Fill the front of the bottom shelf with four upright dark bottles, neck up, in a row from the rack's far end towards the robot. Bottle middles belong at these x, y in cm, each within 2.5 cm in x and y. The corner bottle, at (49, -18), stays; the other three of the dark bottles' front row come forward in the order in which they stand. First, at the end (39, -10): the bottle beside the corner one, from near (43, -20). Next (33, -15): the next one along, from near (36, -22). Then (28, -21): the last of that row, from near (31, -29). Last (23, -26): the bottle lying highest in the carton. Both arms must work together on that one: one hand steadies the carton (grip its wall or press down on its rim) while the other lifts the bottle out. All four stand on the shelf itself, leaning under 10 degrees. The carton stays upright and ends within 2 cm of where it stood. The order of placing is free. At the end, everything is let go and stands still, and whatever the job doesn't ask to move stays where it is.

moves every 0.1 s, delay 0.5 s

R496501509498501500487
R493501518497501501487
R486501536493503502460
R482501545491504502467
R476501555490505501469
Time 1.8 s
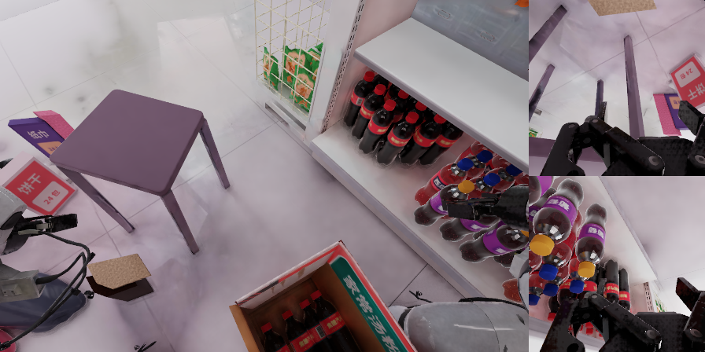C561 R603634309491587548402500482088e603627168 L384638299492588546401499486088e416598153

R474501559490506502477
R473501559491507501486
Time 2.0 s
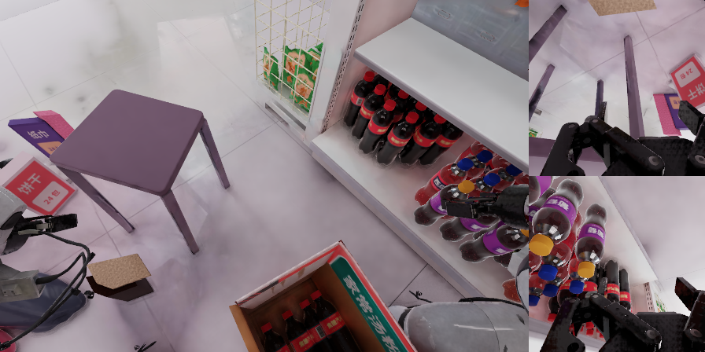C561 R603635311492588547401500483081e603624170 L384638299492588546401499486088e416598153

R472501560491508500495
R471501559493510498500
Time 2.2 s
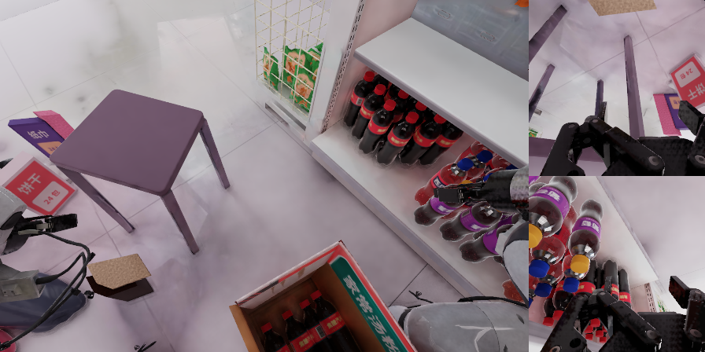C561 R600635319491590542401497485071e603612176 L384638299492588546401499486088e416598153

R471502558494511496500
R472503558497512494500
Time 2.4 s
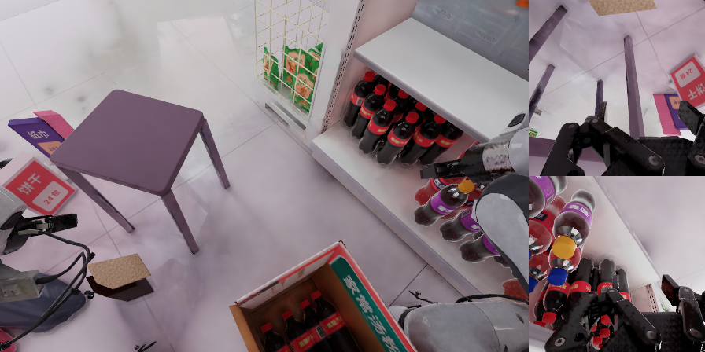C561 R594636330492593536401496490054e603595188 L384638299492588546401499486088e416598153

R471503558498514492500
R474503557503517490500
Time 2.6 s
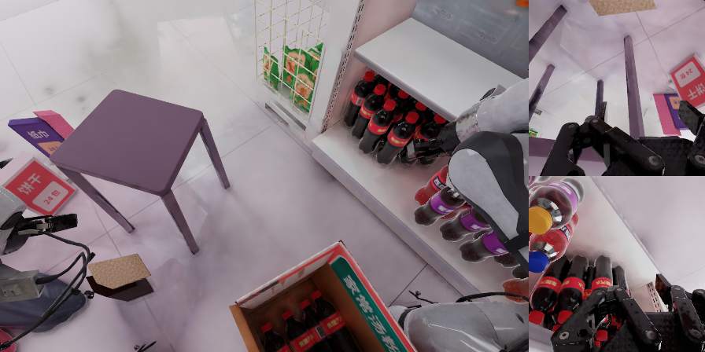C561 R588637343493595530400495496044e601583203 L384638299492588546401499486088e416598153

R475503556507519487500
R483503546512519486500
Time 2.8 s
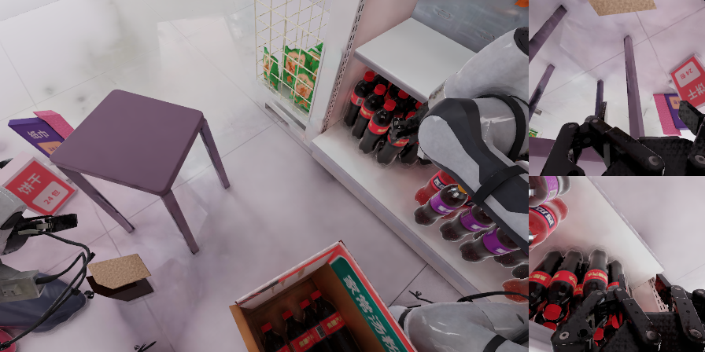C561 R583638352496596526400495501044e599576215 L384638299492588546401499486088e416598153

R489503539514518486500
R499501528516515487500
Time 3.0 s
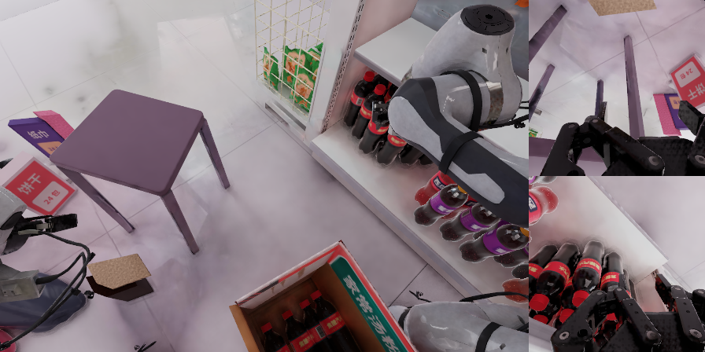C561 R576639367504597524401501513044e595572233 L384638299492588546401499486088e416598153

R501501523518514487500
R506500515520513487500
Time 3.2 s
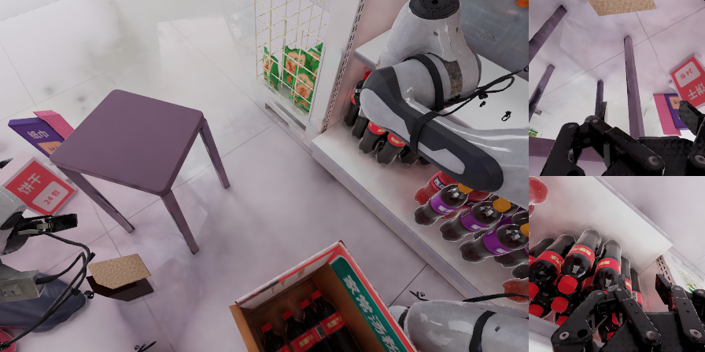C561 R571639376511596524403506523044e594570244 L384638299492588546401499486088e416598153

R506501512521512488500
R509500508521510489500
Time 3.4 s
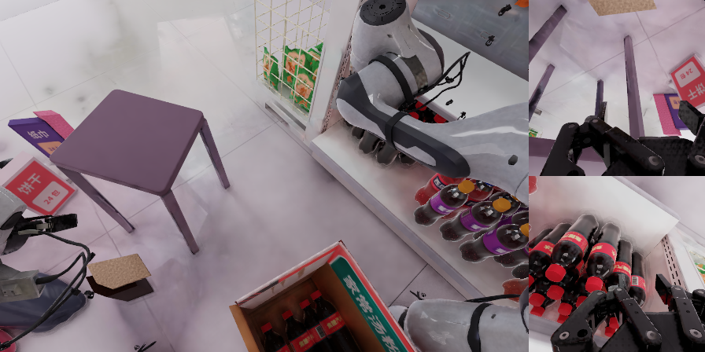C561 R566640388528591532410514540044e592571256 L384638299492588546401499486088e416598153

R511499507521509489500
R510499505519508490500
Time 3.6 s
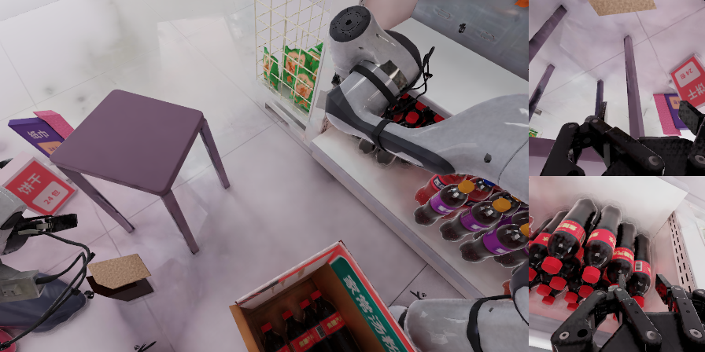C561 R566641393537585537414516549044e592572260 L384638299492588546401499486088e416598153

R508499504517506492500
R505499502511504495500
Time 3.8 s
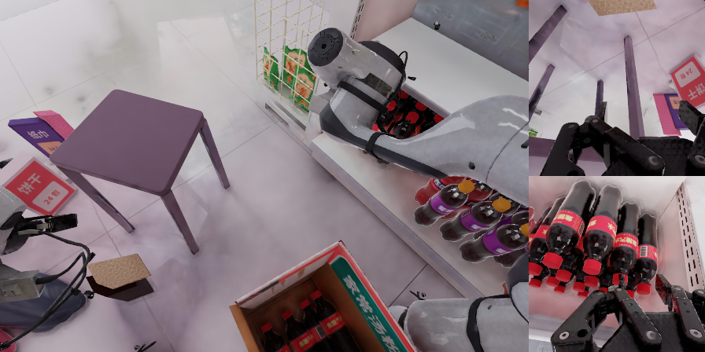C561 R567640396549575544421515560044e591572263 L384638299492588546401499486088e416598153

R504500501507502497500
R501500501503501499500
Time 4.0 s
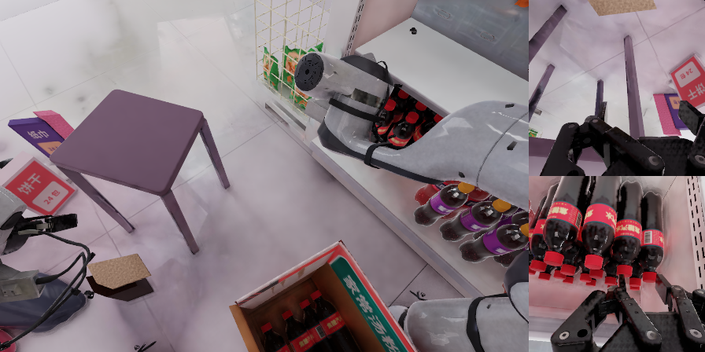C561 R570640398560560553429510570044e591573264 L384638299492588546401499486088e416598153

hold
hold
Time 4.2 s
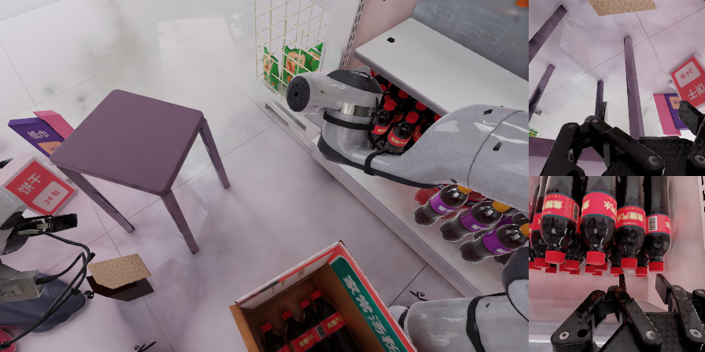C561 R572640399565551556433506574044e590573265 L384638299492588546401499486088e416598153

hold
hold
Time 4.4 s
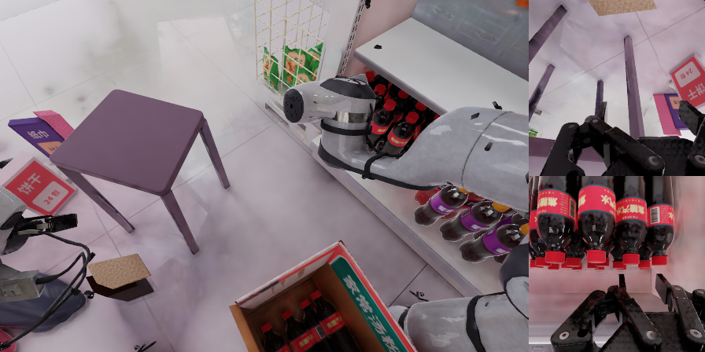C561 R573639399569542558435501576044e590573266 L384638299492588546401499486088e416598153

R505505505500503500500
R512509509500505500500
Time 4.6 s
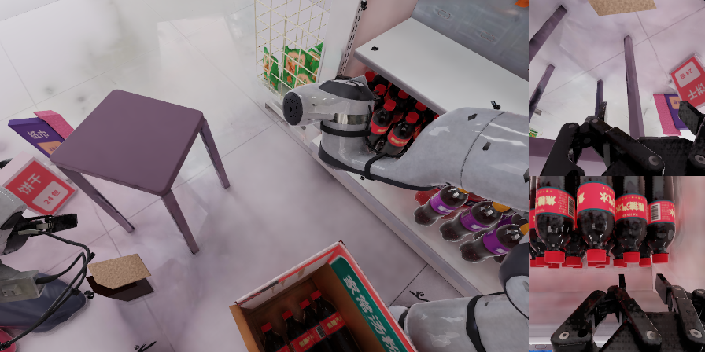C561 R574639400570541559436500577044e590573267 L384638299492588546401499486088e416598153

R519515516500506499500
R523516519500506499500
R522514518500505500500
R520511516
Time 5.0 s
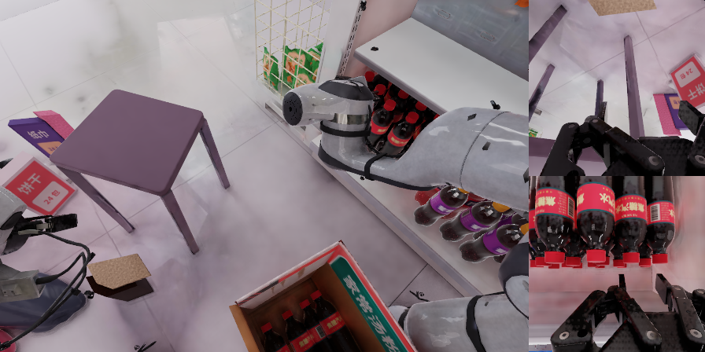C561 R574640400570541558436500577044e590574267 L384638299492588546401499486088e416598153

R516507511
R512507508
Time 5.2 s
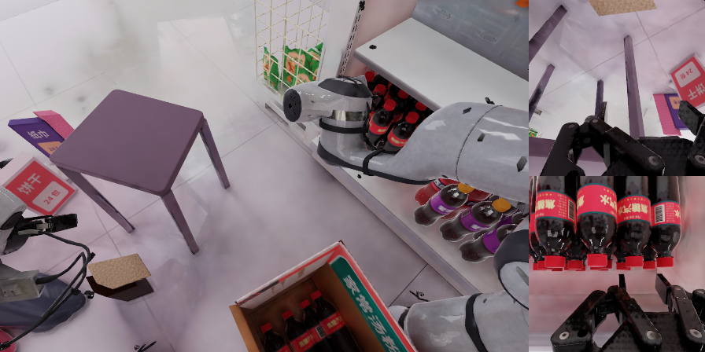C561 R576641401572541556439500579044e590574270 L384638299492588546401499486088e416598153

R505503504500500500460
R501500501500501500460
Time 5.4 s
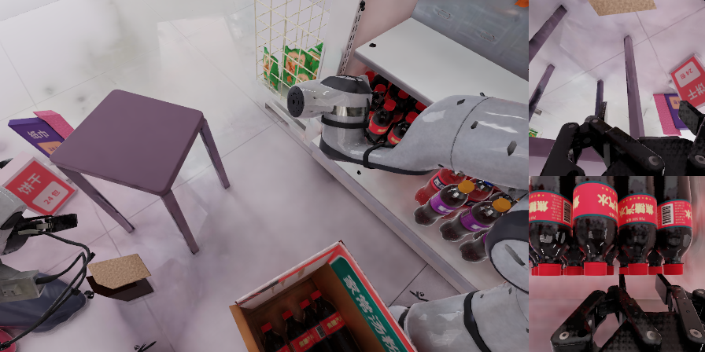C561 R582646406576541551443501582044e591576276 L384638299492588546401499486088e416598153

R499498500500500500460
R500501500500500500467
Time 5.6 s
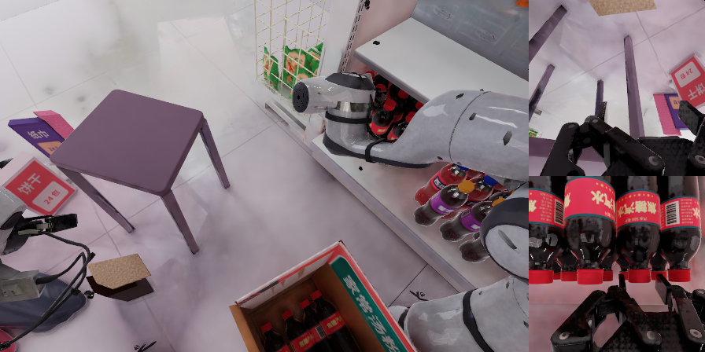C561 R586648409576541550445500583044e592578279 L384638299492588546401499486088e416598153

R500501500500500500471
R500501500500500500471
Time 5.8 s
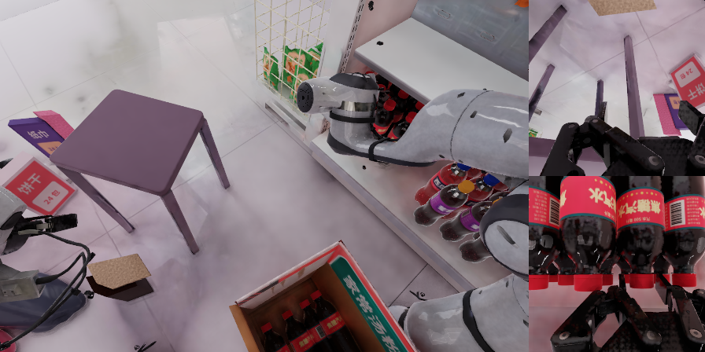C561 R588649410576541551444500583043e593578280 L384638299492588546401499486088e416598153

R495497498500499500471
R490492495
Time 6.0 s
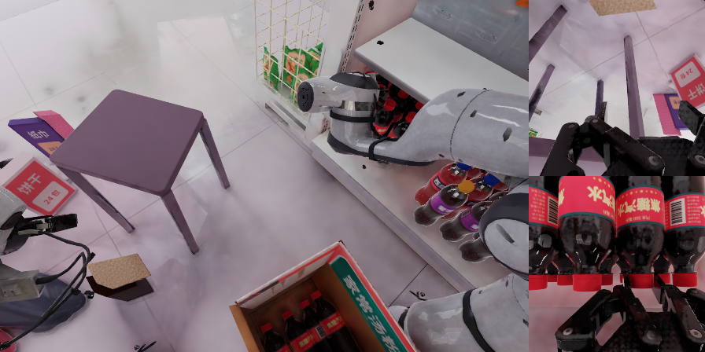C561 R588649410576541550445500583033e593578280 L384638299492588546401499486088e416598153

R478492490500496500490
R471492486500494499490
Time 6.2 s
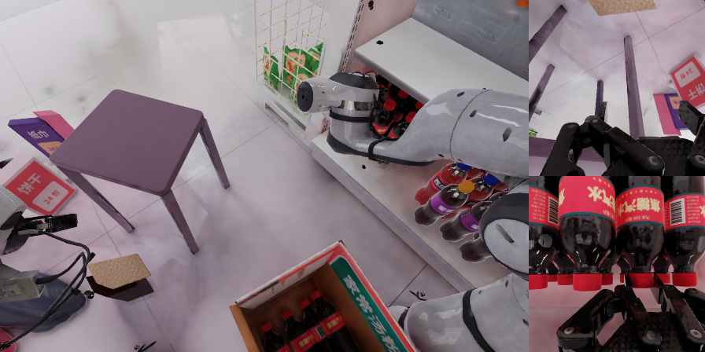C561 R588649410576541550445500583030e593578280 L384638299492588546401499486088e416598153

R461493487501495499490
R455494491501497499490
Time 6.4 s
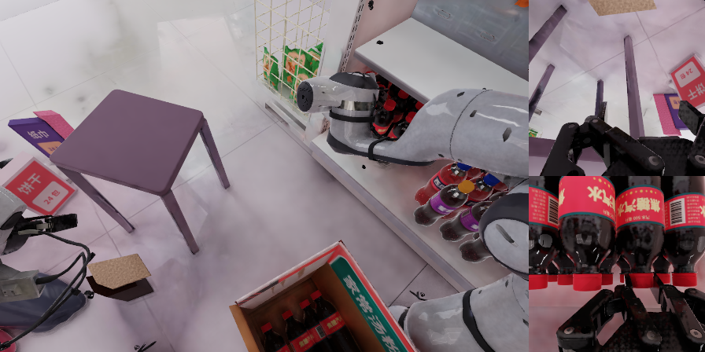C561 R588649410576541550445500583030e593578280 L384638299492588546401499486088e416598153

R457495496501498499490
R464497498500498500490
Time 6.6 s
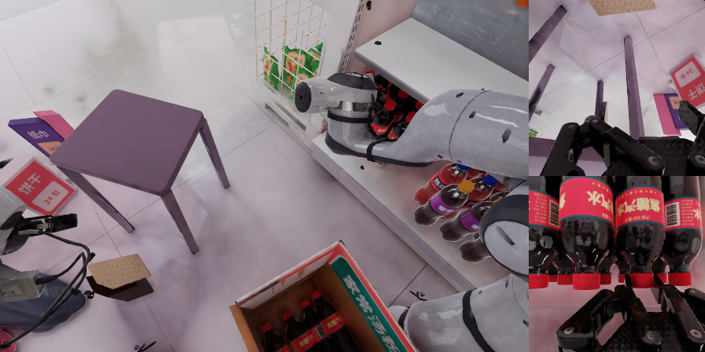C561 R585649409575541551443500582030e592578279 L384638299492588546401499486088e416598153

R483501500
R494503500
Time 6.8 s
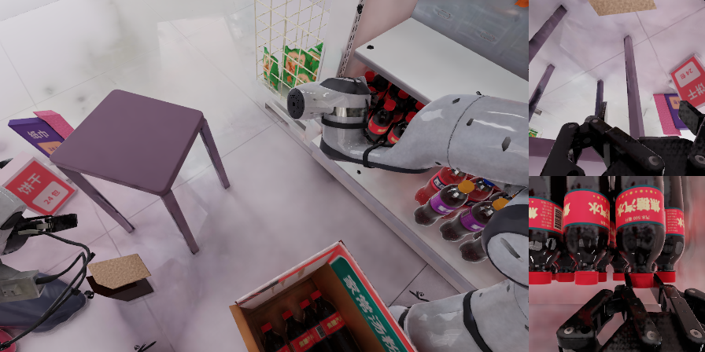C561 R577648406573541555439501580030e591577277 L384638299492588546401499486088e416598153

R501502500501501499515
R500501501501500500515
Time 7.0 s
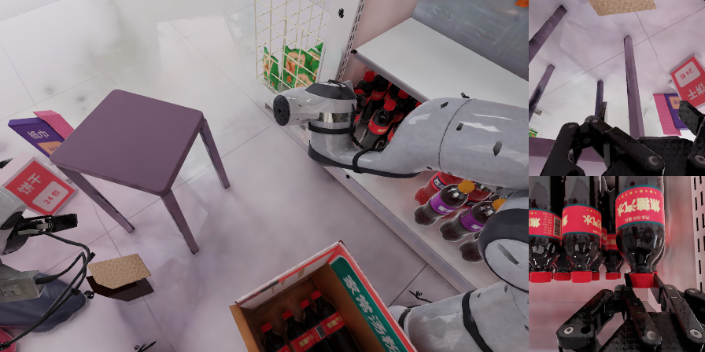C561 R567648404571541557437501578030e589577278 L384638299492588546401499486088e416598153

R501501501500500500515
R501500501500500500509
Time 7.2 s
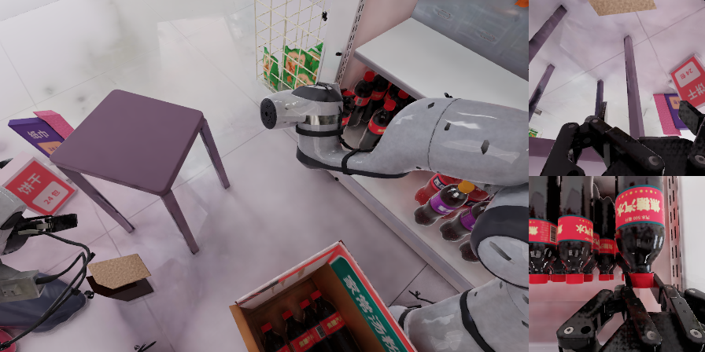C561 R561649404570541558436501577030e587579280 L384638299492588546401499486088e416598153

hold
hold
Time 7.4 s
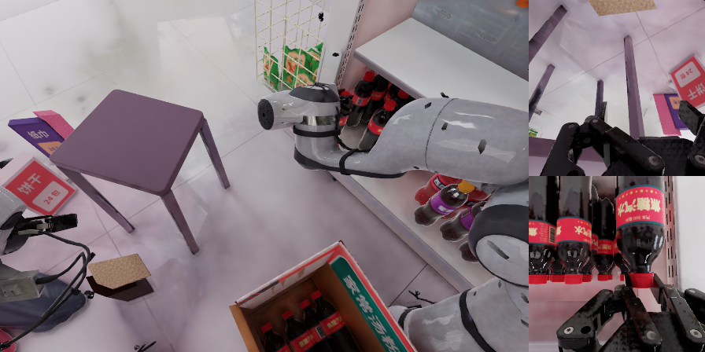C561 R560649403570541558436500577030e587579281 L384638299492588546401499486088e416598153

hold
R494492496
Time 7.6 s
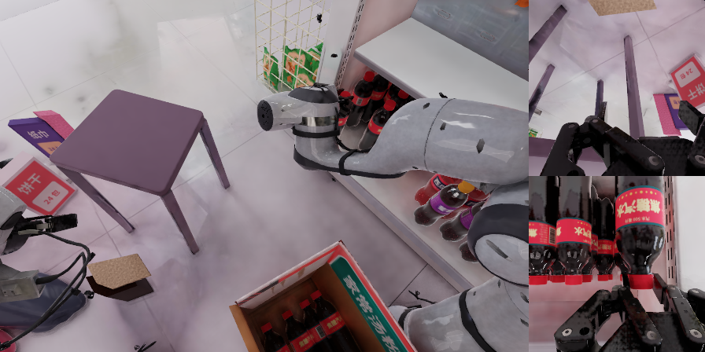C561 R560649404571541558436500577039e587579281 L384638299492588546401499486088e416598153

R489485491
R500481481499496500500
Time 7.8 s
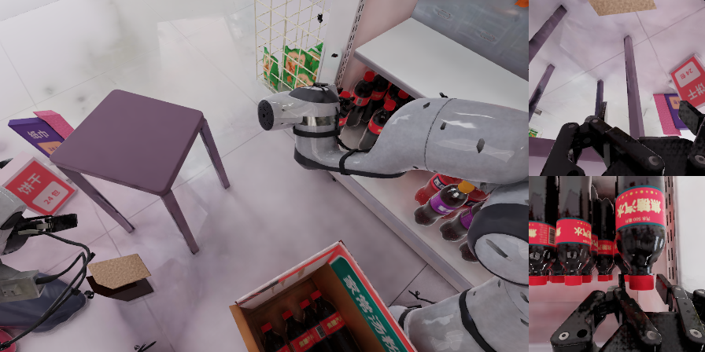C561 R560649404571541558436500577045e587579281 L384638299492588546401499486088e416598153

R515482474498492501500
R541492471498487503500
R554501471497484503500
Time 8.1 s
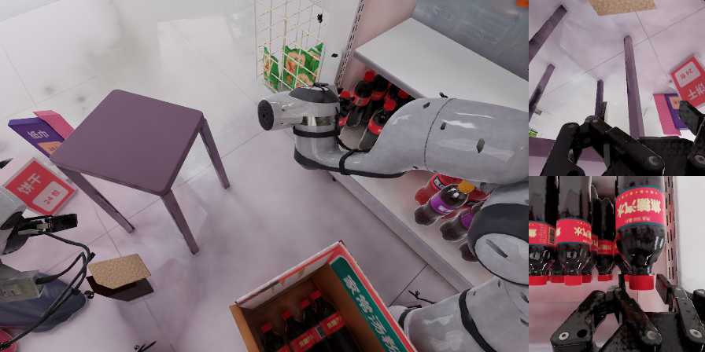C561 R560649404571541558436500577045e587579281 L384638299492588546401499486088e416598153

R555507476497485503500
R545505480498487503500
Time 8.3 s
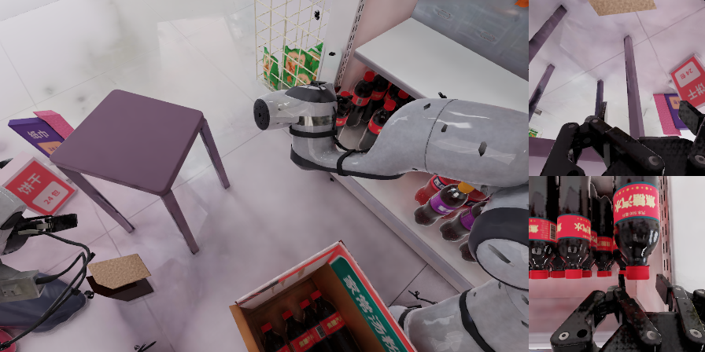C561 R558646402570540559436500577045e586579280 L384638299492588546401499486088e416598153

R527503487499491501500
R519503491499494501500
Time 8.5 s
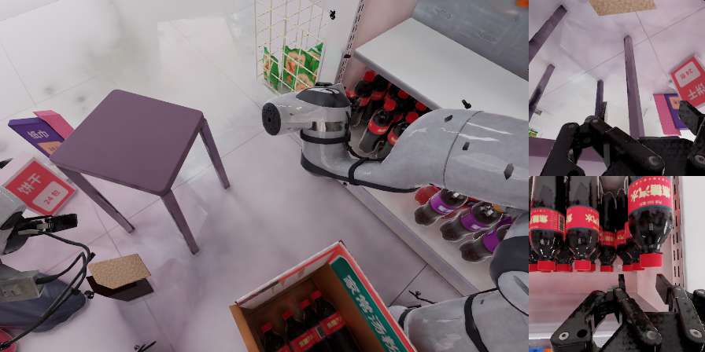C561 R560642398567541562432501573045e588575270 L384638299492588546401499486088e416598153

R507501496
R502499499
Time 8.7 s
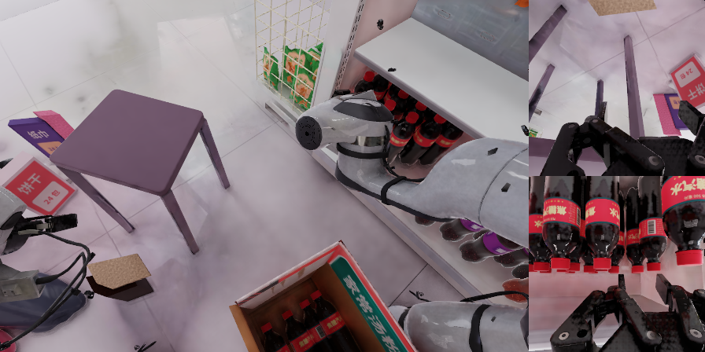C561 R571642392559544568424501565045e590571252 L384638299492588546401499486088e416598153

hold
hold
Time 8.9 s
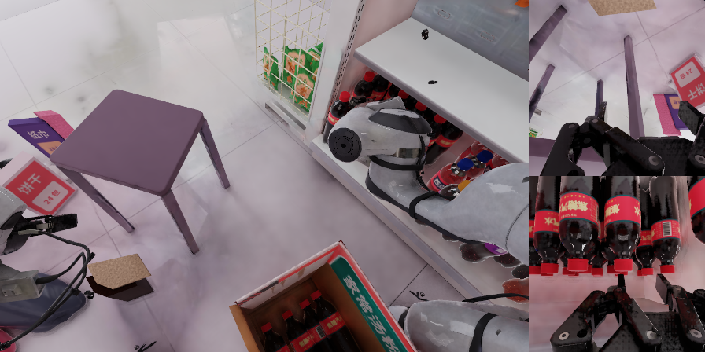C561 R582643387550546573417500556045e591571239 L384638299492588546401499486088e416598153

hold
hold
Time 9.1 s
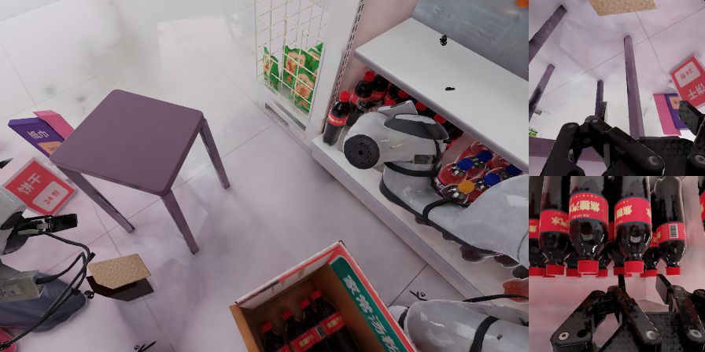C561 R585644386548547575416500554045e592571236 L384638299492588546401499486088e416598153

R505504505
R509508511
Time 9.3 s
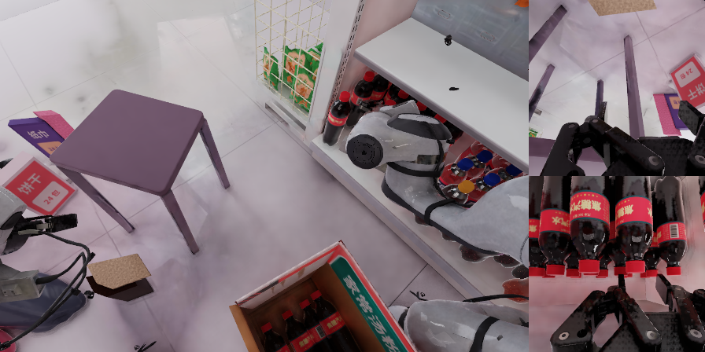C561 R586643386547547575415500553045e592571235 L384638299492588546401499486088e416598153

R512512518
R511512521
R509509517
R507507512
R503503506500500500460
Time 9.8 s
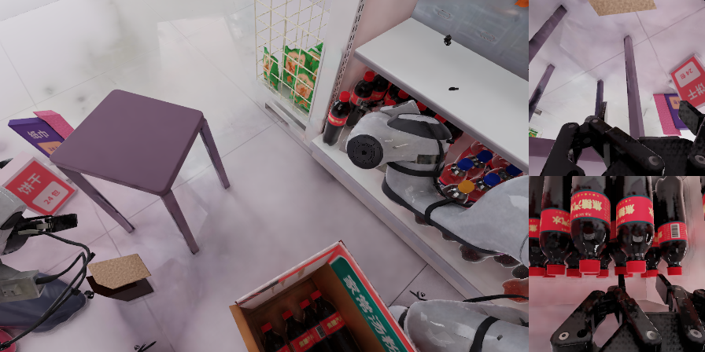C561 R587644387547547575416500554045e592571236 L384638299492588546401499486088e416598153

R501501503500500500460
R499500501500500500460
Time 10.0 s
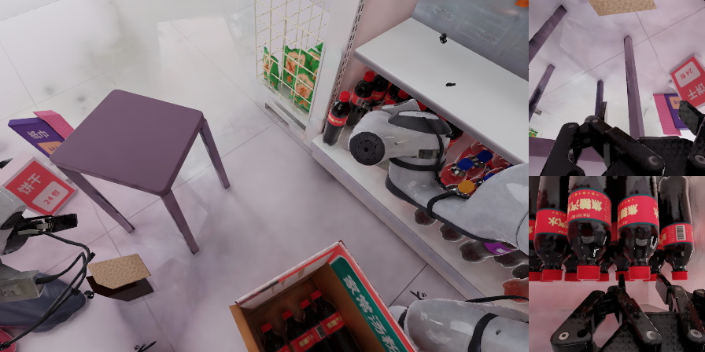C561 R589647390547547574416500554045e592571241 L384638299492588546401499486088e416598153

R500500501500500500467
R500501501500500500471
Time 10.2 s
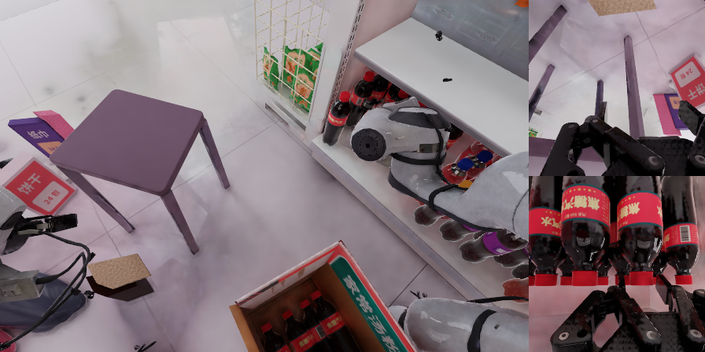C561 R591648393547547574416500554045e593570244 L384638299492588546401499486088e416598153

R500501501500500500471
R498495499500500500471
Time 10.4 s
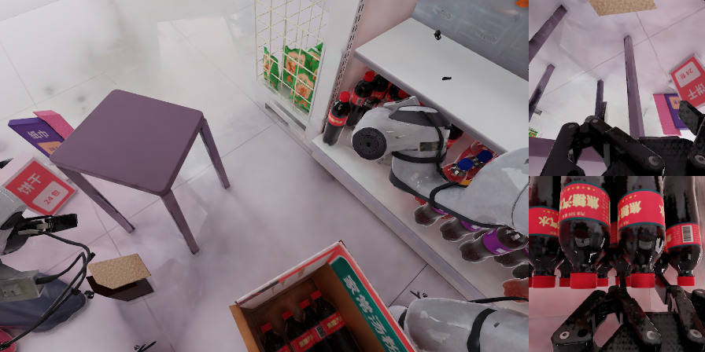C561 R592649394548547574416500554043e593570246 L384638299492588546401499486088e416598153

R496490497
R487490491
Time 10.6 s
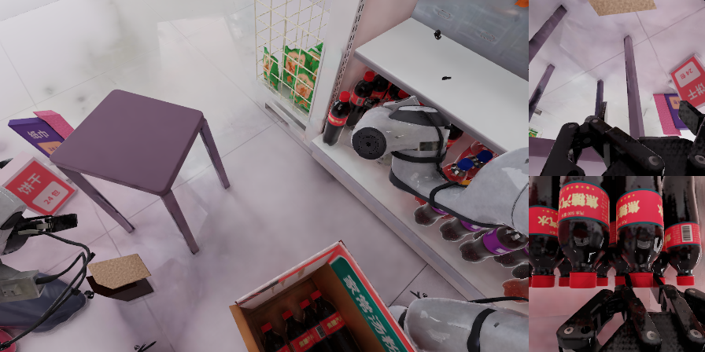C561 R592649395547547575416500554030e593570246 L384638299492588546401499486088e416598153

R479491487501501499490
R469495486501502499490
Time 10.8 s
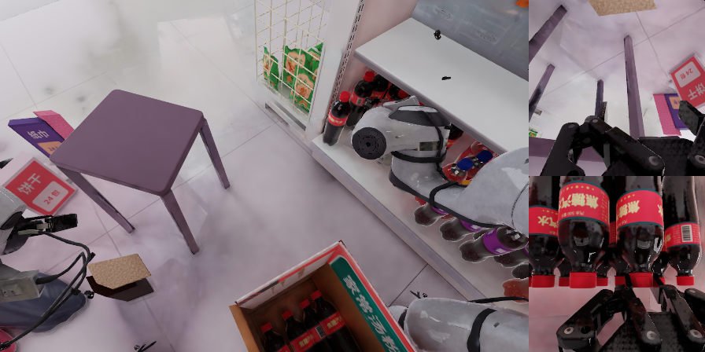C561 R591649395547547575416500554030e593570246 L384638299492588546401499486088e416598153

R464495490501503500490
R466497496
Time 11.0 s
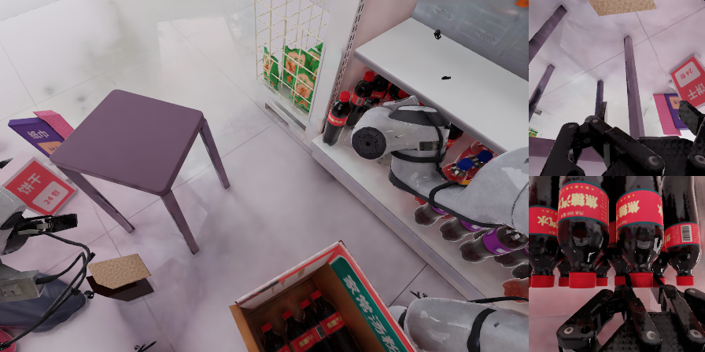C561 R591649394547547574416500554030e593570245 L384638299492588546401499486088e416598153

R471501500500502500490
R486504502
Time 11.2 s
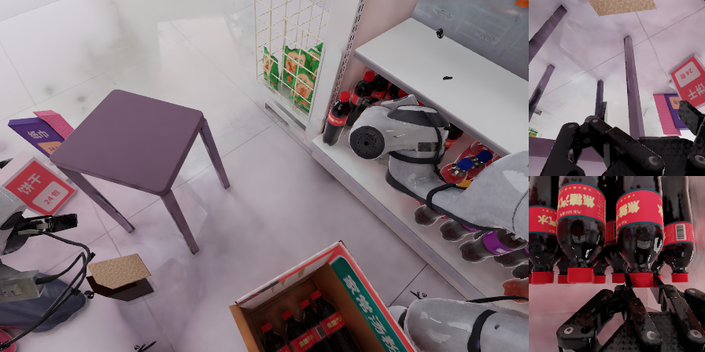C561 R588647393547547574415500553030e593571244 L384638299492588546401499486088e416598153

R495504501
R501502500501500500515
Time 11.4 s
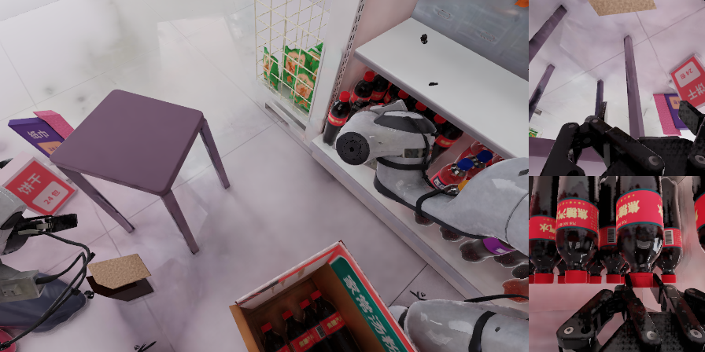C561 R581647389548547574416500555030e592571243 L384638299492588546401499486088e416598153

R501501500500500500515
R501501500500500500515
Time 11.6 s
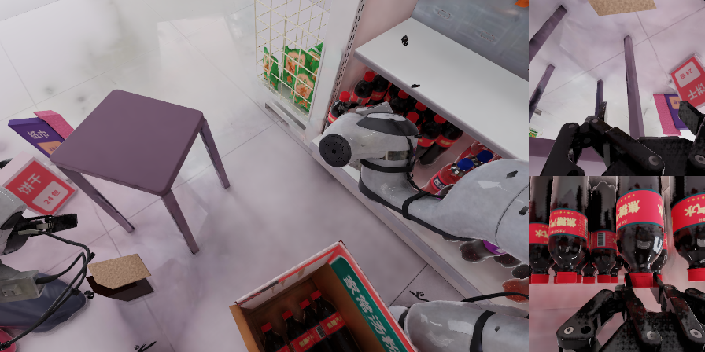C561 R574648388549547573417500556030e591571244 L384638299492588546401499486088e416598153

R500501500500500500509
hold
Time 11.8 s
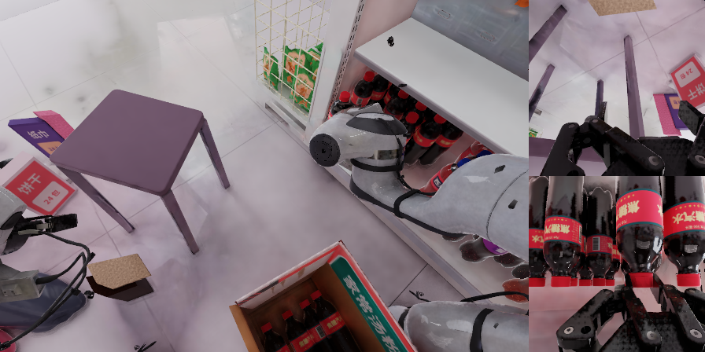C561 R571649388550547573418500557030e591571246 L384638299492588546401499486088e416598153

hold
hold
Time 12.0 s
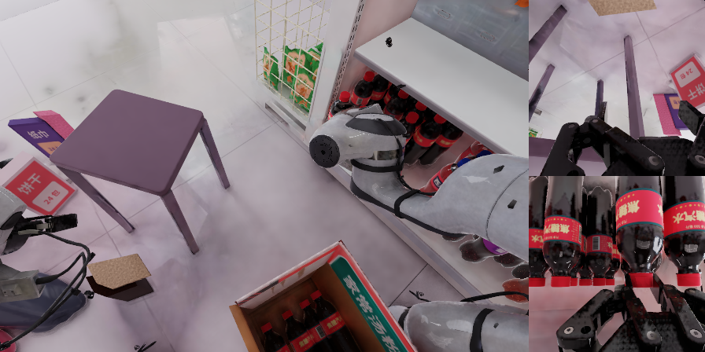C561 R571649388550547573417500557033e591571246 L384638299492588546401499486088e416598153

hold
R496492495
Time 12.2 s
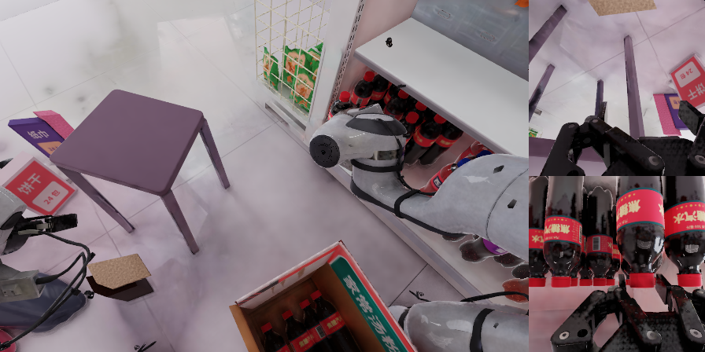C561 R571649388550547573418500557044e591571246 L384638299492588546401499486088e416598153

R492484489
R505479479500497499500
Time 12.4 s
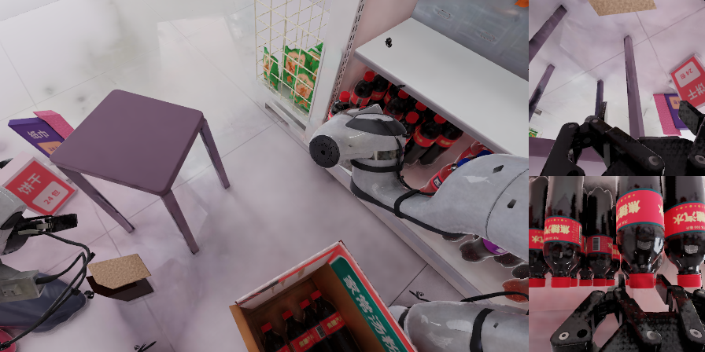C561 R571649388550547573418500557045e591571246 L384638299492588546401499486088e416598153

R520481473501494499500
R545495473502490500500
R557503477503487499500
R557509482502488499500
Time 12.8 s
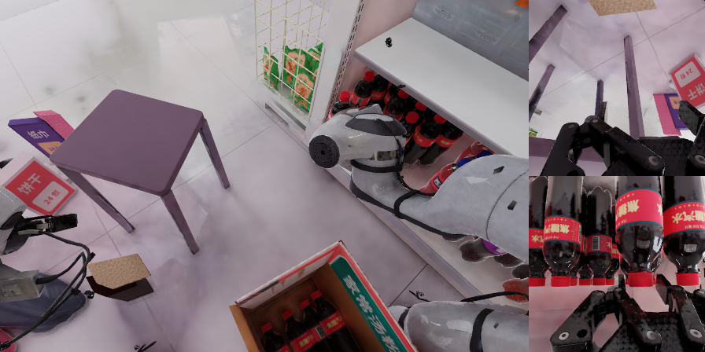C561 R570647388550547573417500556045e591571245 L384638299492588546401499486088e416598153

R547505486502489500500
R528500492502493500500
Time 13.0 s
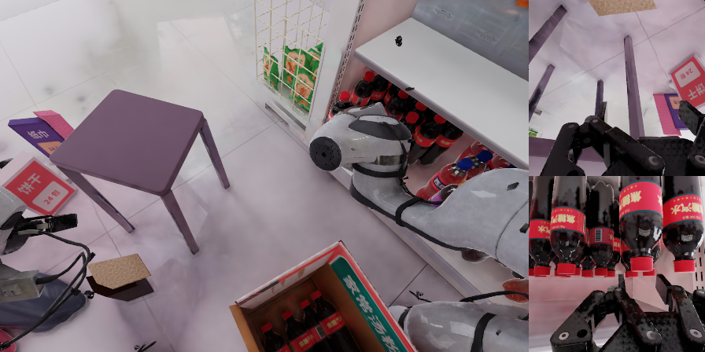C561 R570644385550546574417501555045e591571240 L384638299492588546401499486088e416598153

R520502493502495500500
R506499497
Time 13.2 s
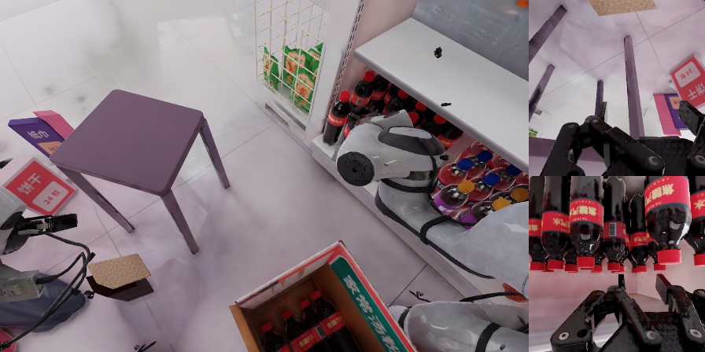C561 R582642378543544579412501548045e592573226 L384638299492588546401499486088e416598153

R501499498
hold
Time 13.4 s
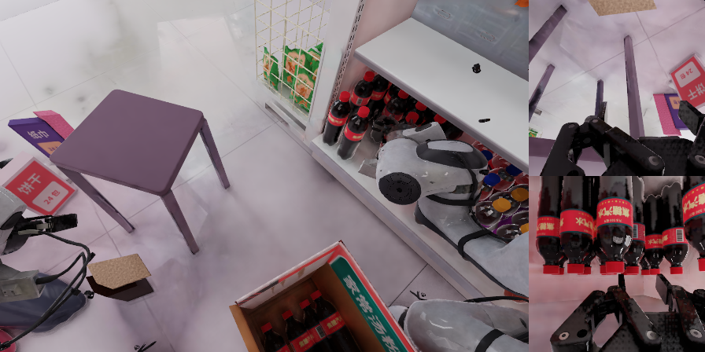C561 R592644375538543582409501542045e592575219 L384638299492588546401499486088e416598153

hold
hold
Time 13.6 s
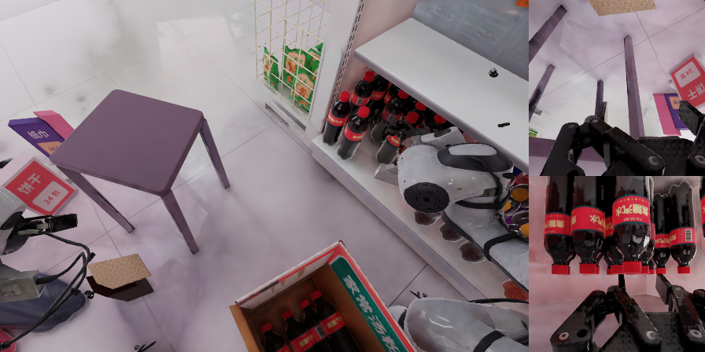C561 R599644373533542585407500537045e593576217 L384638299492588546401499486088e416598153

hold
hold
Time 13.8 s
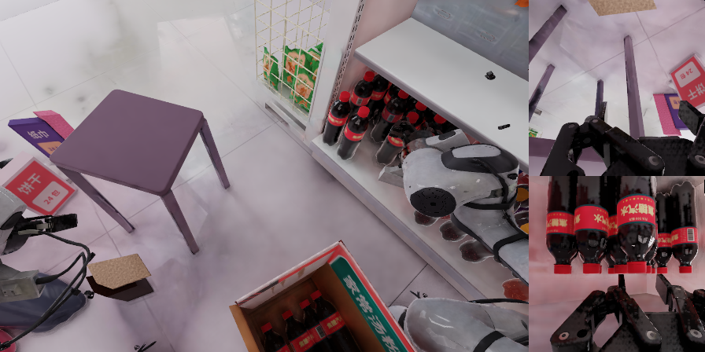C561 R601644373532541586406500535045e593576217 L384638299492588546401499486088e416598153

hold
hold
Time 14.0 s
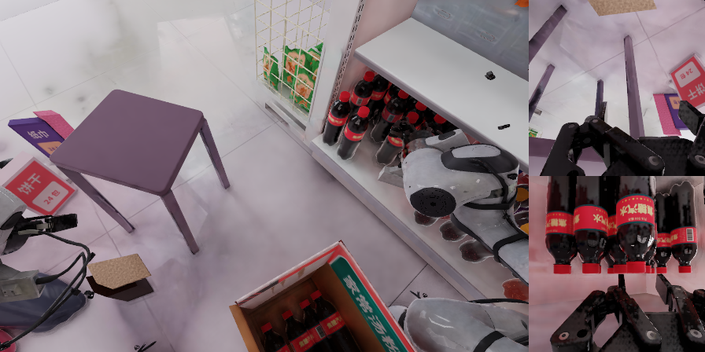C561 R601644373532541586406500535045e593576217 L384638299492588546401499486088e416598153

hold
R503503507
R506507514
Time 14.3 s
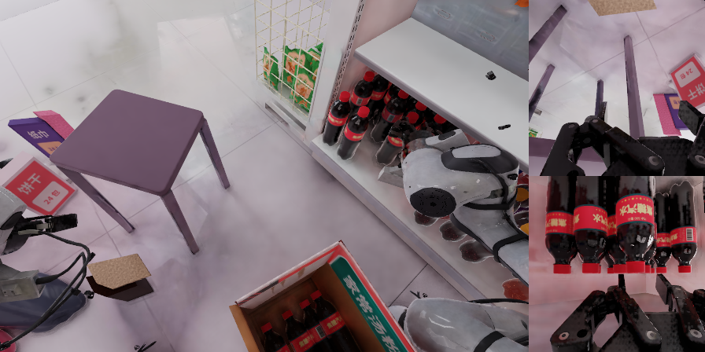C561 R601644373532540586406500535045e593576216 L384638299492588546401499486088e416598153

R508510521
R507510524
R505507519
R504506514
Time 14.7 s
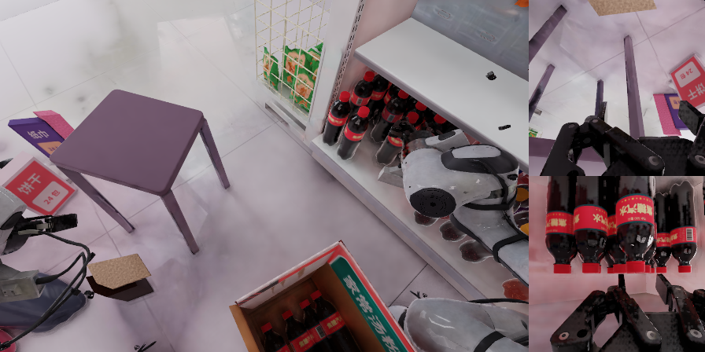C561 R601644373532540586406500535045e593576217 L384638299492588546401499486088e416598153

R502502507500500500460
R501500503500500500460
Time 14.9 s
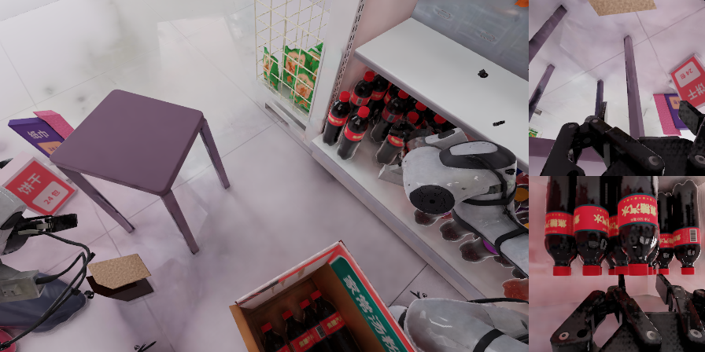C561 R602646376532541586406500535045e594574221 L384638299492588546401499486088e416598153

R499500501500500500460
R500500501500500500467
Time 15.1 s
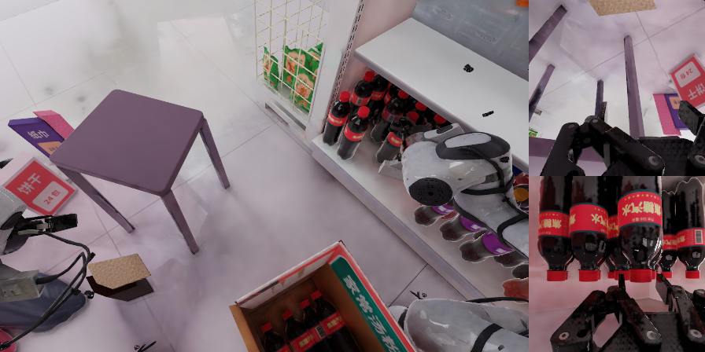C561 R604648380532541585406500535045e596573227 L384638299492588546401499486088e416598153

R500500501500500500470
R500500501500500500470
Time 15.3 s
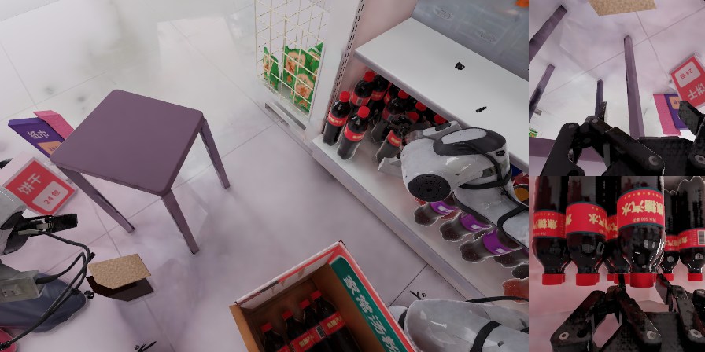C561 R604649382532541586406500535044e597572230 L384638299492588546401499486088e416598153

R496496499500500500470
R492492497
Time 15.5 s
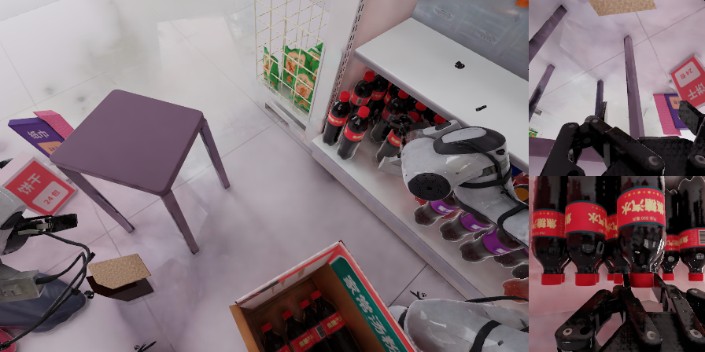C561 R605649383532541586406500535032e597572230 L384638299492588546401499486088e416598153

R482492492
R476492490
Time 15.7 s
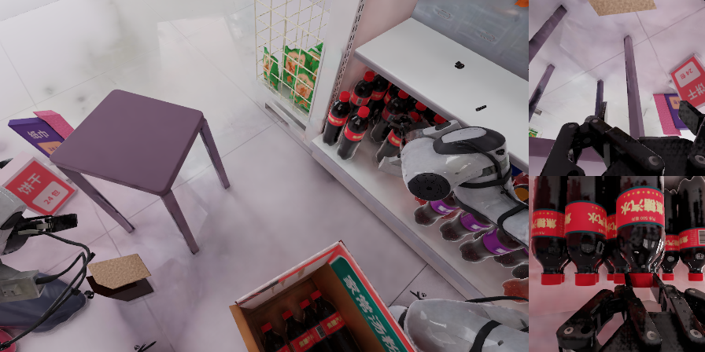C561 R604649383532541586406500535030e597572230 L384638299492588546401499486088e416598153

R468495487501499500490
R465494487501498500490
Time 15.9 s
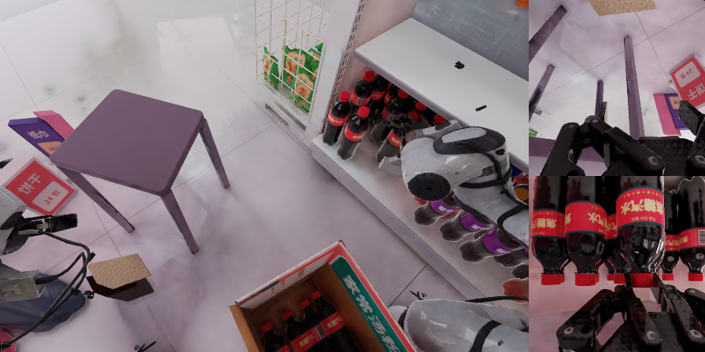C561 R604649383532541585406501535030e597572230 L384638299492588546401499486088e416598153

R469496488
R475498490501499499490
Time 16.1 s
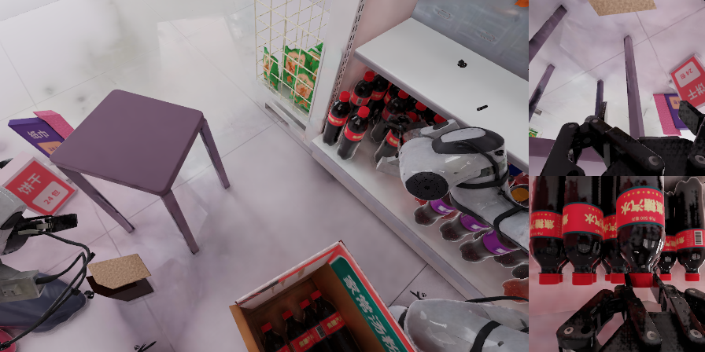C561 R602648382532541585406500535030e596572229 L384638299492588546401499486088e416598153

R487503495
R496503499
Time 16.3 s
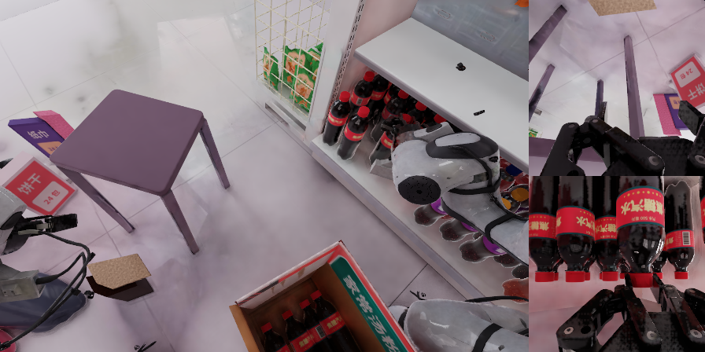C561 R598648380532541585406500535030e595573226 L384638299492588546401499486088e416598153

R501501501501500500514
R500501501500499500514
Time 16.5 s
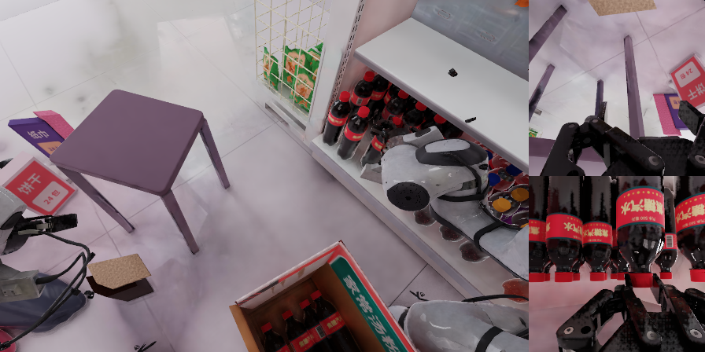C561 R588647376530541586405500533030e595574223 L384638299492588546401499486088e416598153

R500501501500499500514
R500500501500500500509
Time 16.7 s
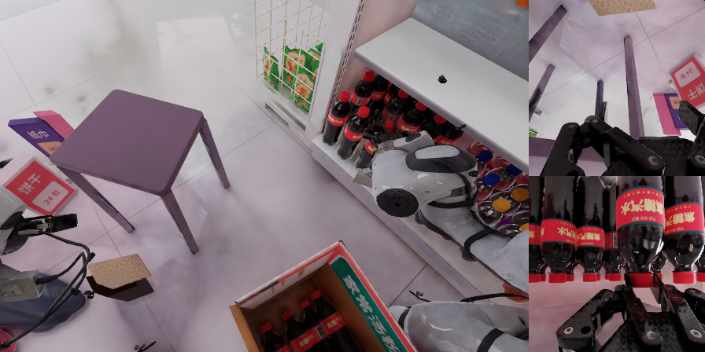C561 R584648374529541586405501532030e595574221 L384638299492588546401499486088e416598153

R501500500
hold
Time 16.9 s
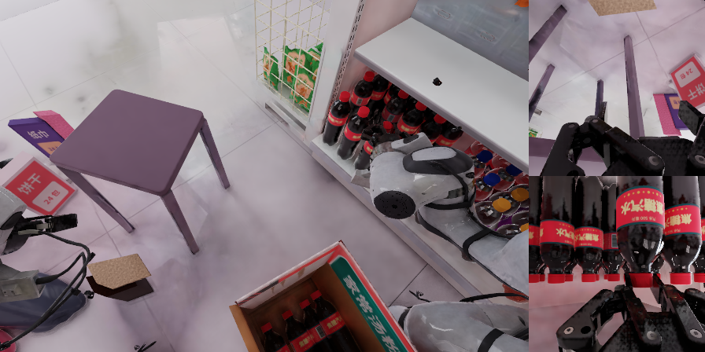C561 R583649374529541586405500532030e595574221 L384638299492588546401499486088e416598153

hold
hold
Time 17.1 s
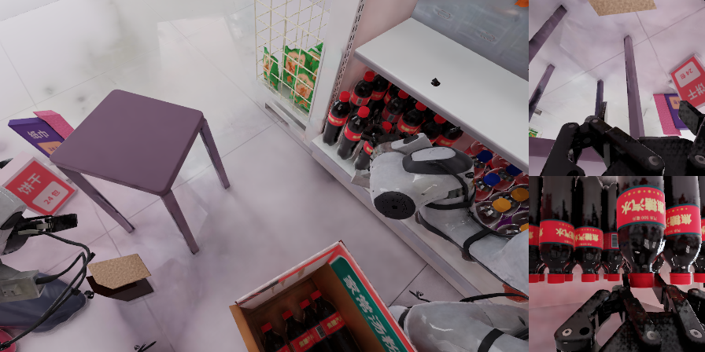C561 R583649374529541587405501532039e595574221 L384638299492588546401499486088e416598153

R497493494 L509497496501504500500
R495485487 L519495493501508499500
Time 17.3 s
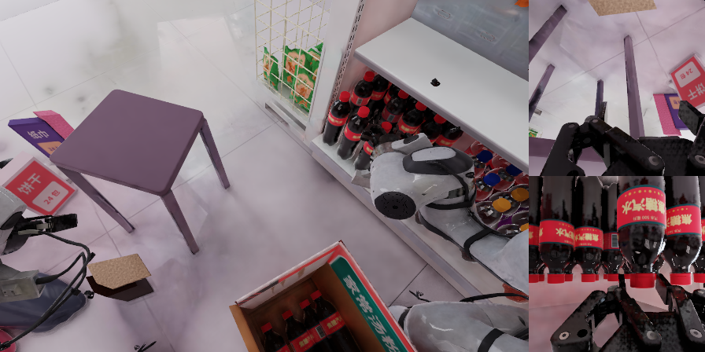C561 R584649374529541587405501532044e595574221 L384638299492588546401499486088e416598153

R481476479500496504500 L535492486502513498492
R469474475500492507500 L542490482503517498492
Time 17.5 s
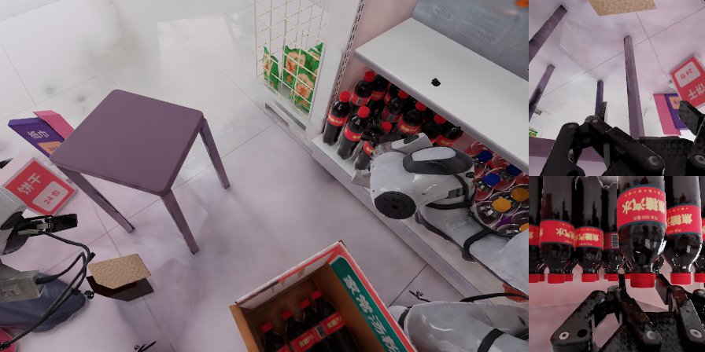C561 R584649374529541587405500532044e595574221 L384638299492588546401499486088e416598153

R453478481500486512500 L547489480503519498490
R443484486499483516500 L547490479502518498500
R439487486498481517500 L547491480502518498492
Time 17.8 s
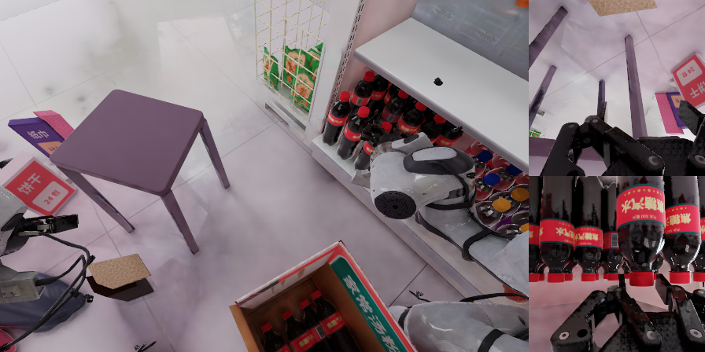C561 R583647373529541587405501532044e595575219 L386638298494588547401499490088e415599151

R441483484497481516500 L547492480503518498495
R442483478497482514500 L547493479503517498492
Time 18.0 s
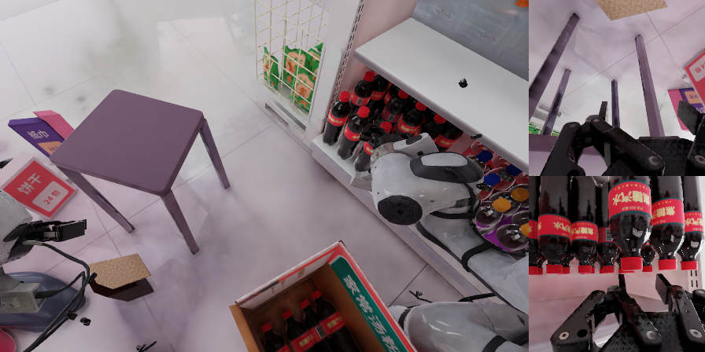C561 R580643370526541587404498530044e595577213 L391636297498588548400500497086e413602149

R444485475496483513500 L548493478503517498500
R446486468494485510500 L548493478502517498493
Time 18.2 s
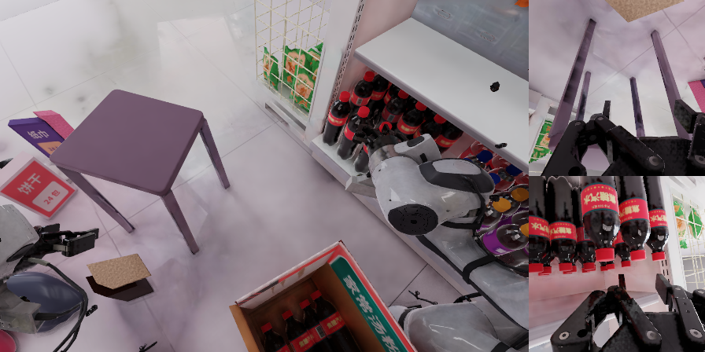C561 R566637364509543590402487516044e600580207 L404633292509586550401501515078e406611143

R450486464493485507500 L546494478502517498500
R457487454492487503500 L546496479502516499491
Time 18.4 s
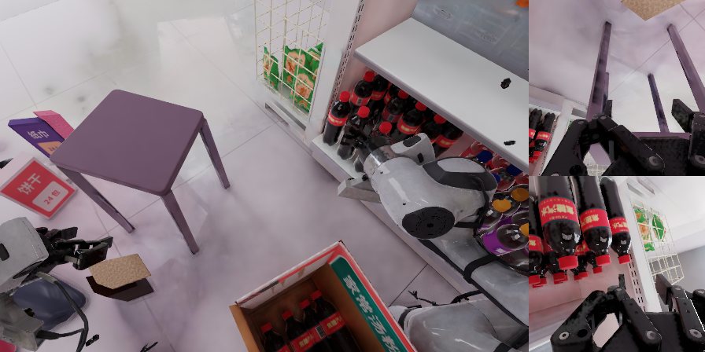C561 R553634361491545589403475503044e604580208 L414631288517585550404502528073e400615141

R464488448492488501500 L547496478503516498495
R476491441491490497500 L547497478503516498483
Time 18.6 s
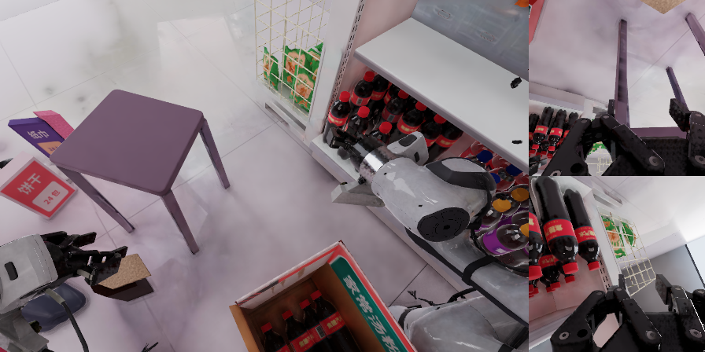C561 R540630356474545586407465490044e610579210 L424630283524583550409502541068e394620140

R483493438490491494500 L547497478503515498488
R494495435491493491500 L547498477502515499490
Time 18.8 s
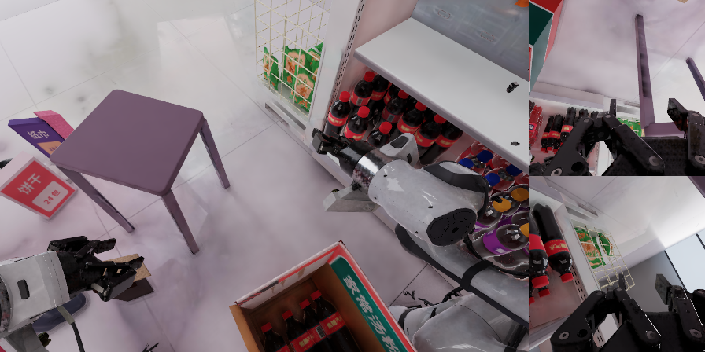C561 R529627349462546580411458481044e619580213 L434628279532582547415503552064e388623141

R500496434492494489500 L547498478502515499500
R509498435494495487500 L544499479502514498500e487485515
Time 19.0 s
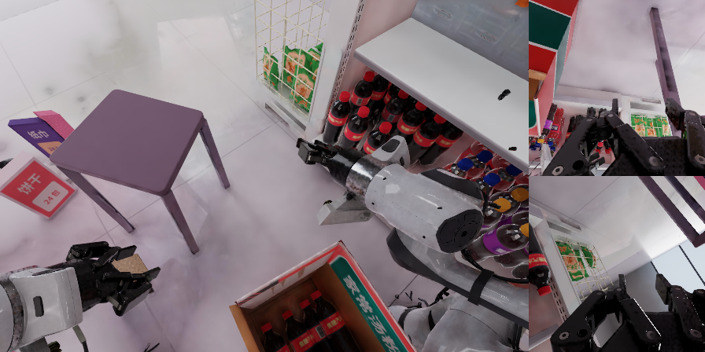C561 R519624339453549573414455475044e631582217 L444627275538581544422502563060e382624142

R513499435495496486500 L543499480502513498500e490485515
R519500436496497484500 L530500486501509499500
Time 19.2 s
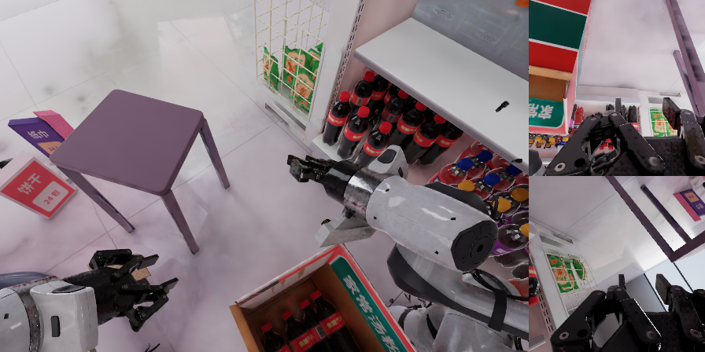C561 R515622326449555566415456471044e643587220 L454626270544580541430502572050e377624145

R521501437496498482500 L521500492501505499500
R525500439497499480500 L509499496
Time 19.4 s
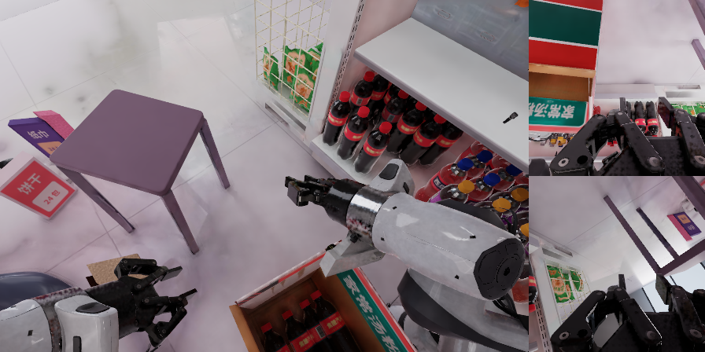C561 R514621312450563560413461469044e651592223 L464626265549579537439501579045e372623148

R526501439498499478500 L503500498
R525501443498501476500
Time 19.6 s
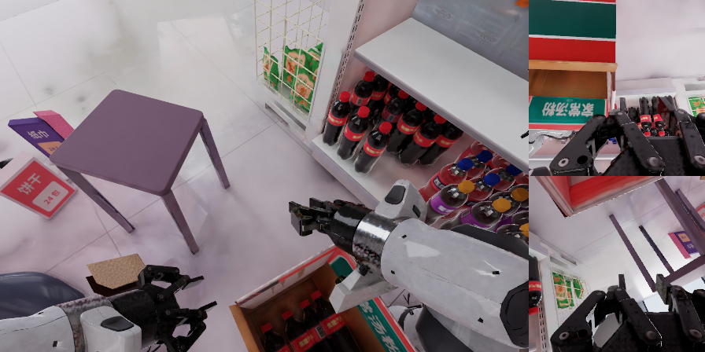C561 R516621299455569556411468467044e656596225 L473626261554577533448501585045e369620152

R524499447498502474500
R518498460499502476500
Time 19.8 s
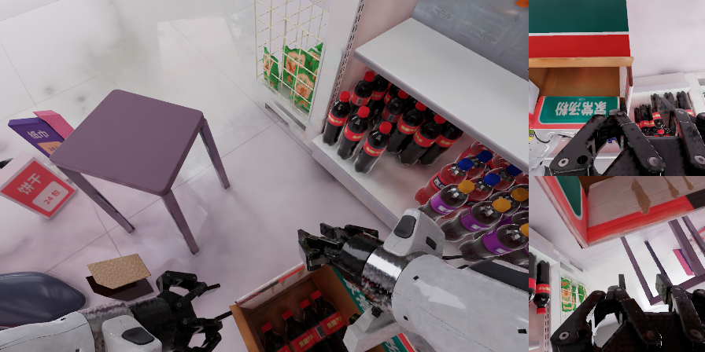C561 R520621285463576554408479466044e659598226 L479626258556577530452500588045e368618154

R513497468499502480500
R509498481499502487500
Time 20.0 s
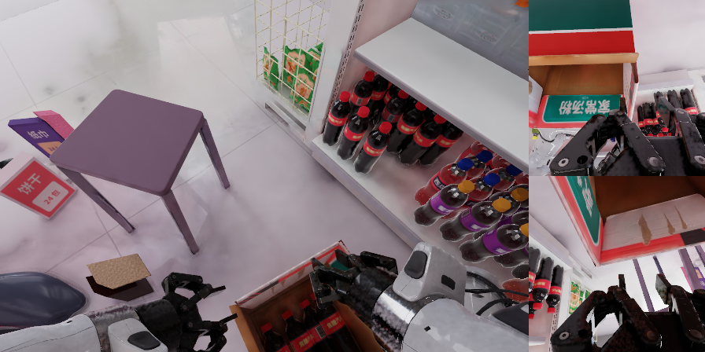C561 R526622273474581553407493465044e658597226 L481626257557576530454500589045e367617154

R506498486499502492500
R503499494500501496500
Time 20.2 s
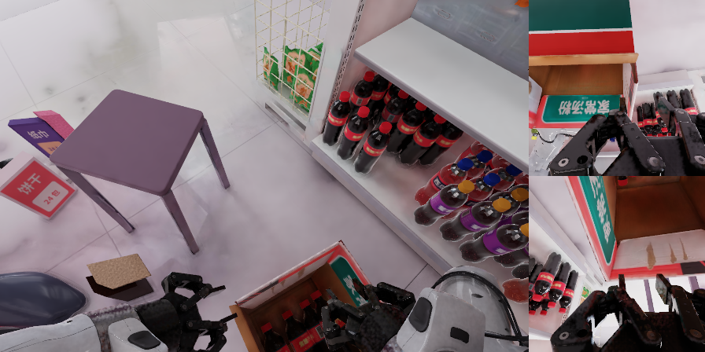C561 R532622261490585552407510465044e654594225 L481626258557576530453500588045e367617154

R502500497
hold
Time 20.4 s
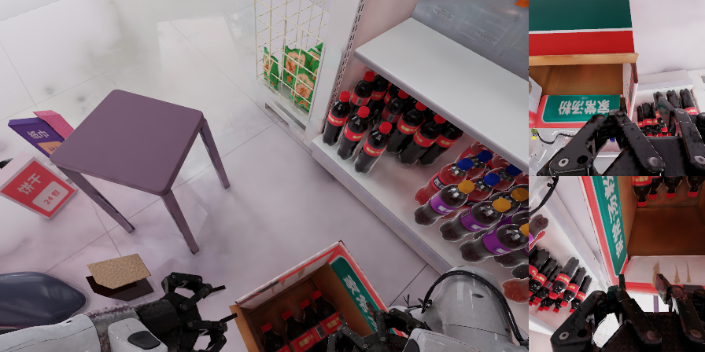C561 R535622254502585552409523466044e649589225 L481626258557576530453500588045e367617154

hold
hold
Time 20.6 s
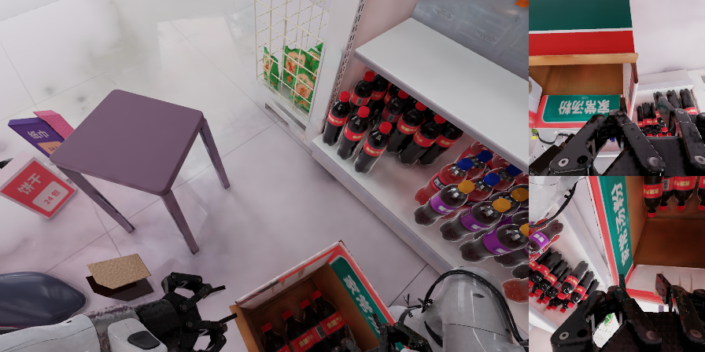C561 R537622249513585552411534468044e643586224 L481626257557576530453500588045e367617154

R499509502 L506507502
R497519505499500500500 L512514504
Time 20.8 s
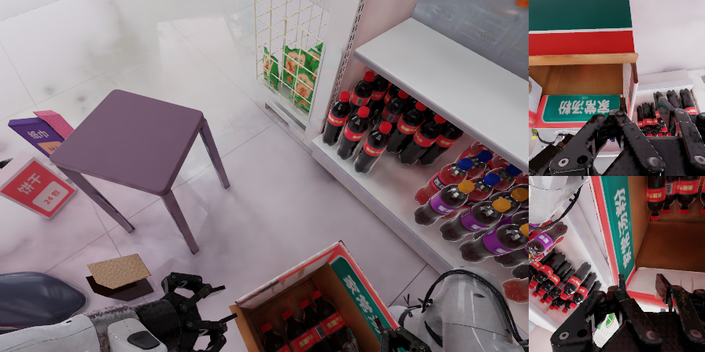C561 R537622248515584552412536468044e642585223 L481626257557576530453500588045e367617154

R493536510498501500500 L518521507
R491545512497502499500 L520521508499501501500
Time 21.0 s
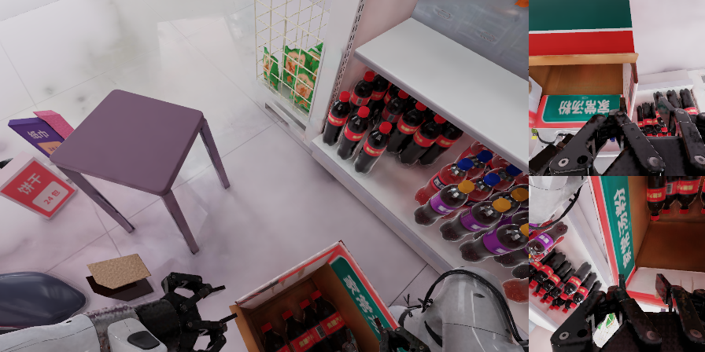C561 R537622248516584552412536468044e642585223 L481626258557576530453500588045e367617154

R490551513497503499500 L519520508
R489552513497503499500 L518518507
R490551512497503499500 L514515505
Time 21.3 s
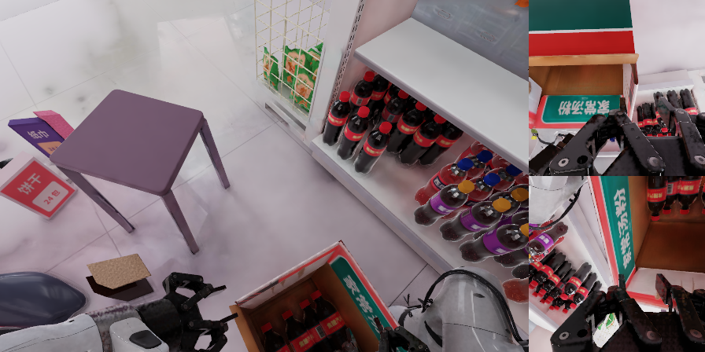C561 R537622248516584552412536468044e642585223 L481626258557576530453500588045e367617154

R491551512496503499500 L511513503
R491551512496503499500 L507506502500500500460e507494500
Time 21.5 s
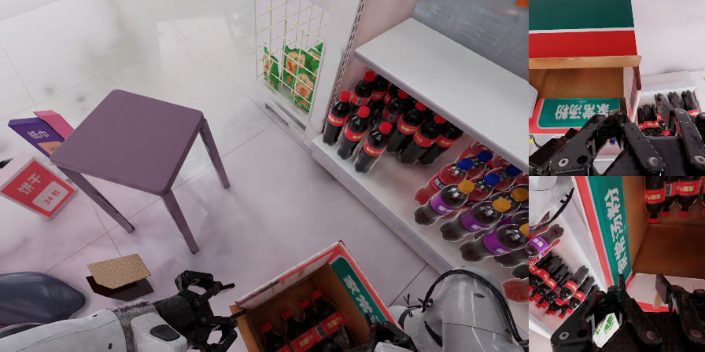C561 R535632251517585550412536469044e641585223 L485632260557577530453500588045e368613156

R492552512496503499500 L504501500500500500460e506499497
R493552510497504499500 L501498500501500500460
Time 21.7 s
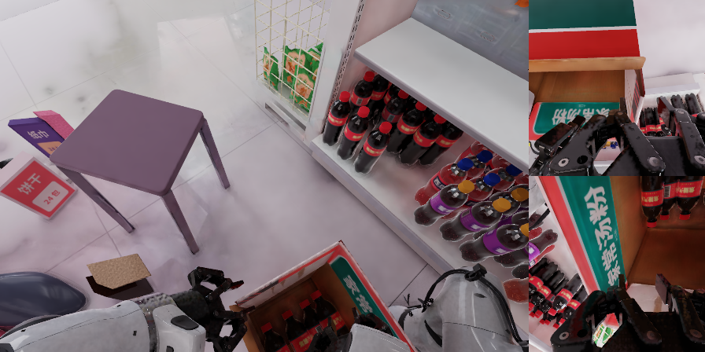C561 R533642254519586548412537470044e639584223 L489636262556577529454500589045e370608158

R494552509498504499500 L500499499500500500468
R497552508498504499500 L500500498500500500478
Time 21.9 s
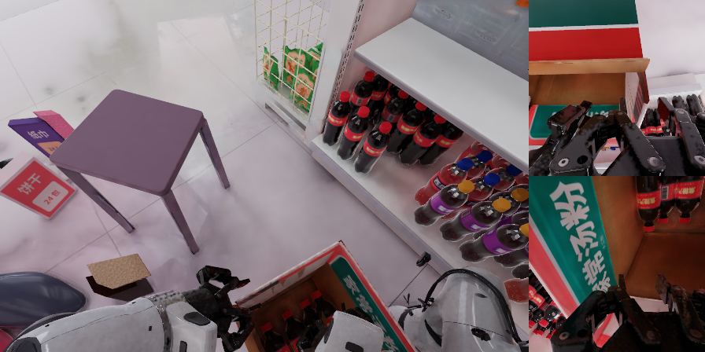C561 R532650256521586546412537471044e637582222 L491639262557577529454500589045e370606160

R499553508499504499500 L500501498500500500488
R503549508499503499500 L500501499500500501489
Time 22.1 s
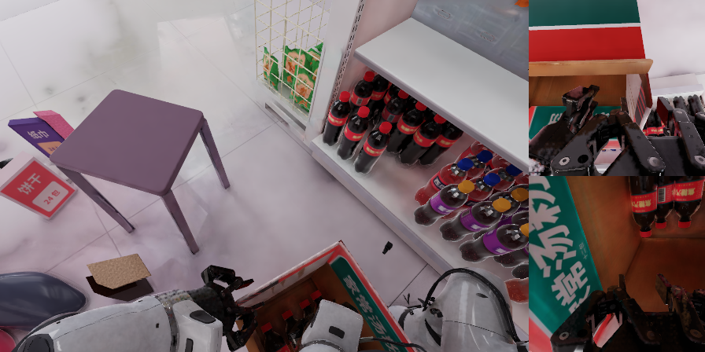C561 R530664259523588542412537472044e631580223 L492641263557577529454500589037e372604160

R504546507500502500500 L500501499500500501489
R504532506500502500500 L500501499500500501489
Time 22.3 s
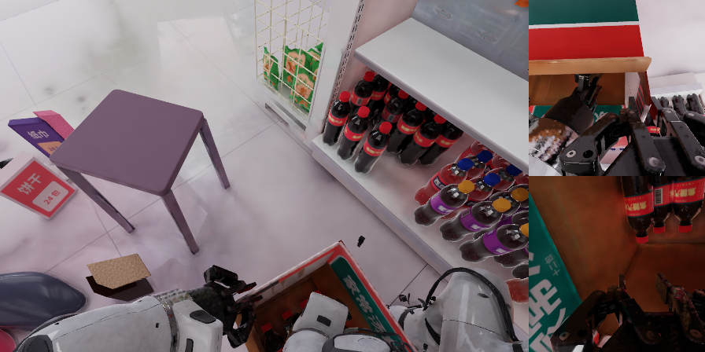C561 R529672261525588540411537473044e627578223 L492640263557577530454500589022e372604159

R503521504
R500507502 Le505501495
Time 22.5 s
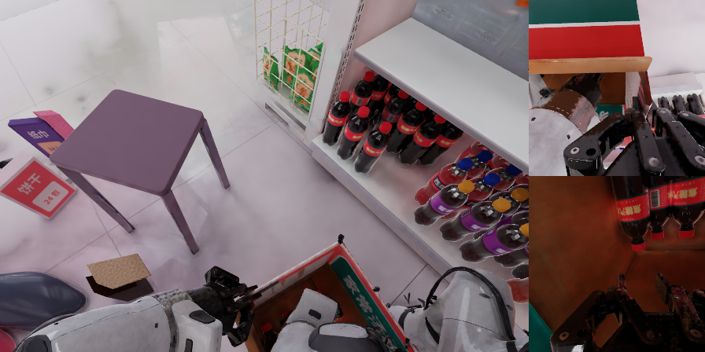C561 R528683262527588538411538475044e619575225 L492640263557577530454500589012e372605159

R500502501 Le505501495
hold
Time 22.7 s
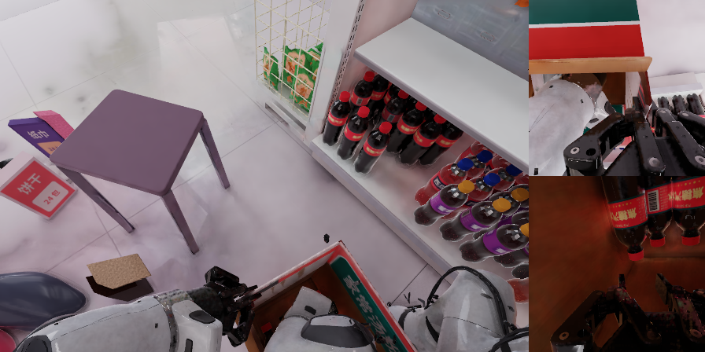C561 R529694264529588536411539477044e612573227 L492640263557577530454500589012e372605159

hold
hold
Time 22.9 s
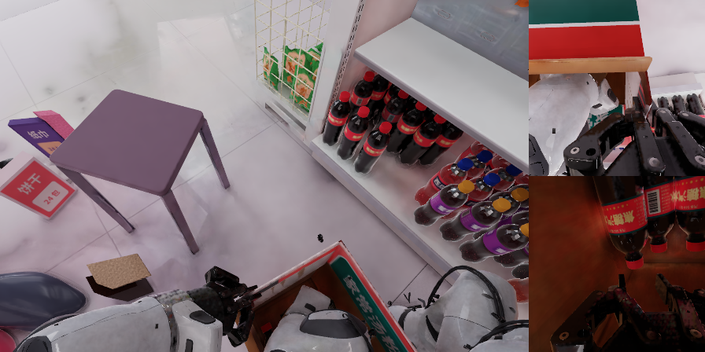C561 R530703265530588536410539479044e606572229 L492640263557577530453500589012e372605159

hold
R503508500501501500500
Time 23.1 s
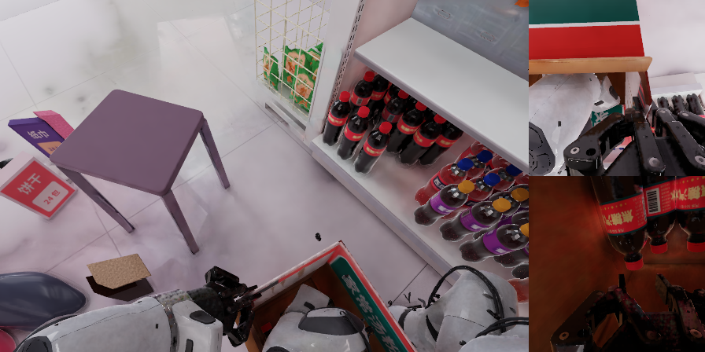C561 R530704266530588536410539479044e604572230 L492640263557577530453500588012e373605159

R506516501501502501500
R508523503502501501500
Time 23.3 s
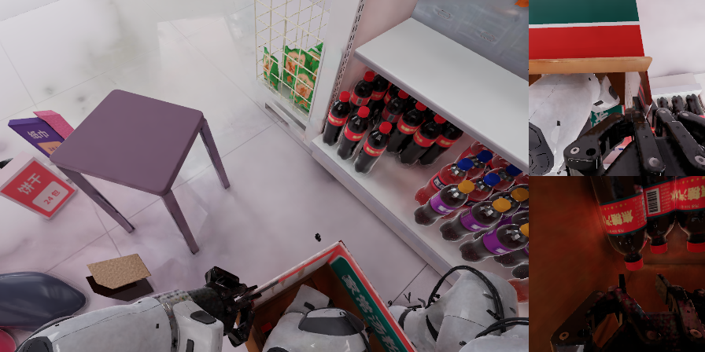C561 R530704266530588536410539479044e604572230 L492640263556577530453500588012e374605158

R508524506503499500500
R506520507504498500500
R505517506503498500500
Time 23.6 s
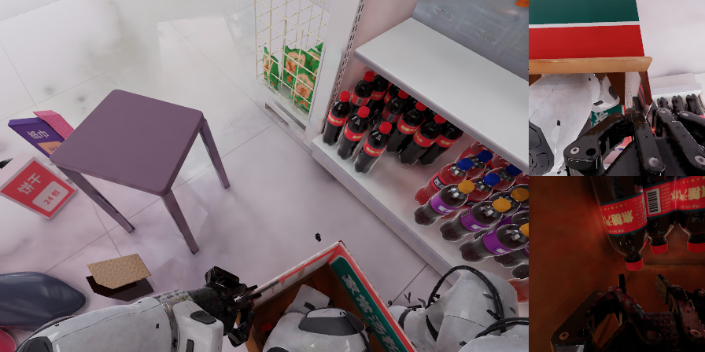C561 R530704266530588536410539479044e604572230 L492640263556577530453500588012e374605158

R504513507503498499500
R504513505503498499500
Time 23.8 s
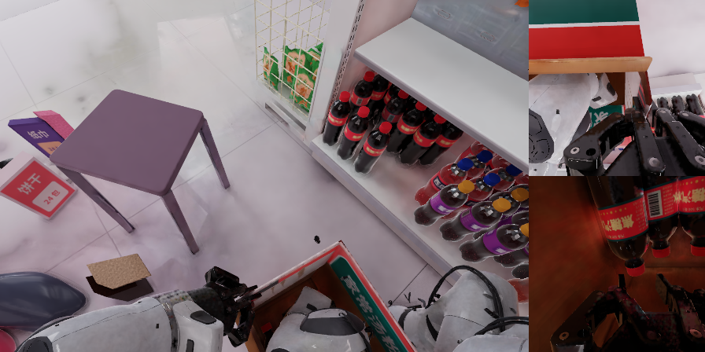C561 R532707266530588536410539481044e603572230 L492640263556577530453500588012e374605158

R502512505503498499500
R503510504
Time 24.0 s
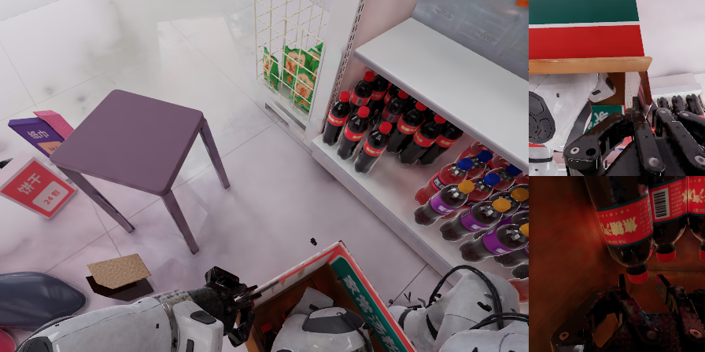C561 R534712267530587539410539481044e599571231 L492640263556577530453500588012e374605158

R501505502
R501502501
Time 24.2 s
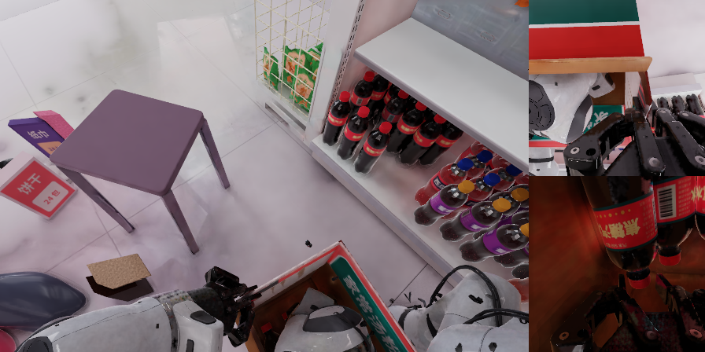C561 R535715269529586542410540480044e596571233 L492640263556577530453500588012e374605158

hold
hold
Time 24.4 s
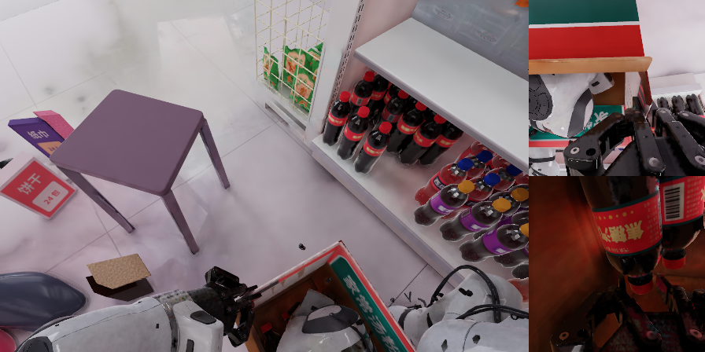C561 R536718270529585544411541480044e593571235 L492640263556577530453500588012e374605158

R501500501501500499460
R501500500501500499460
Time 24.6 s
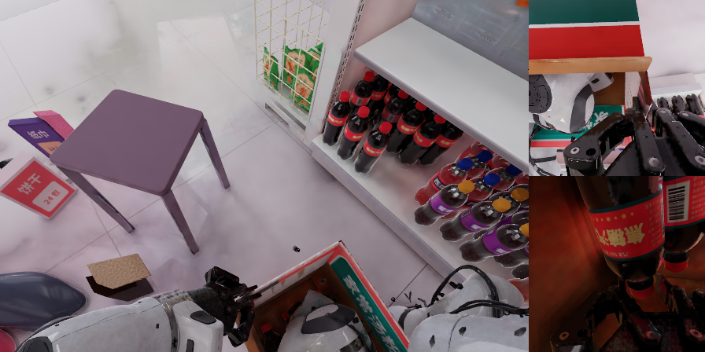C561 R536720270529584545411541479044e591571236 L492640263556577530453500588012e374605158

R500501500500500500460
R501501500500500500467
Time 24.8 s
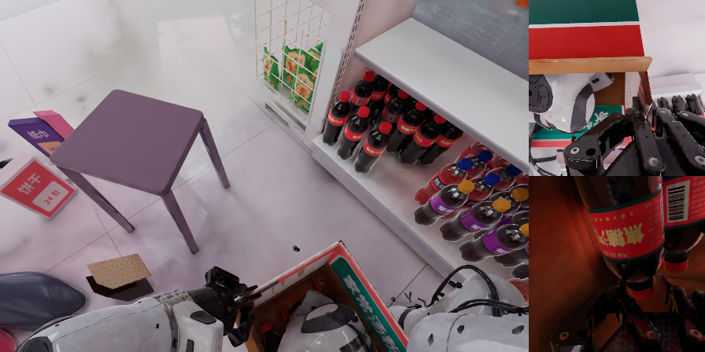C561 R536720271529584545411541479044e591571236 L492640263556577530453500588012e374605158

R498495499498501501467
R495489498497503501467
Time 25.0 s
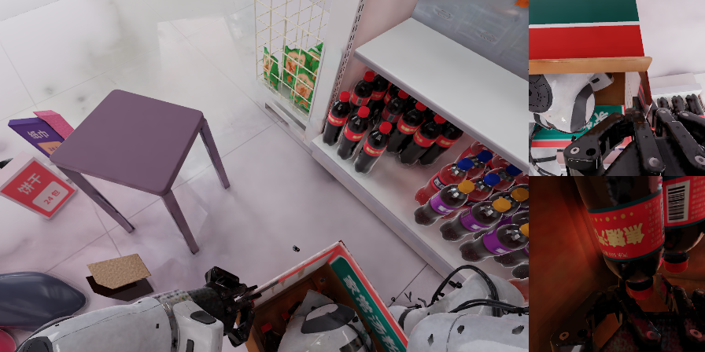C561 R536720271529584545411541479043e591571236 L492640263556577530453500588012e374605158

R491482496496503502490
R489480494496502502490
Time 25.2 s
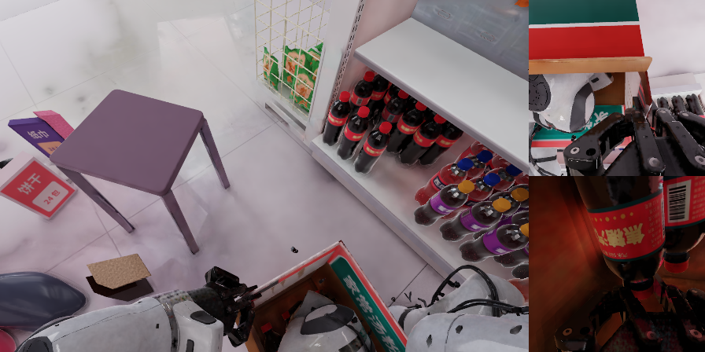C561 R536720271529584546412542480033e591571237 L492640263556577530453500588012e374605158

R489478492496502502490
R489476491496503501490
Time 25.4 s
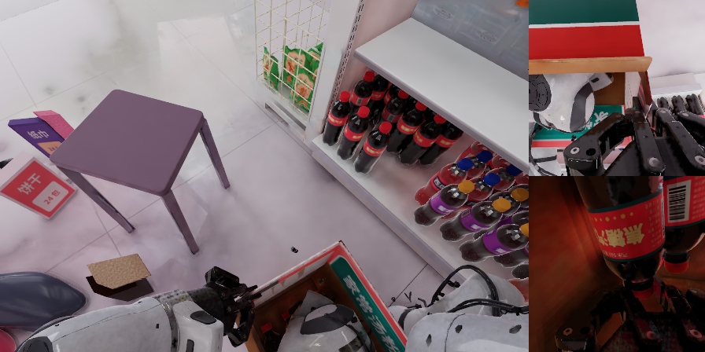C561 R536720271529584545411542480033e591571236 L492640263556577530453500588012e374605158

R488471489496502502490
R488468488495500503490
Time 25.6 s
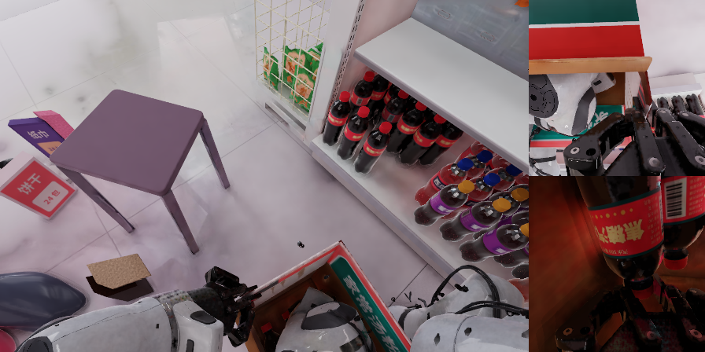C561 R535718270530586542411541481033e593571235 L492640263556577530453500588012e374605158

R491463489495499505490
R494461489496499505490
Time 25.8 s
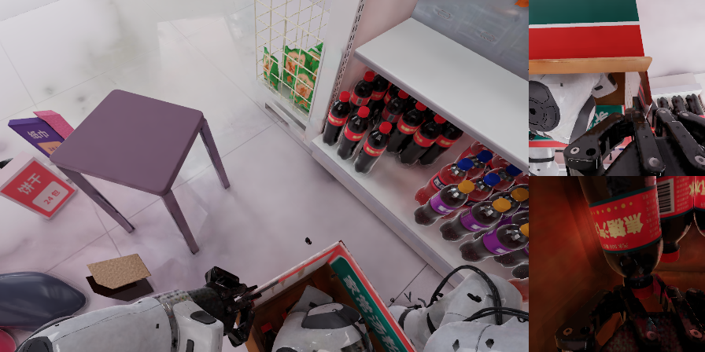C561 R534714269529587540410539481033e597571232 L492640263556577530453500588012e374605158

R495458489497498505490
R495457488497497505490
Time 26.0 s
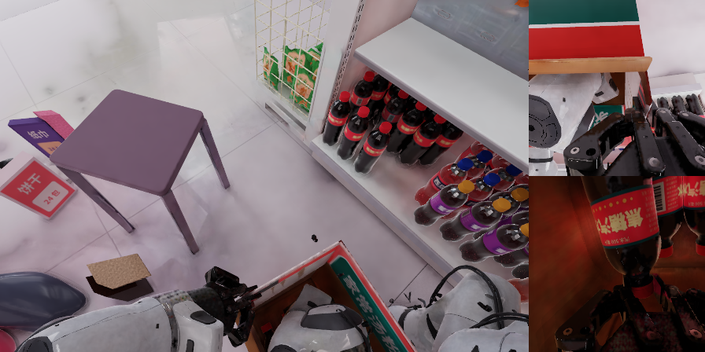C561 R532709268529588537409538481033e601572230 L492640263556577530453500588012e374605158

R497455487498497505490
R499453485500496505490
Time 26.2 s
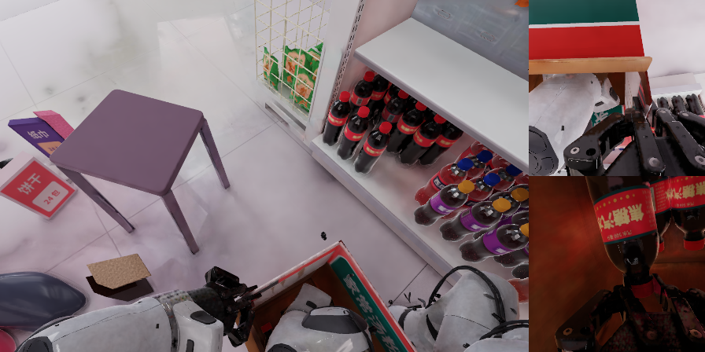C561 R529702265527590534408535480032e607573227 L492640263556577530453500588012e374605158

R501452483501496506490
R502451483502496506490
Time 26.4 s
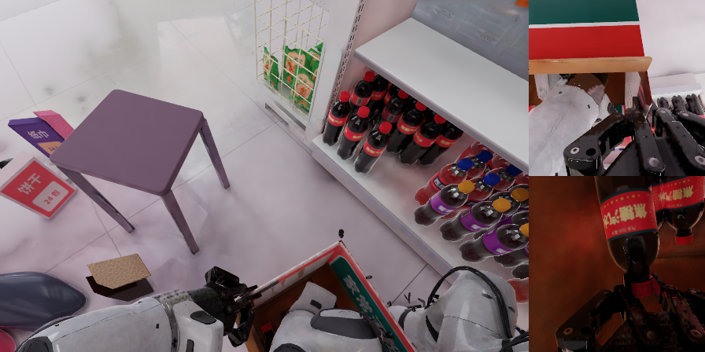C561 R528696264524592532407532479032e614574225 L492640263556577530453500588012e374605158

R504448484503496506490
R505445483504496506490
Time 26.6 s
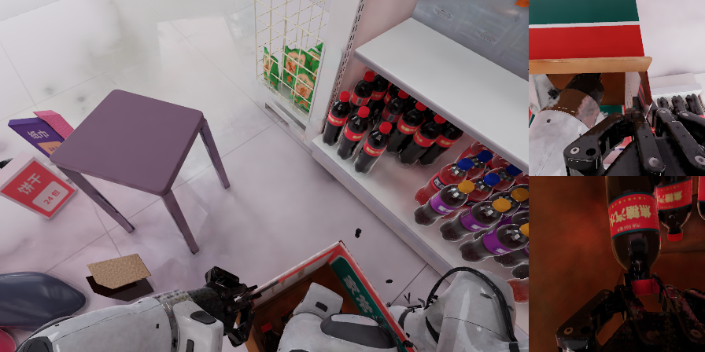C561 R527686261519593531407527476030e624577222 L492640263556577530453500588012e374605158

R507440483504495507490
R509438483504495507490
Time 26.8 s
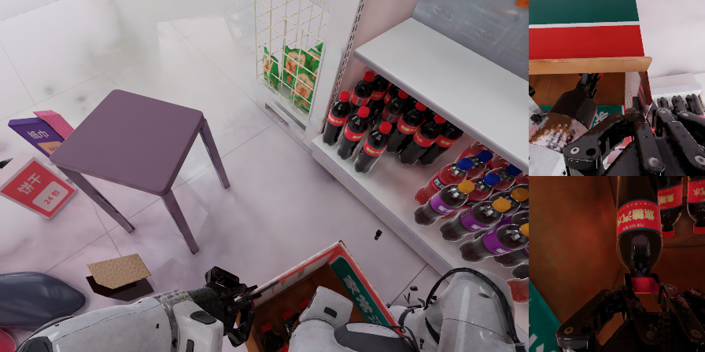C561 R527676258514594532406523474030e632581220 L492640263556577530453500588012e374605158

R509436486504496507490
R509435488505497507490
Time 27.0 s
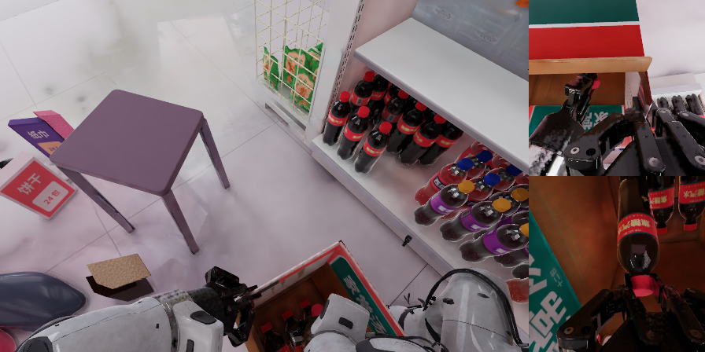C561 R528666255509593535406520472030e639586218 L492640263556577530453500588012e374605158

R510434491504497507490
R511434492504497507490
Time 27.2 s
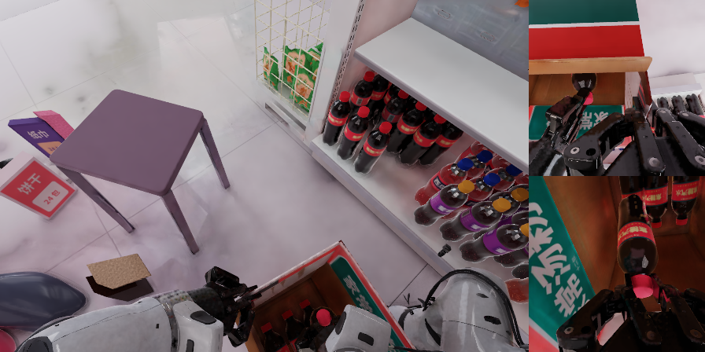C561 R529655252503593538406516470029e646590217 L492640263556577530453500588012e374605158

R512434496503498507490
R512434499503499507490
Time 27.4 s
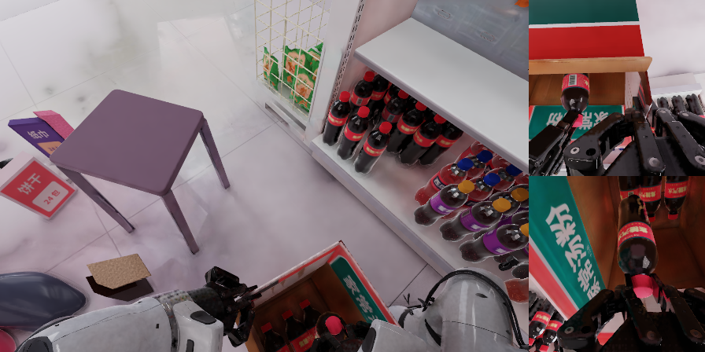C561 R530642249497591541406511468029e651595216 L492640263556577530453500588012e374605158

R514435504502500506490
R515435507501500505490
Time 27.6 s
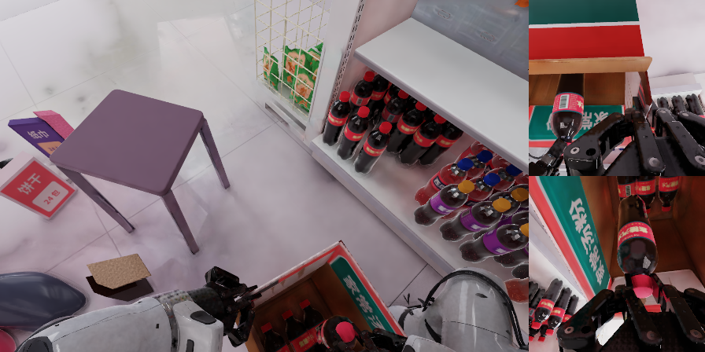C561 R532629246491590543406507466029e654598215 L492640263556577530453500588012e374605158

R516437516500501504490
R517440523499502504490
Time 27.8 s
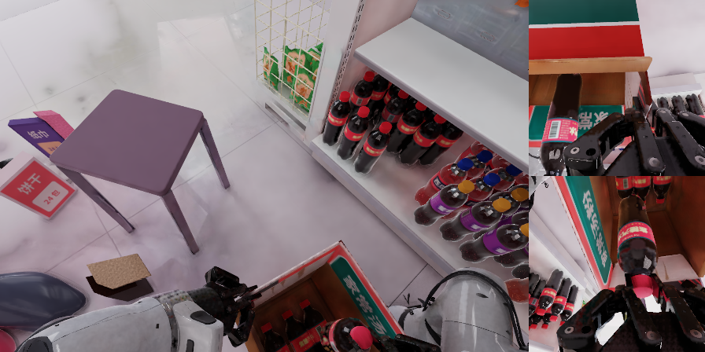C561 R534616245486588545406503465029e655600214 L492640263556577530453500588012e374605158

R517455531499503502490
R517468532499504500490
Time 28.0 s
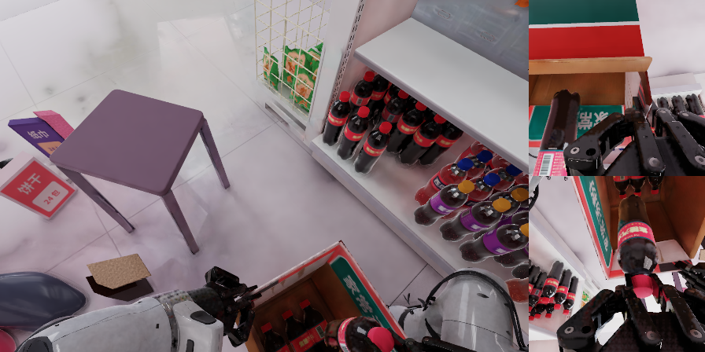C561 R537603245481586547406499465029e654600212 L492640263556577530453500588012e374605158

R512482524500503499490
R507487516
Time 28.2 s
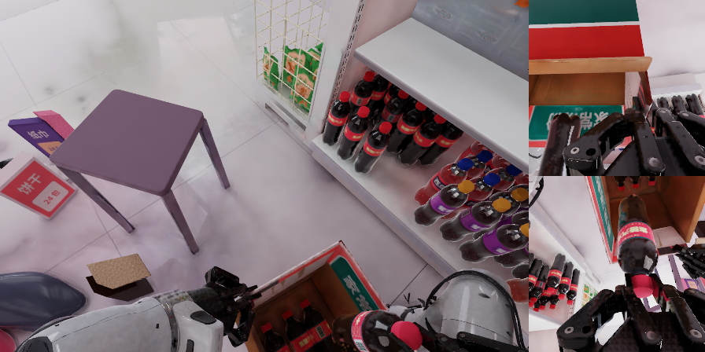C561 R540593246479585547406496465029e653600211 L492640263556577530453500588012e374605158

R504493505
R503495501
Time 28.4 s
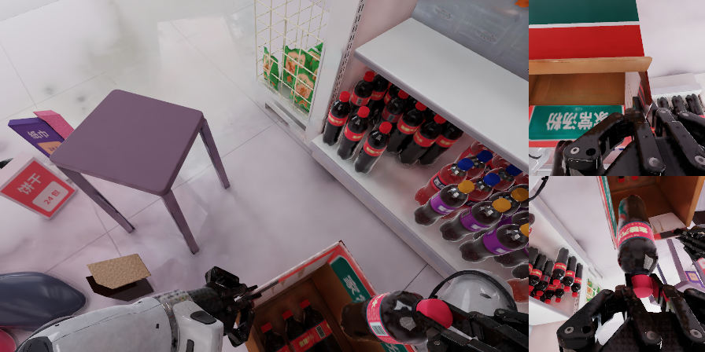C561 R544579253477585547406493468029e649596212 L492640263556577530453500588012e374605158

R501496499
R501496499
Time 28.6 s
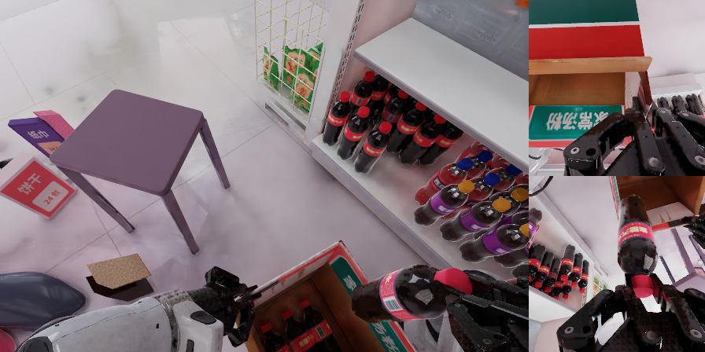C561 R547575258479586547405493471029e648594212 L492640263556577530453500588012e374605158

R501496499
R501496499
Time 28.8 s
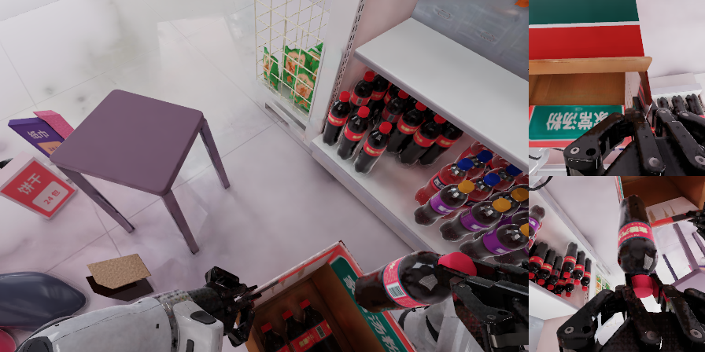C561 R548573262480586547404493472029e646593212 L492640263556577530453500588012e374605158

R501497499
hold
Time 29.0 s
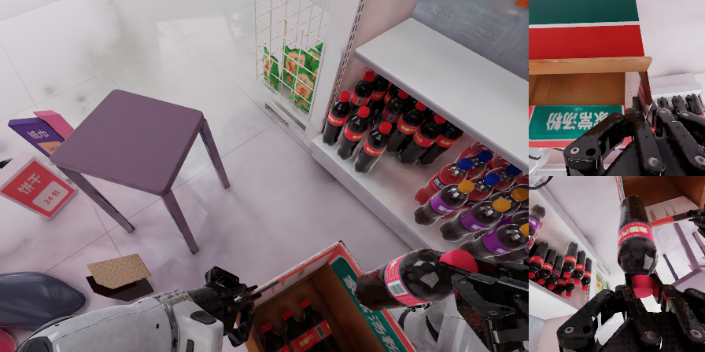C561 R548573263480586547404493472029e646593212 L492640263556577530453500588012e374605158

hold
hold
hold
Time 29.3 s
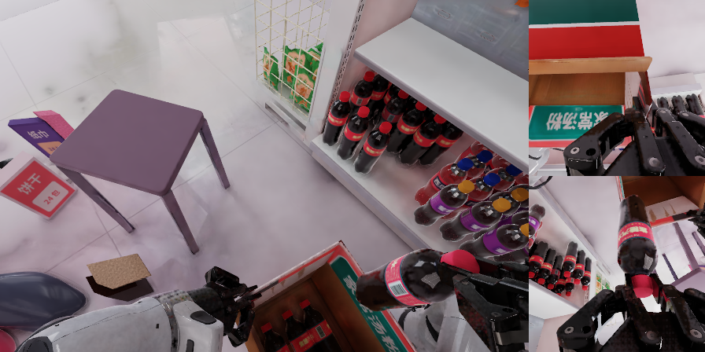C561 R548572263480586547404493472029e647593212 L492640263556577530453500588012e374605158

hold
R504500509500504500490 L500500499500501500534
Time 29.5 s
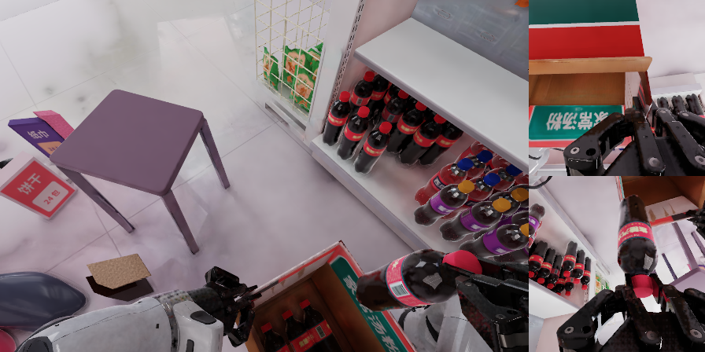C561 R548572262480586547404493471029e647593212 L492640263556577530453500588012e374605158

R509499518500507499490 L500500499500501500534
R517500534499511499490 L500500499500500500532
R521501544499514499490 L500497502500499499523
R525507554500517498490 L495492499500499499514
R525512557500518498490 L490486496
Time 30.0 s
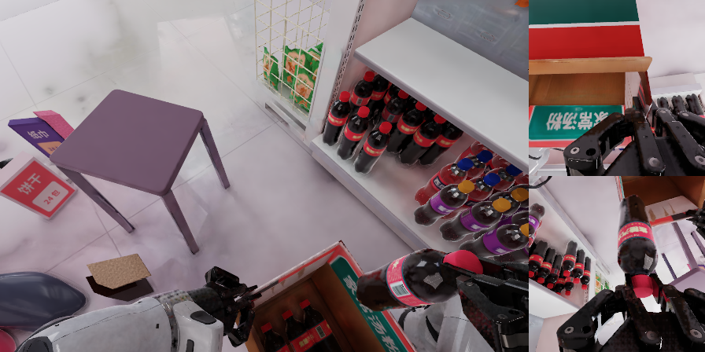C561 R549572263480586547404493472029e647593212 L492640263556577530453500588012e374605158

R525519557499519498490 L484478492
R525523556499518498490 L481476492e500520485
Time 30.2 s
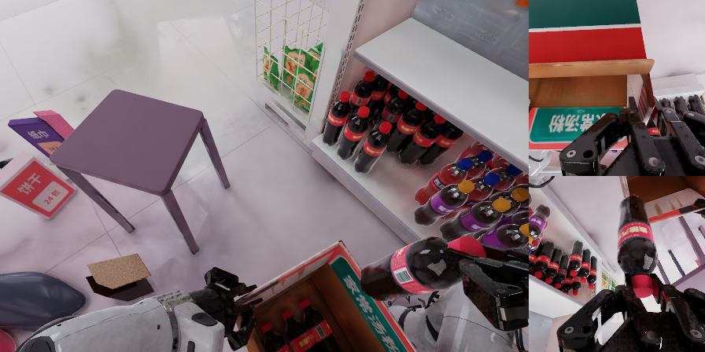C561 R551572266482586548403493476029e646593212 L492641262556578529455499589022e373605158

R523529553500518498490 L481475492e502517487
R523533551500518498490 L480476492
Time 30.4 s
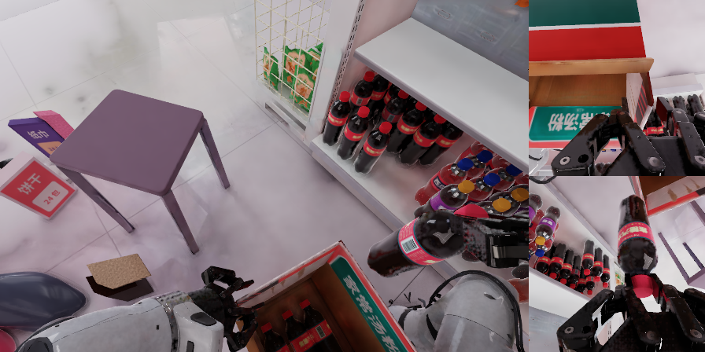C561 R557572278490586549401494490029e643592210 L492640263556577530454500589043e373606158

R523537549499517498490 L481475491
R522538548499516498490 L482475491
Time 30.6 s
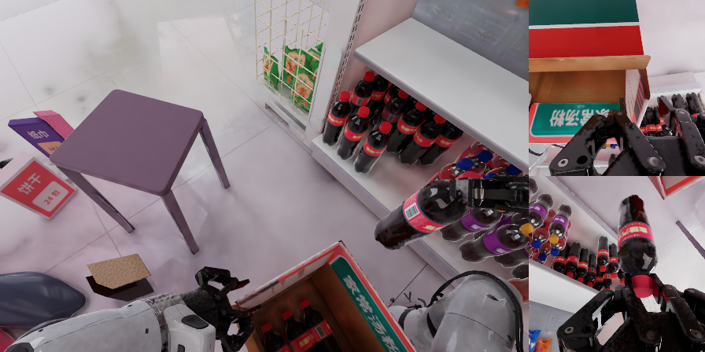C561 R563575291499587550400496505029e640591208 L490636261557577530454500589046e372609156

R521541546500516498490 L486481493
R521543544500516498490 L489487496500500501500
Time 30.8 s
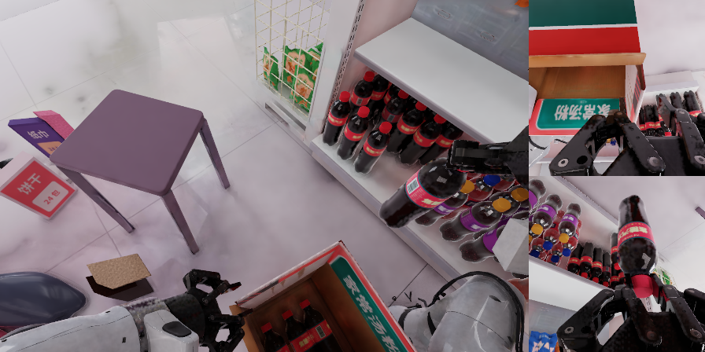C561 R567579299505587549401497515029e638590208 L487632260557577530454500589046e372612154

R520546541500516499490 L495495499
R520548540500516500490 L498498500
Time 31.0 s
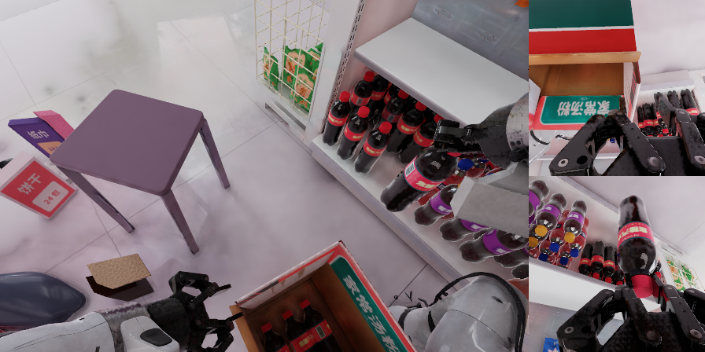C561 R572586311513587547404498529029e635589207 L483627258557577530453500588046e372616151

R519550536500515499490
R519551534500515499490
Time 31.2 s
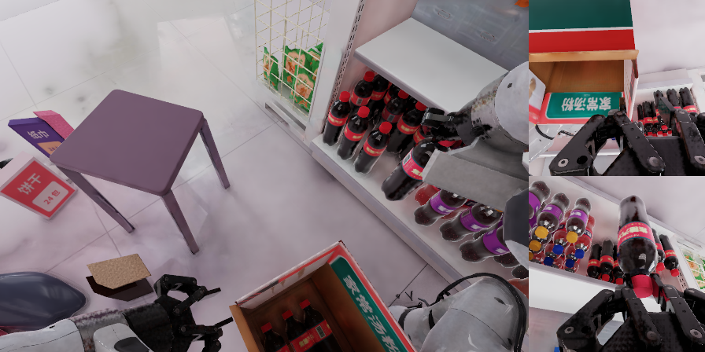C561 R578597323522587543410501543029e630586208 L479621256557577530454500589046e371619150

R516550529501518500490
R514547525501520500490
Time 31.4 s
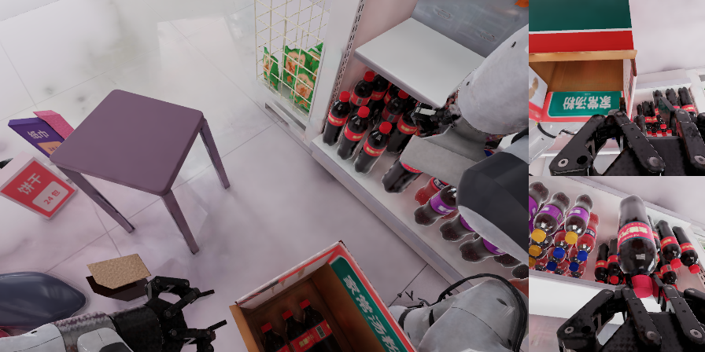C561 R582606332528587540416502554029e625583210 L477619255556577530454500589046e371619150

R509541518500515500490
R507536514500510500490
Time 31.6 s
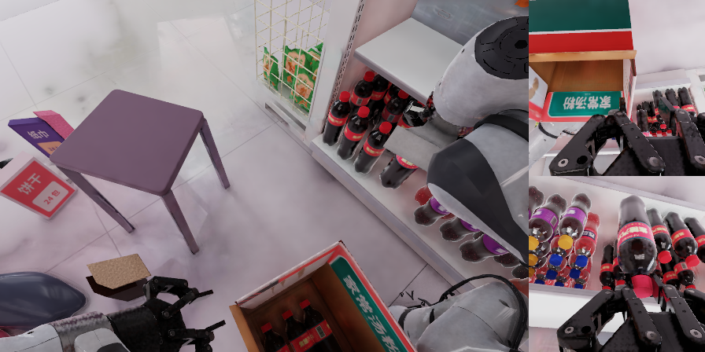C561 R587617341533587536423502564029e621580213 L477619255556577530454500589046e371619150

R505528509501505500490
R505523505
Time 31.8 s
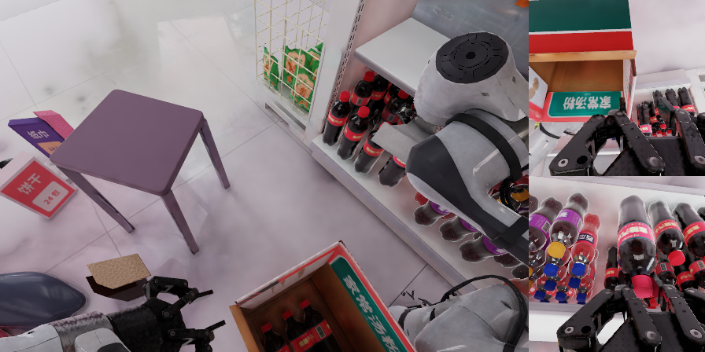C561 R589625346536587533429503570029e617577216 L477619255556577530454500589046e371619150

R502515502
R502509500
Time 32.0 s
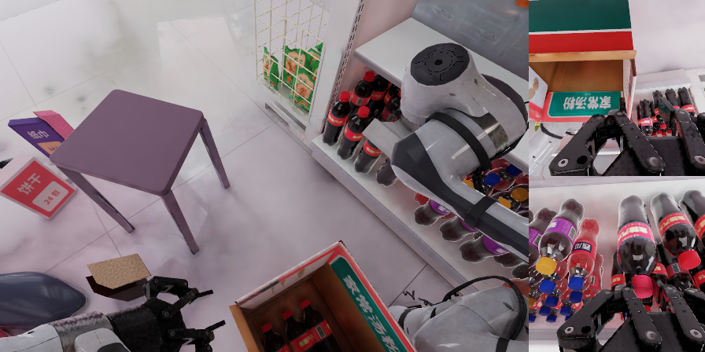C561 R593638353541587527442502582029e612574224 L477619255556577530454500589046e371619150

R501502499500500500516
R501500499500500500516
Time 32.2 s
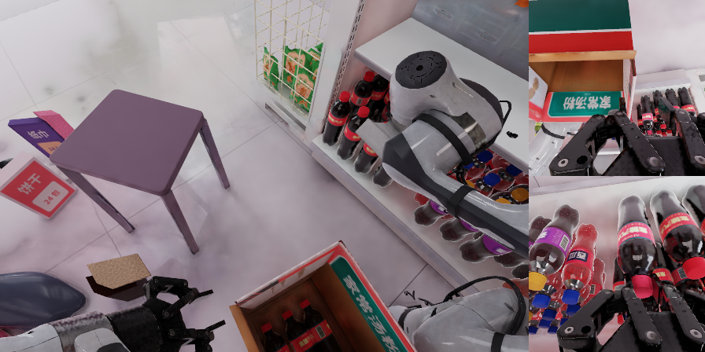C561 R594644355542587524446502584029e609573228 L477619255556577530454500589046e371619150

R501500499500500500516
R501501497499501500510
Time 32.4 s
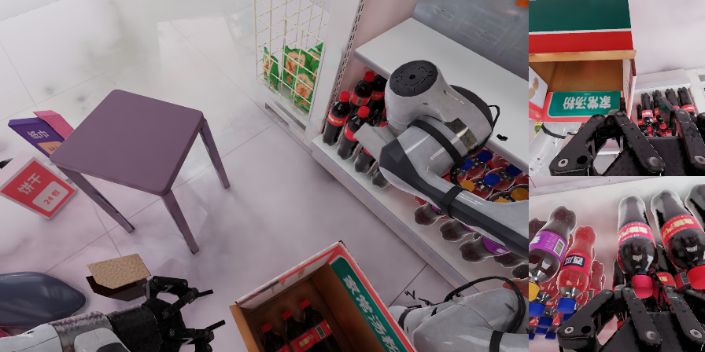C561 R594650357543587524447502585029e608572230 L477619255556577530454500589046e371619150

R501504496
R500502498
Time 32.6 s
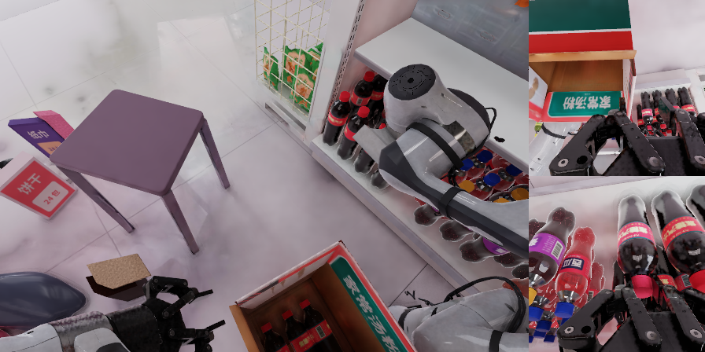C561 R595651357543587524447502585029e608572230 L477619255556577530454500589046e371619150

hold
R496494498
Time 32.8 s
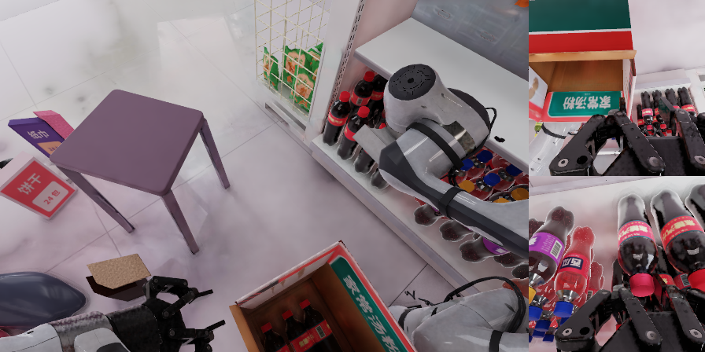C561 R594651357543587525447502585039e608572230 L477619255556577530454500589046e371619150

R493488496
R487478491
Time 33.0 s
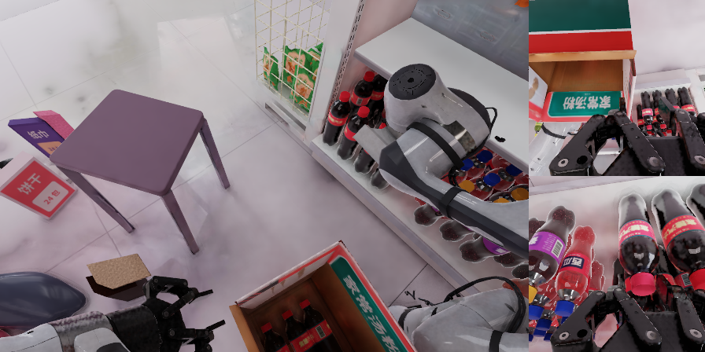C561 R595651357543587524447502585045e608572230 L477619255556577530454500589046e371619150

R483474487
R477478481
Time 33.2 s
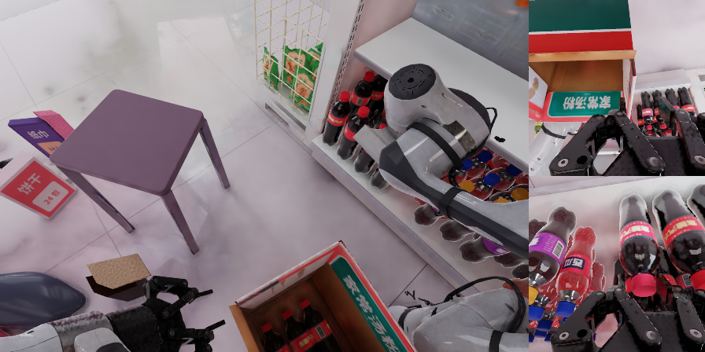C561 R595651357543587524447502585045e608572230 L477619255556577530454500589046e371619150

R473484478
R474490479
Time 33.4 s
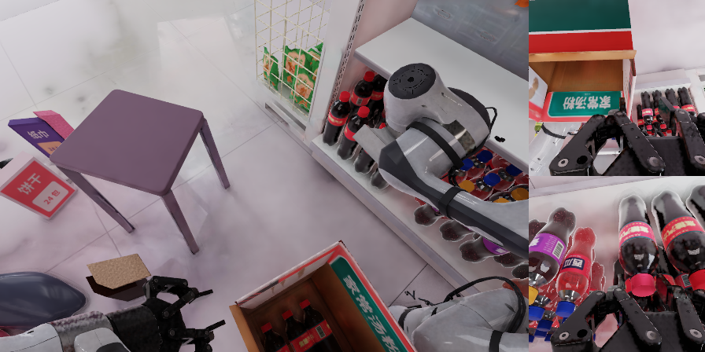C561 R594650356543587524448502585045e608572230 L477619255556577530454500589046e371619150

R476490481
R484493486
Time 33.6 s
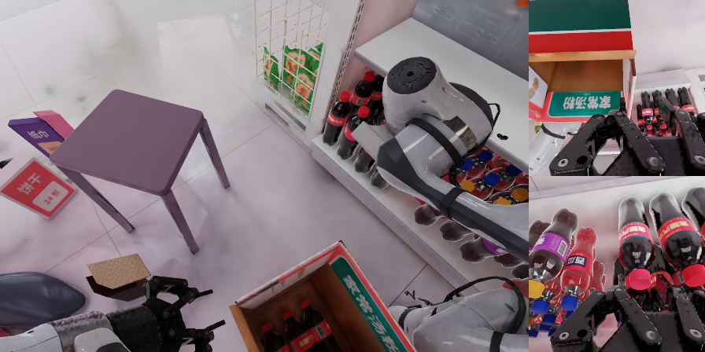C561 R591645354543587524448502585045e608572228 L477619255556577530454500589046e371619150

R489495490
R496498496
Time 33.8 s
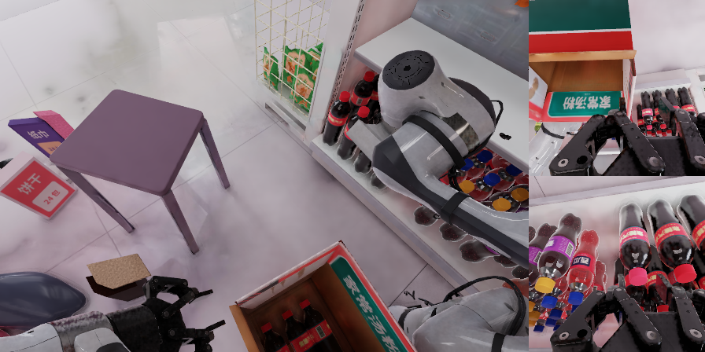C561 R586641350543587524447502585045e608573226 L477619255556577530454500589046e371619150

R499499498
hold
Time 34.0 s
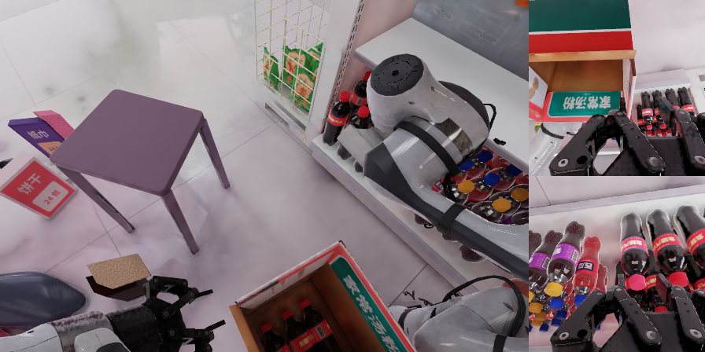C561 R580638346543587524447502585045e609573225 L477619255556577530454500589046e371619150

hold
hold
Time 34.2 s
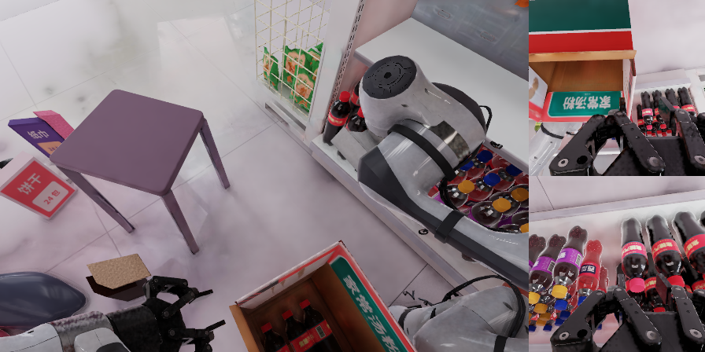C561 R577637344543587524447502585045e608573224 L477619255556577530454500589046e371619150

hold
hold
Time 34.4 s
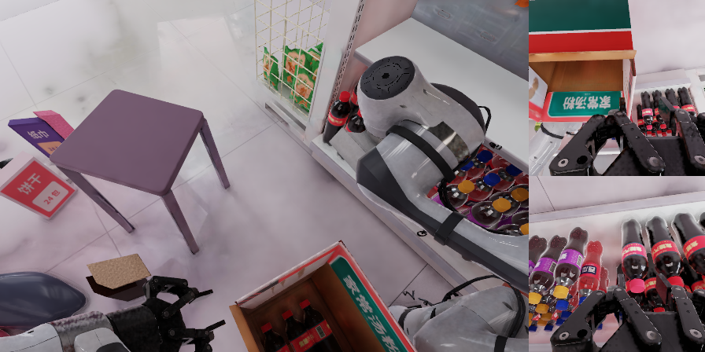C561 R576637343543587524447502585045e608574224 L477619255556577530454500589046e371619150

hold
hold
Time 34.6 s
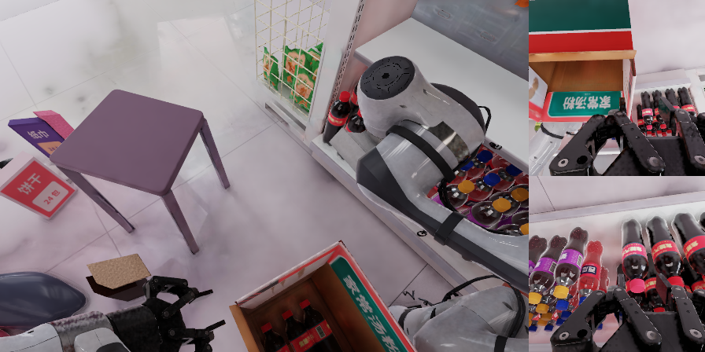C561 R576637343543587524447502585045e608574224 L477619255556577530454500589046e371619150

hold
hold
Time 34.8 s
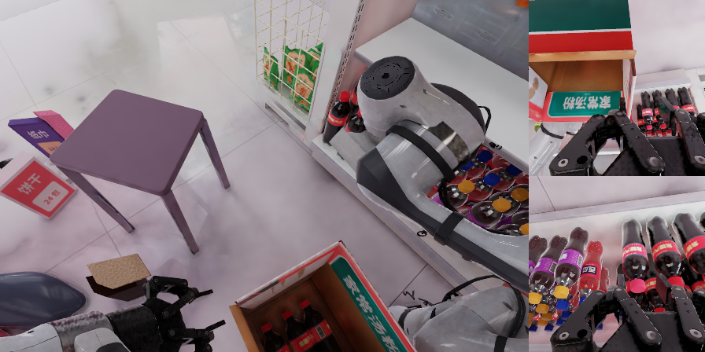C561 R576637343543587524448503585045e608574224 L477619255556577530454500589046e371619150

hold
hold
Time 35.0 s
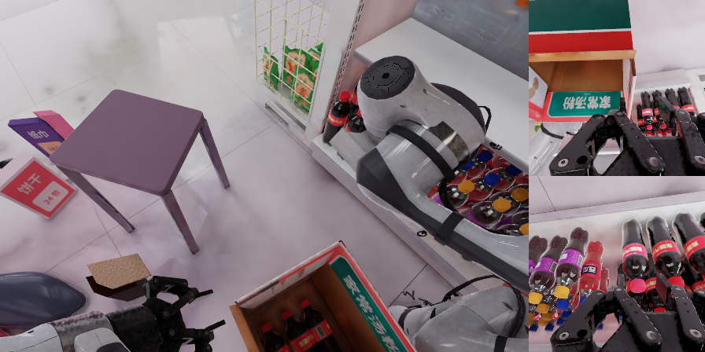C561 R576637343543587524448503585045e608574224 L477619255556577530454500589046e371619150

hold
hold
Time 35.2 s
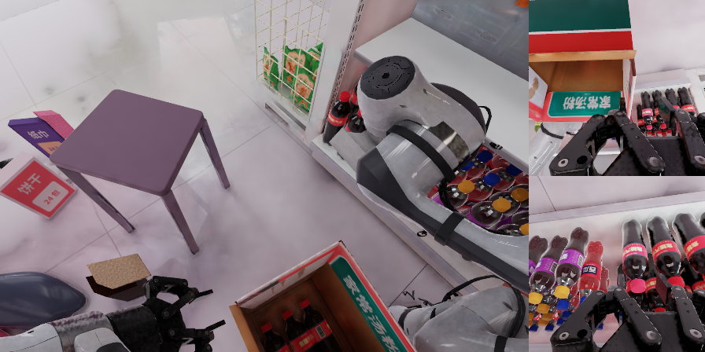C561 R576637343543587524448503585045e609574224 L477619255556577530454500589046e371619150

done
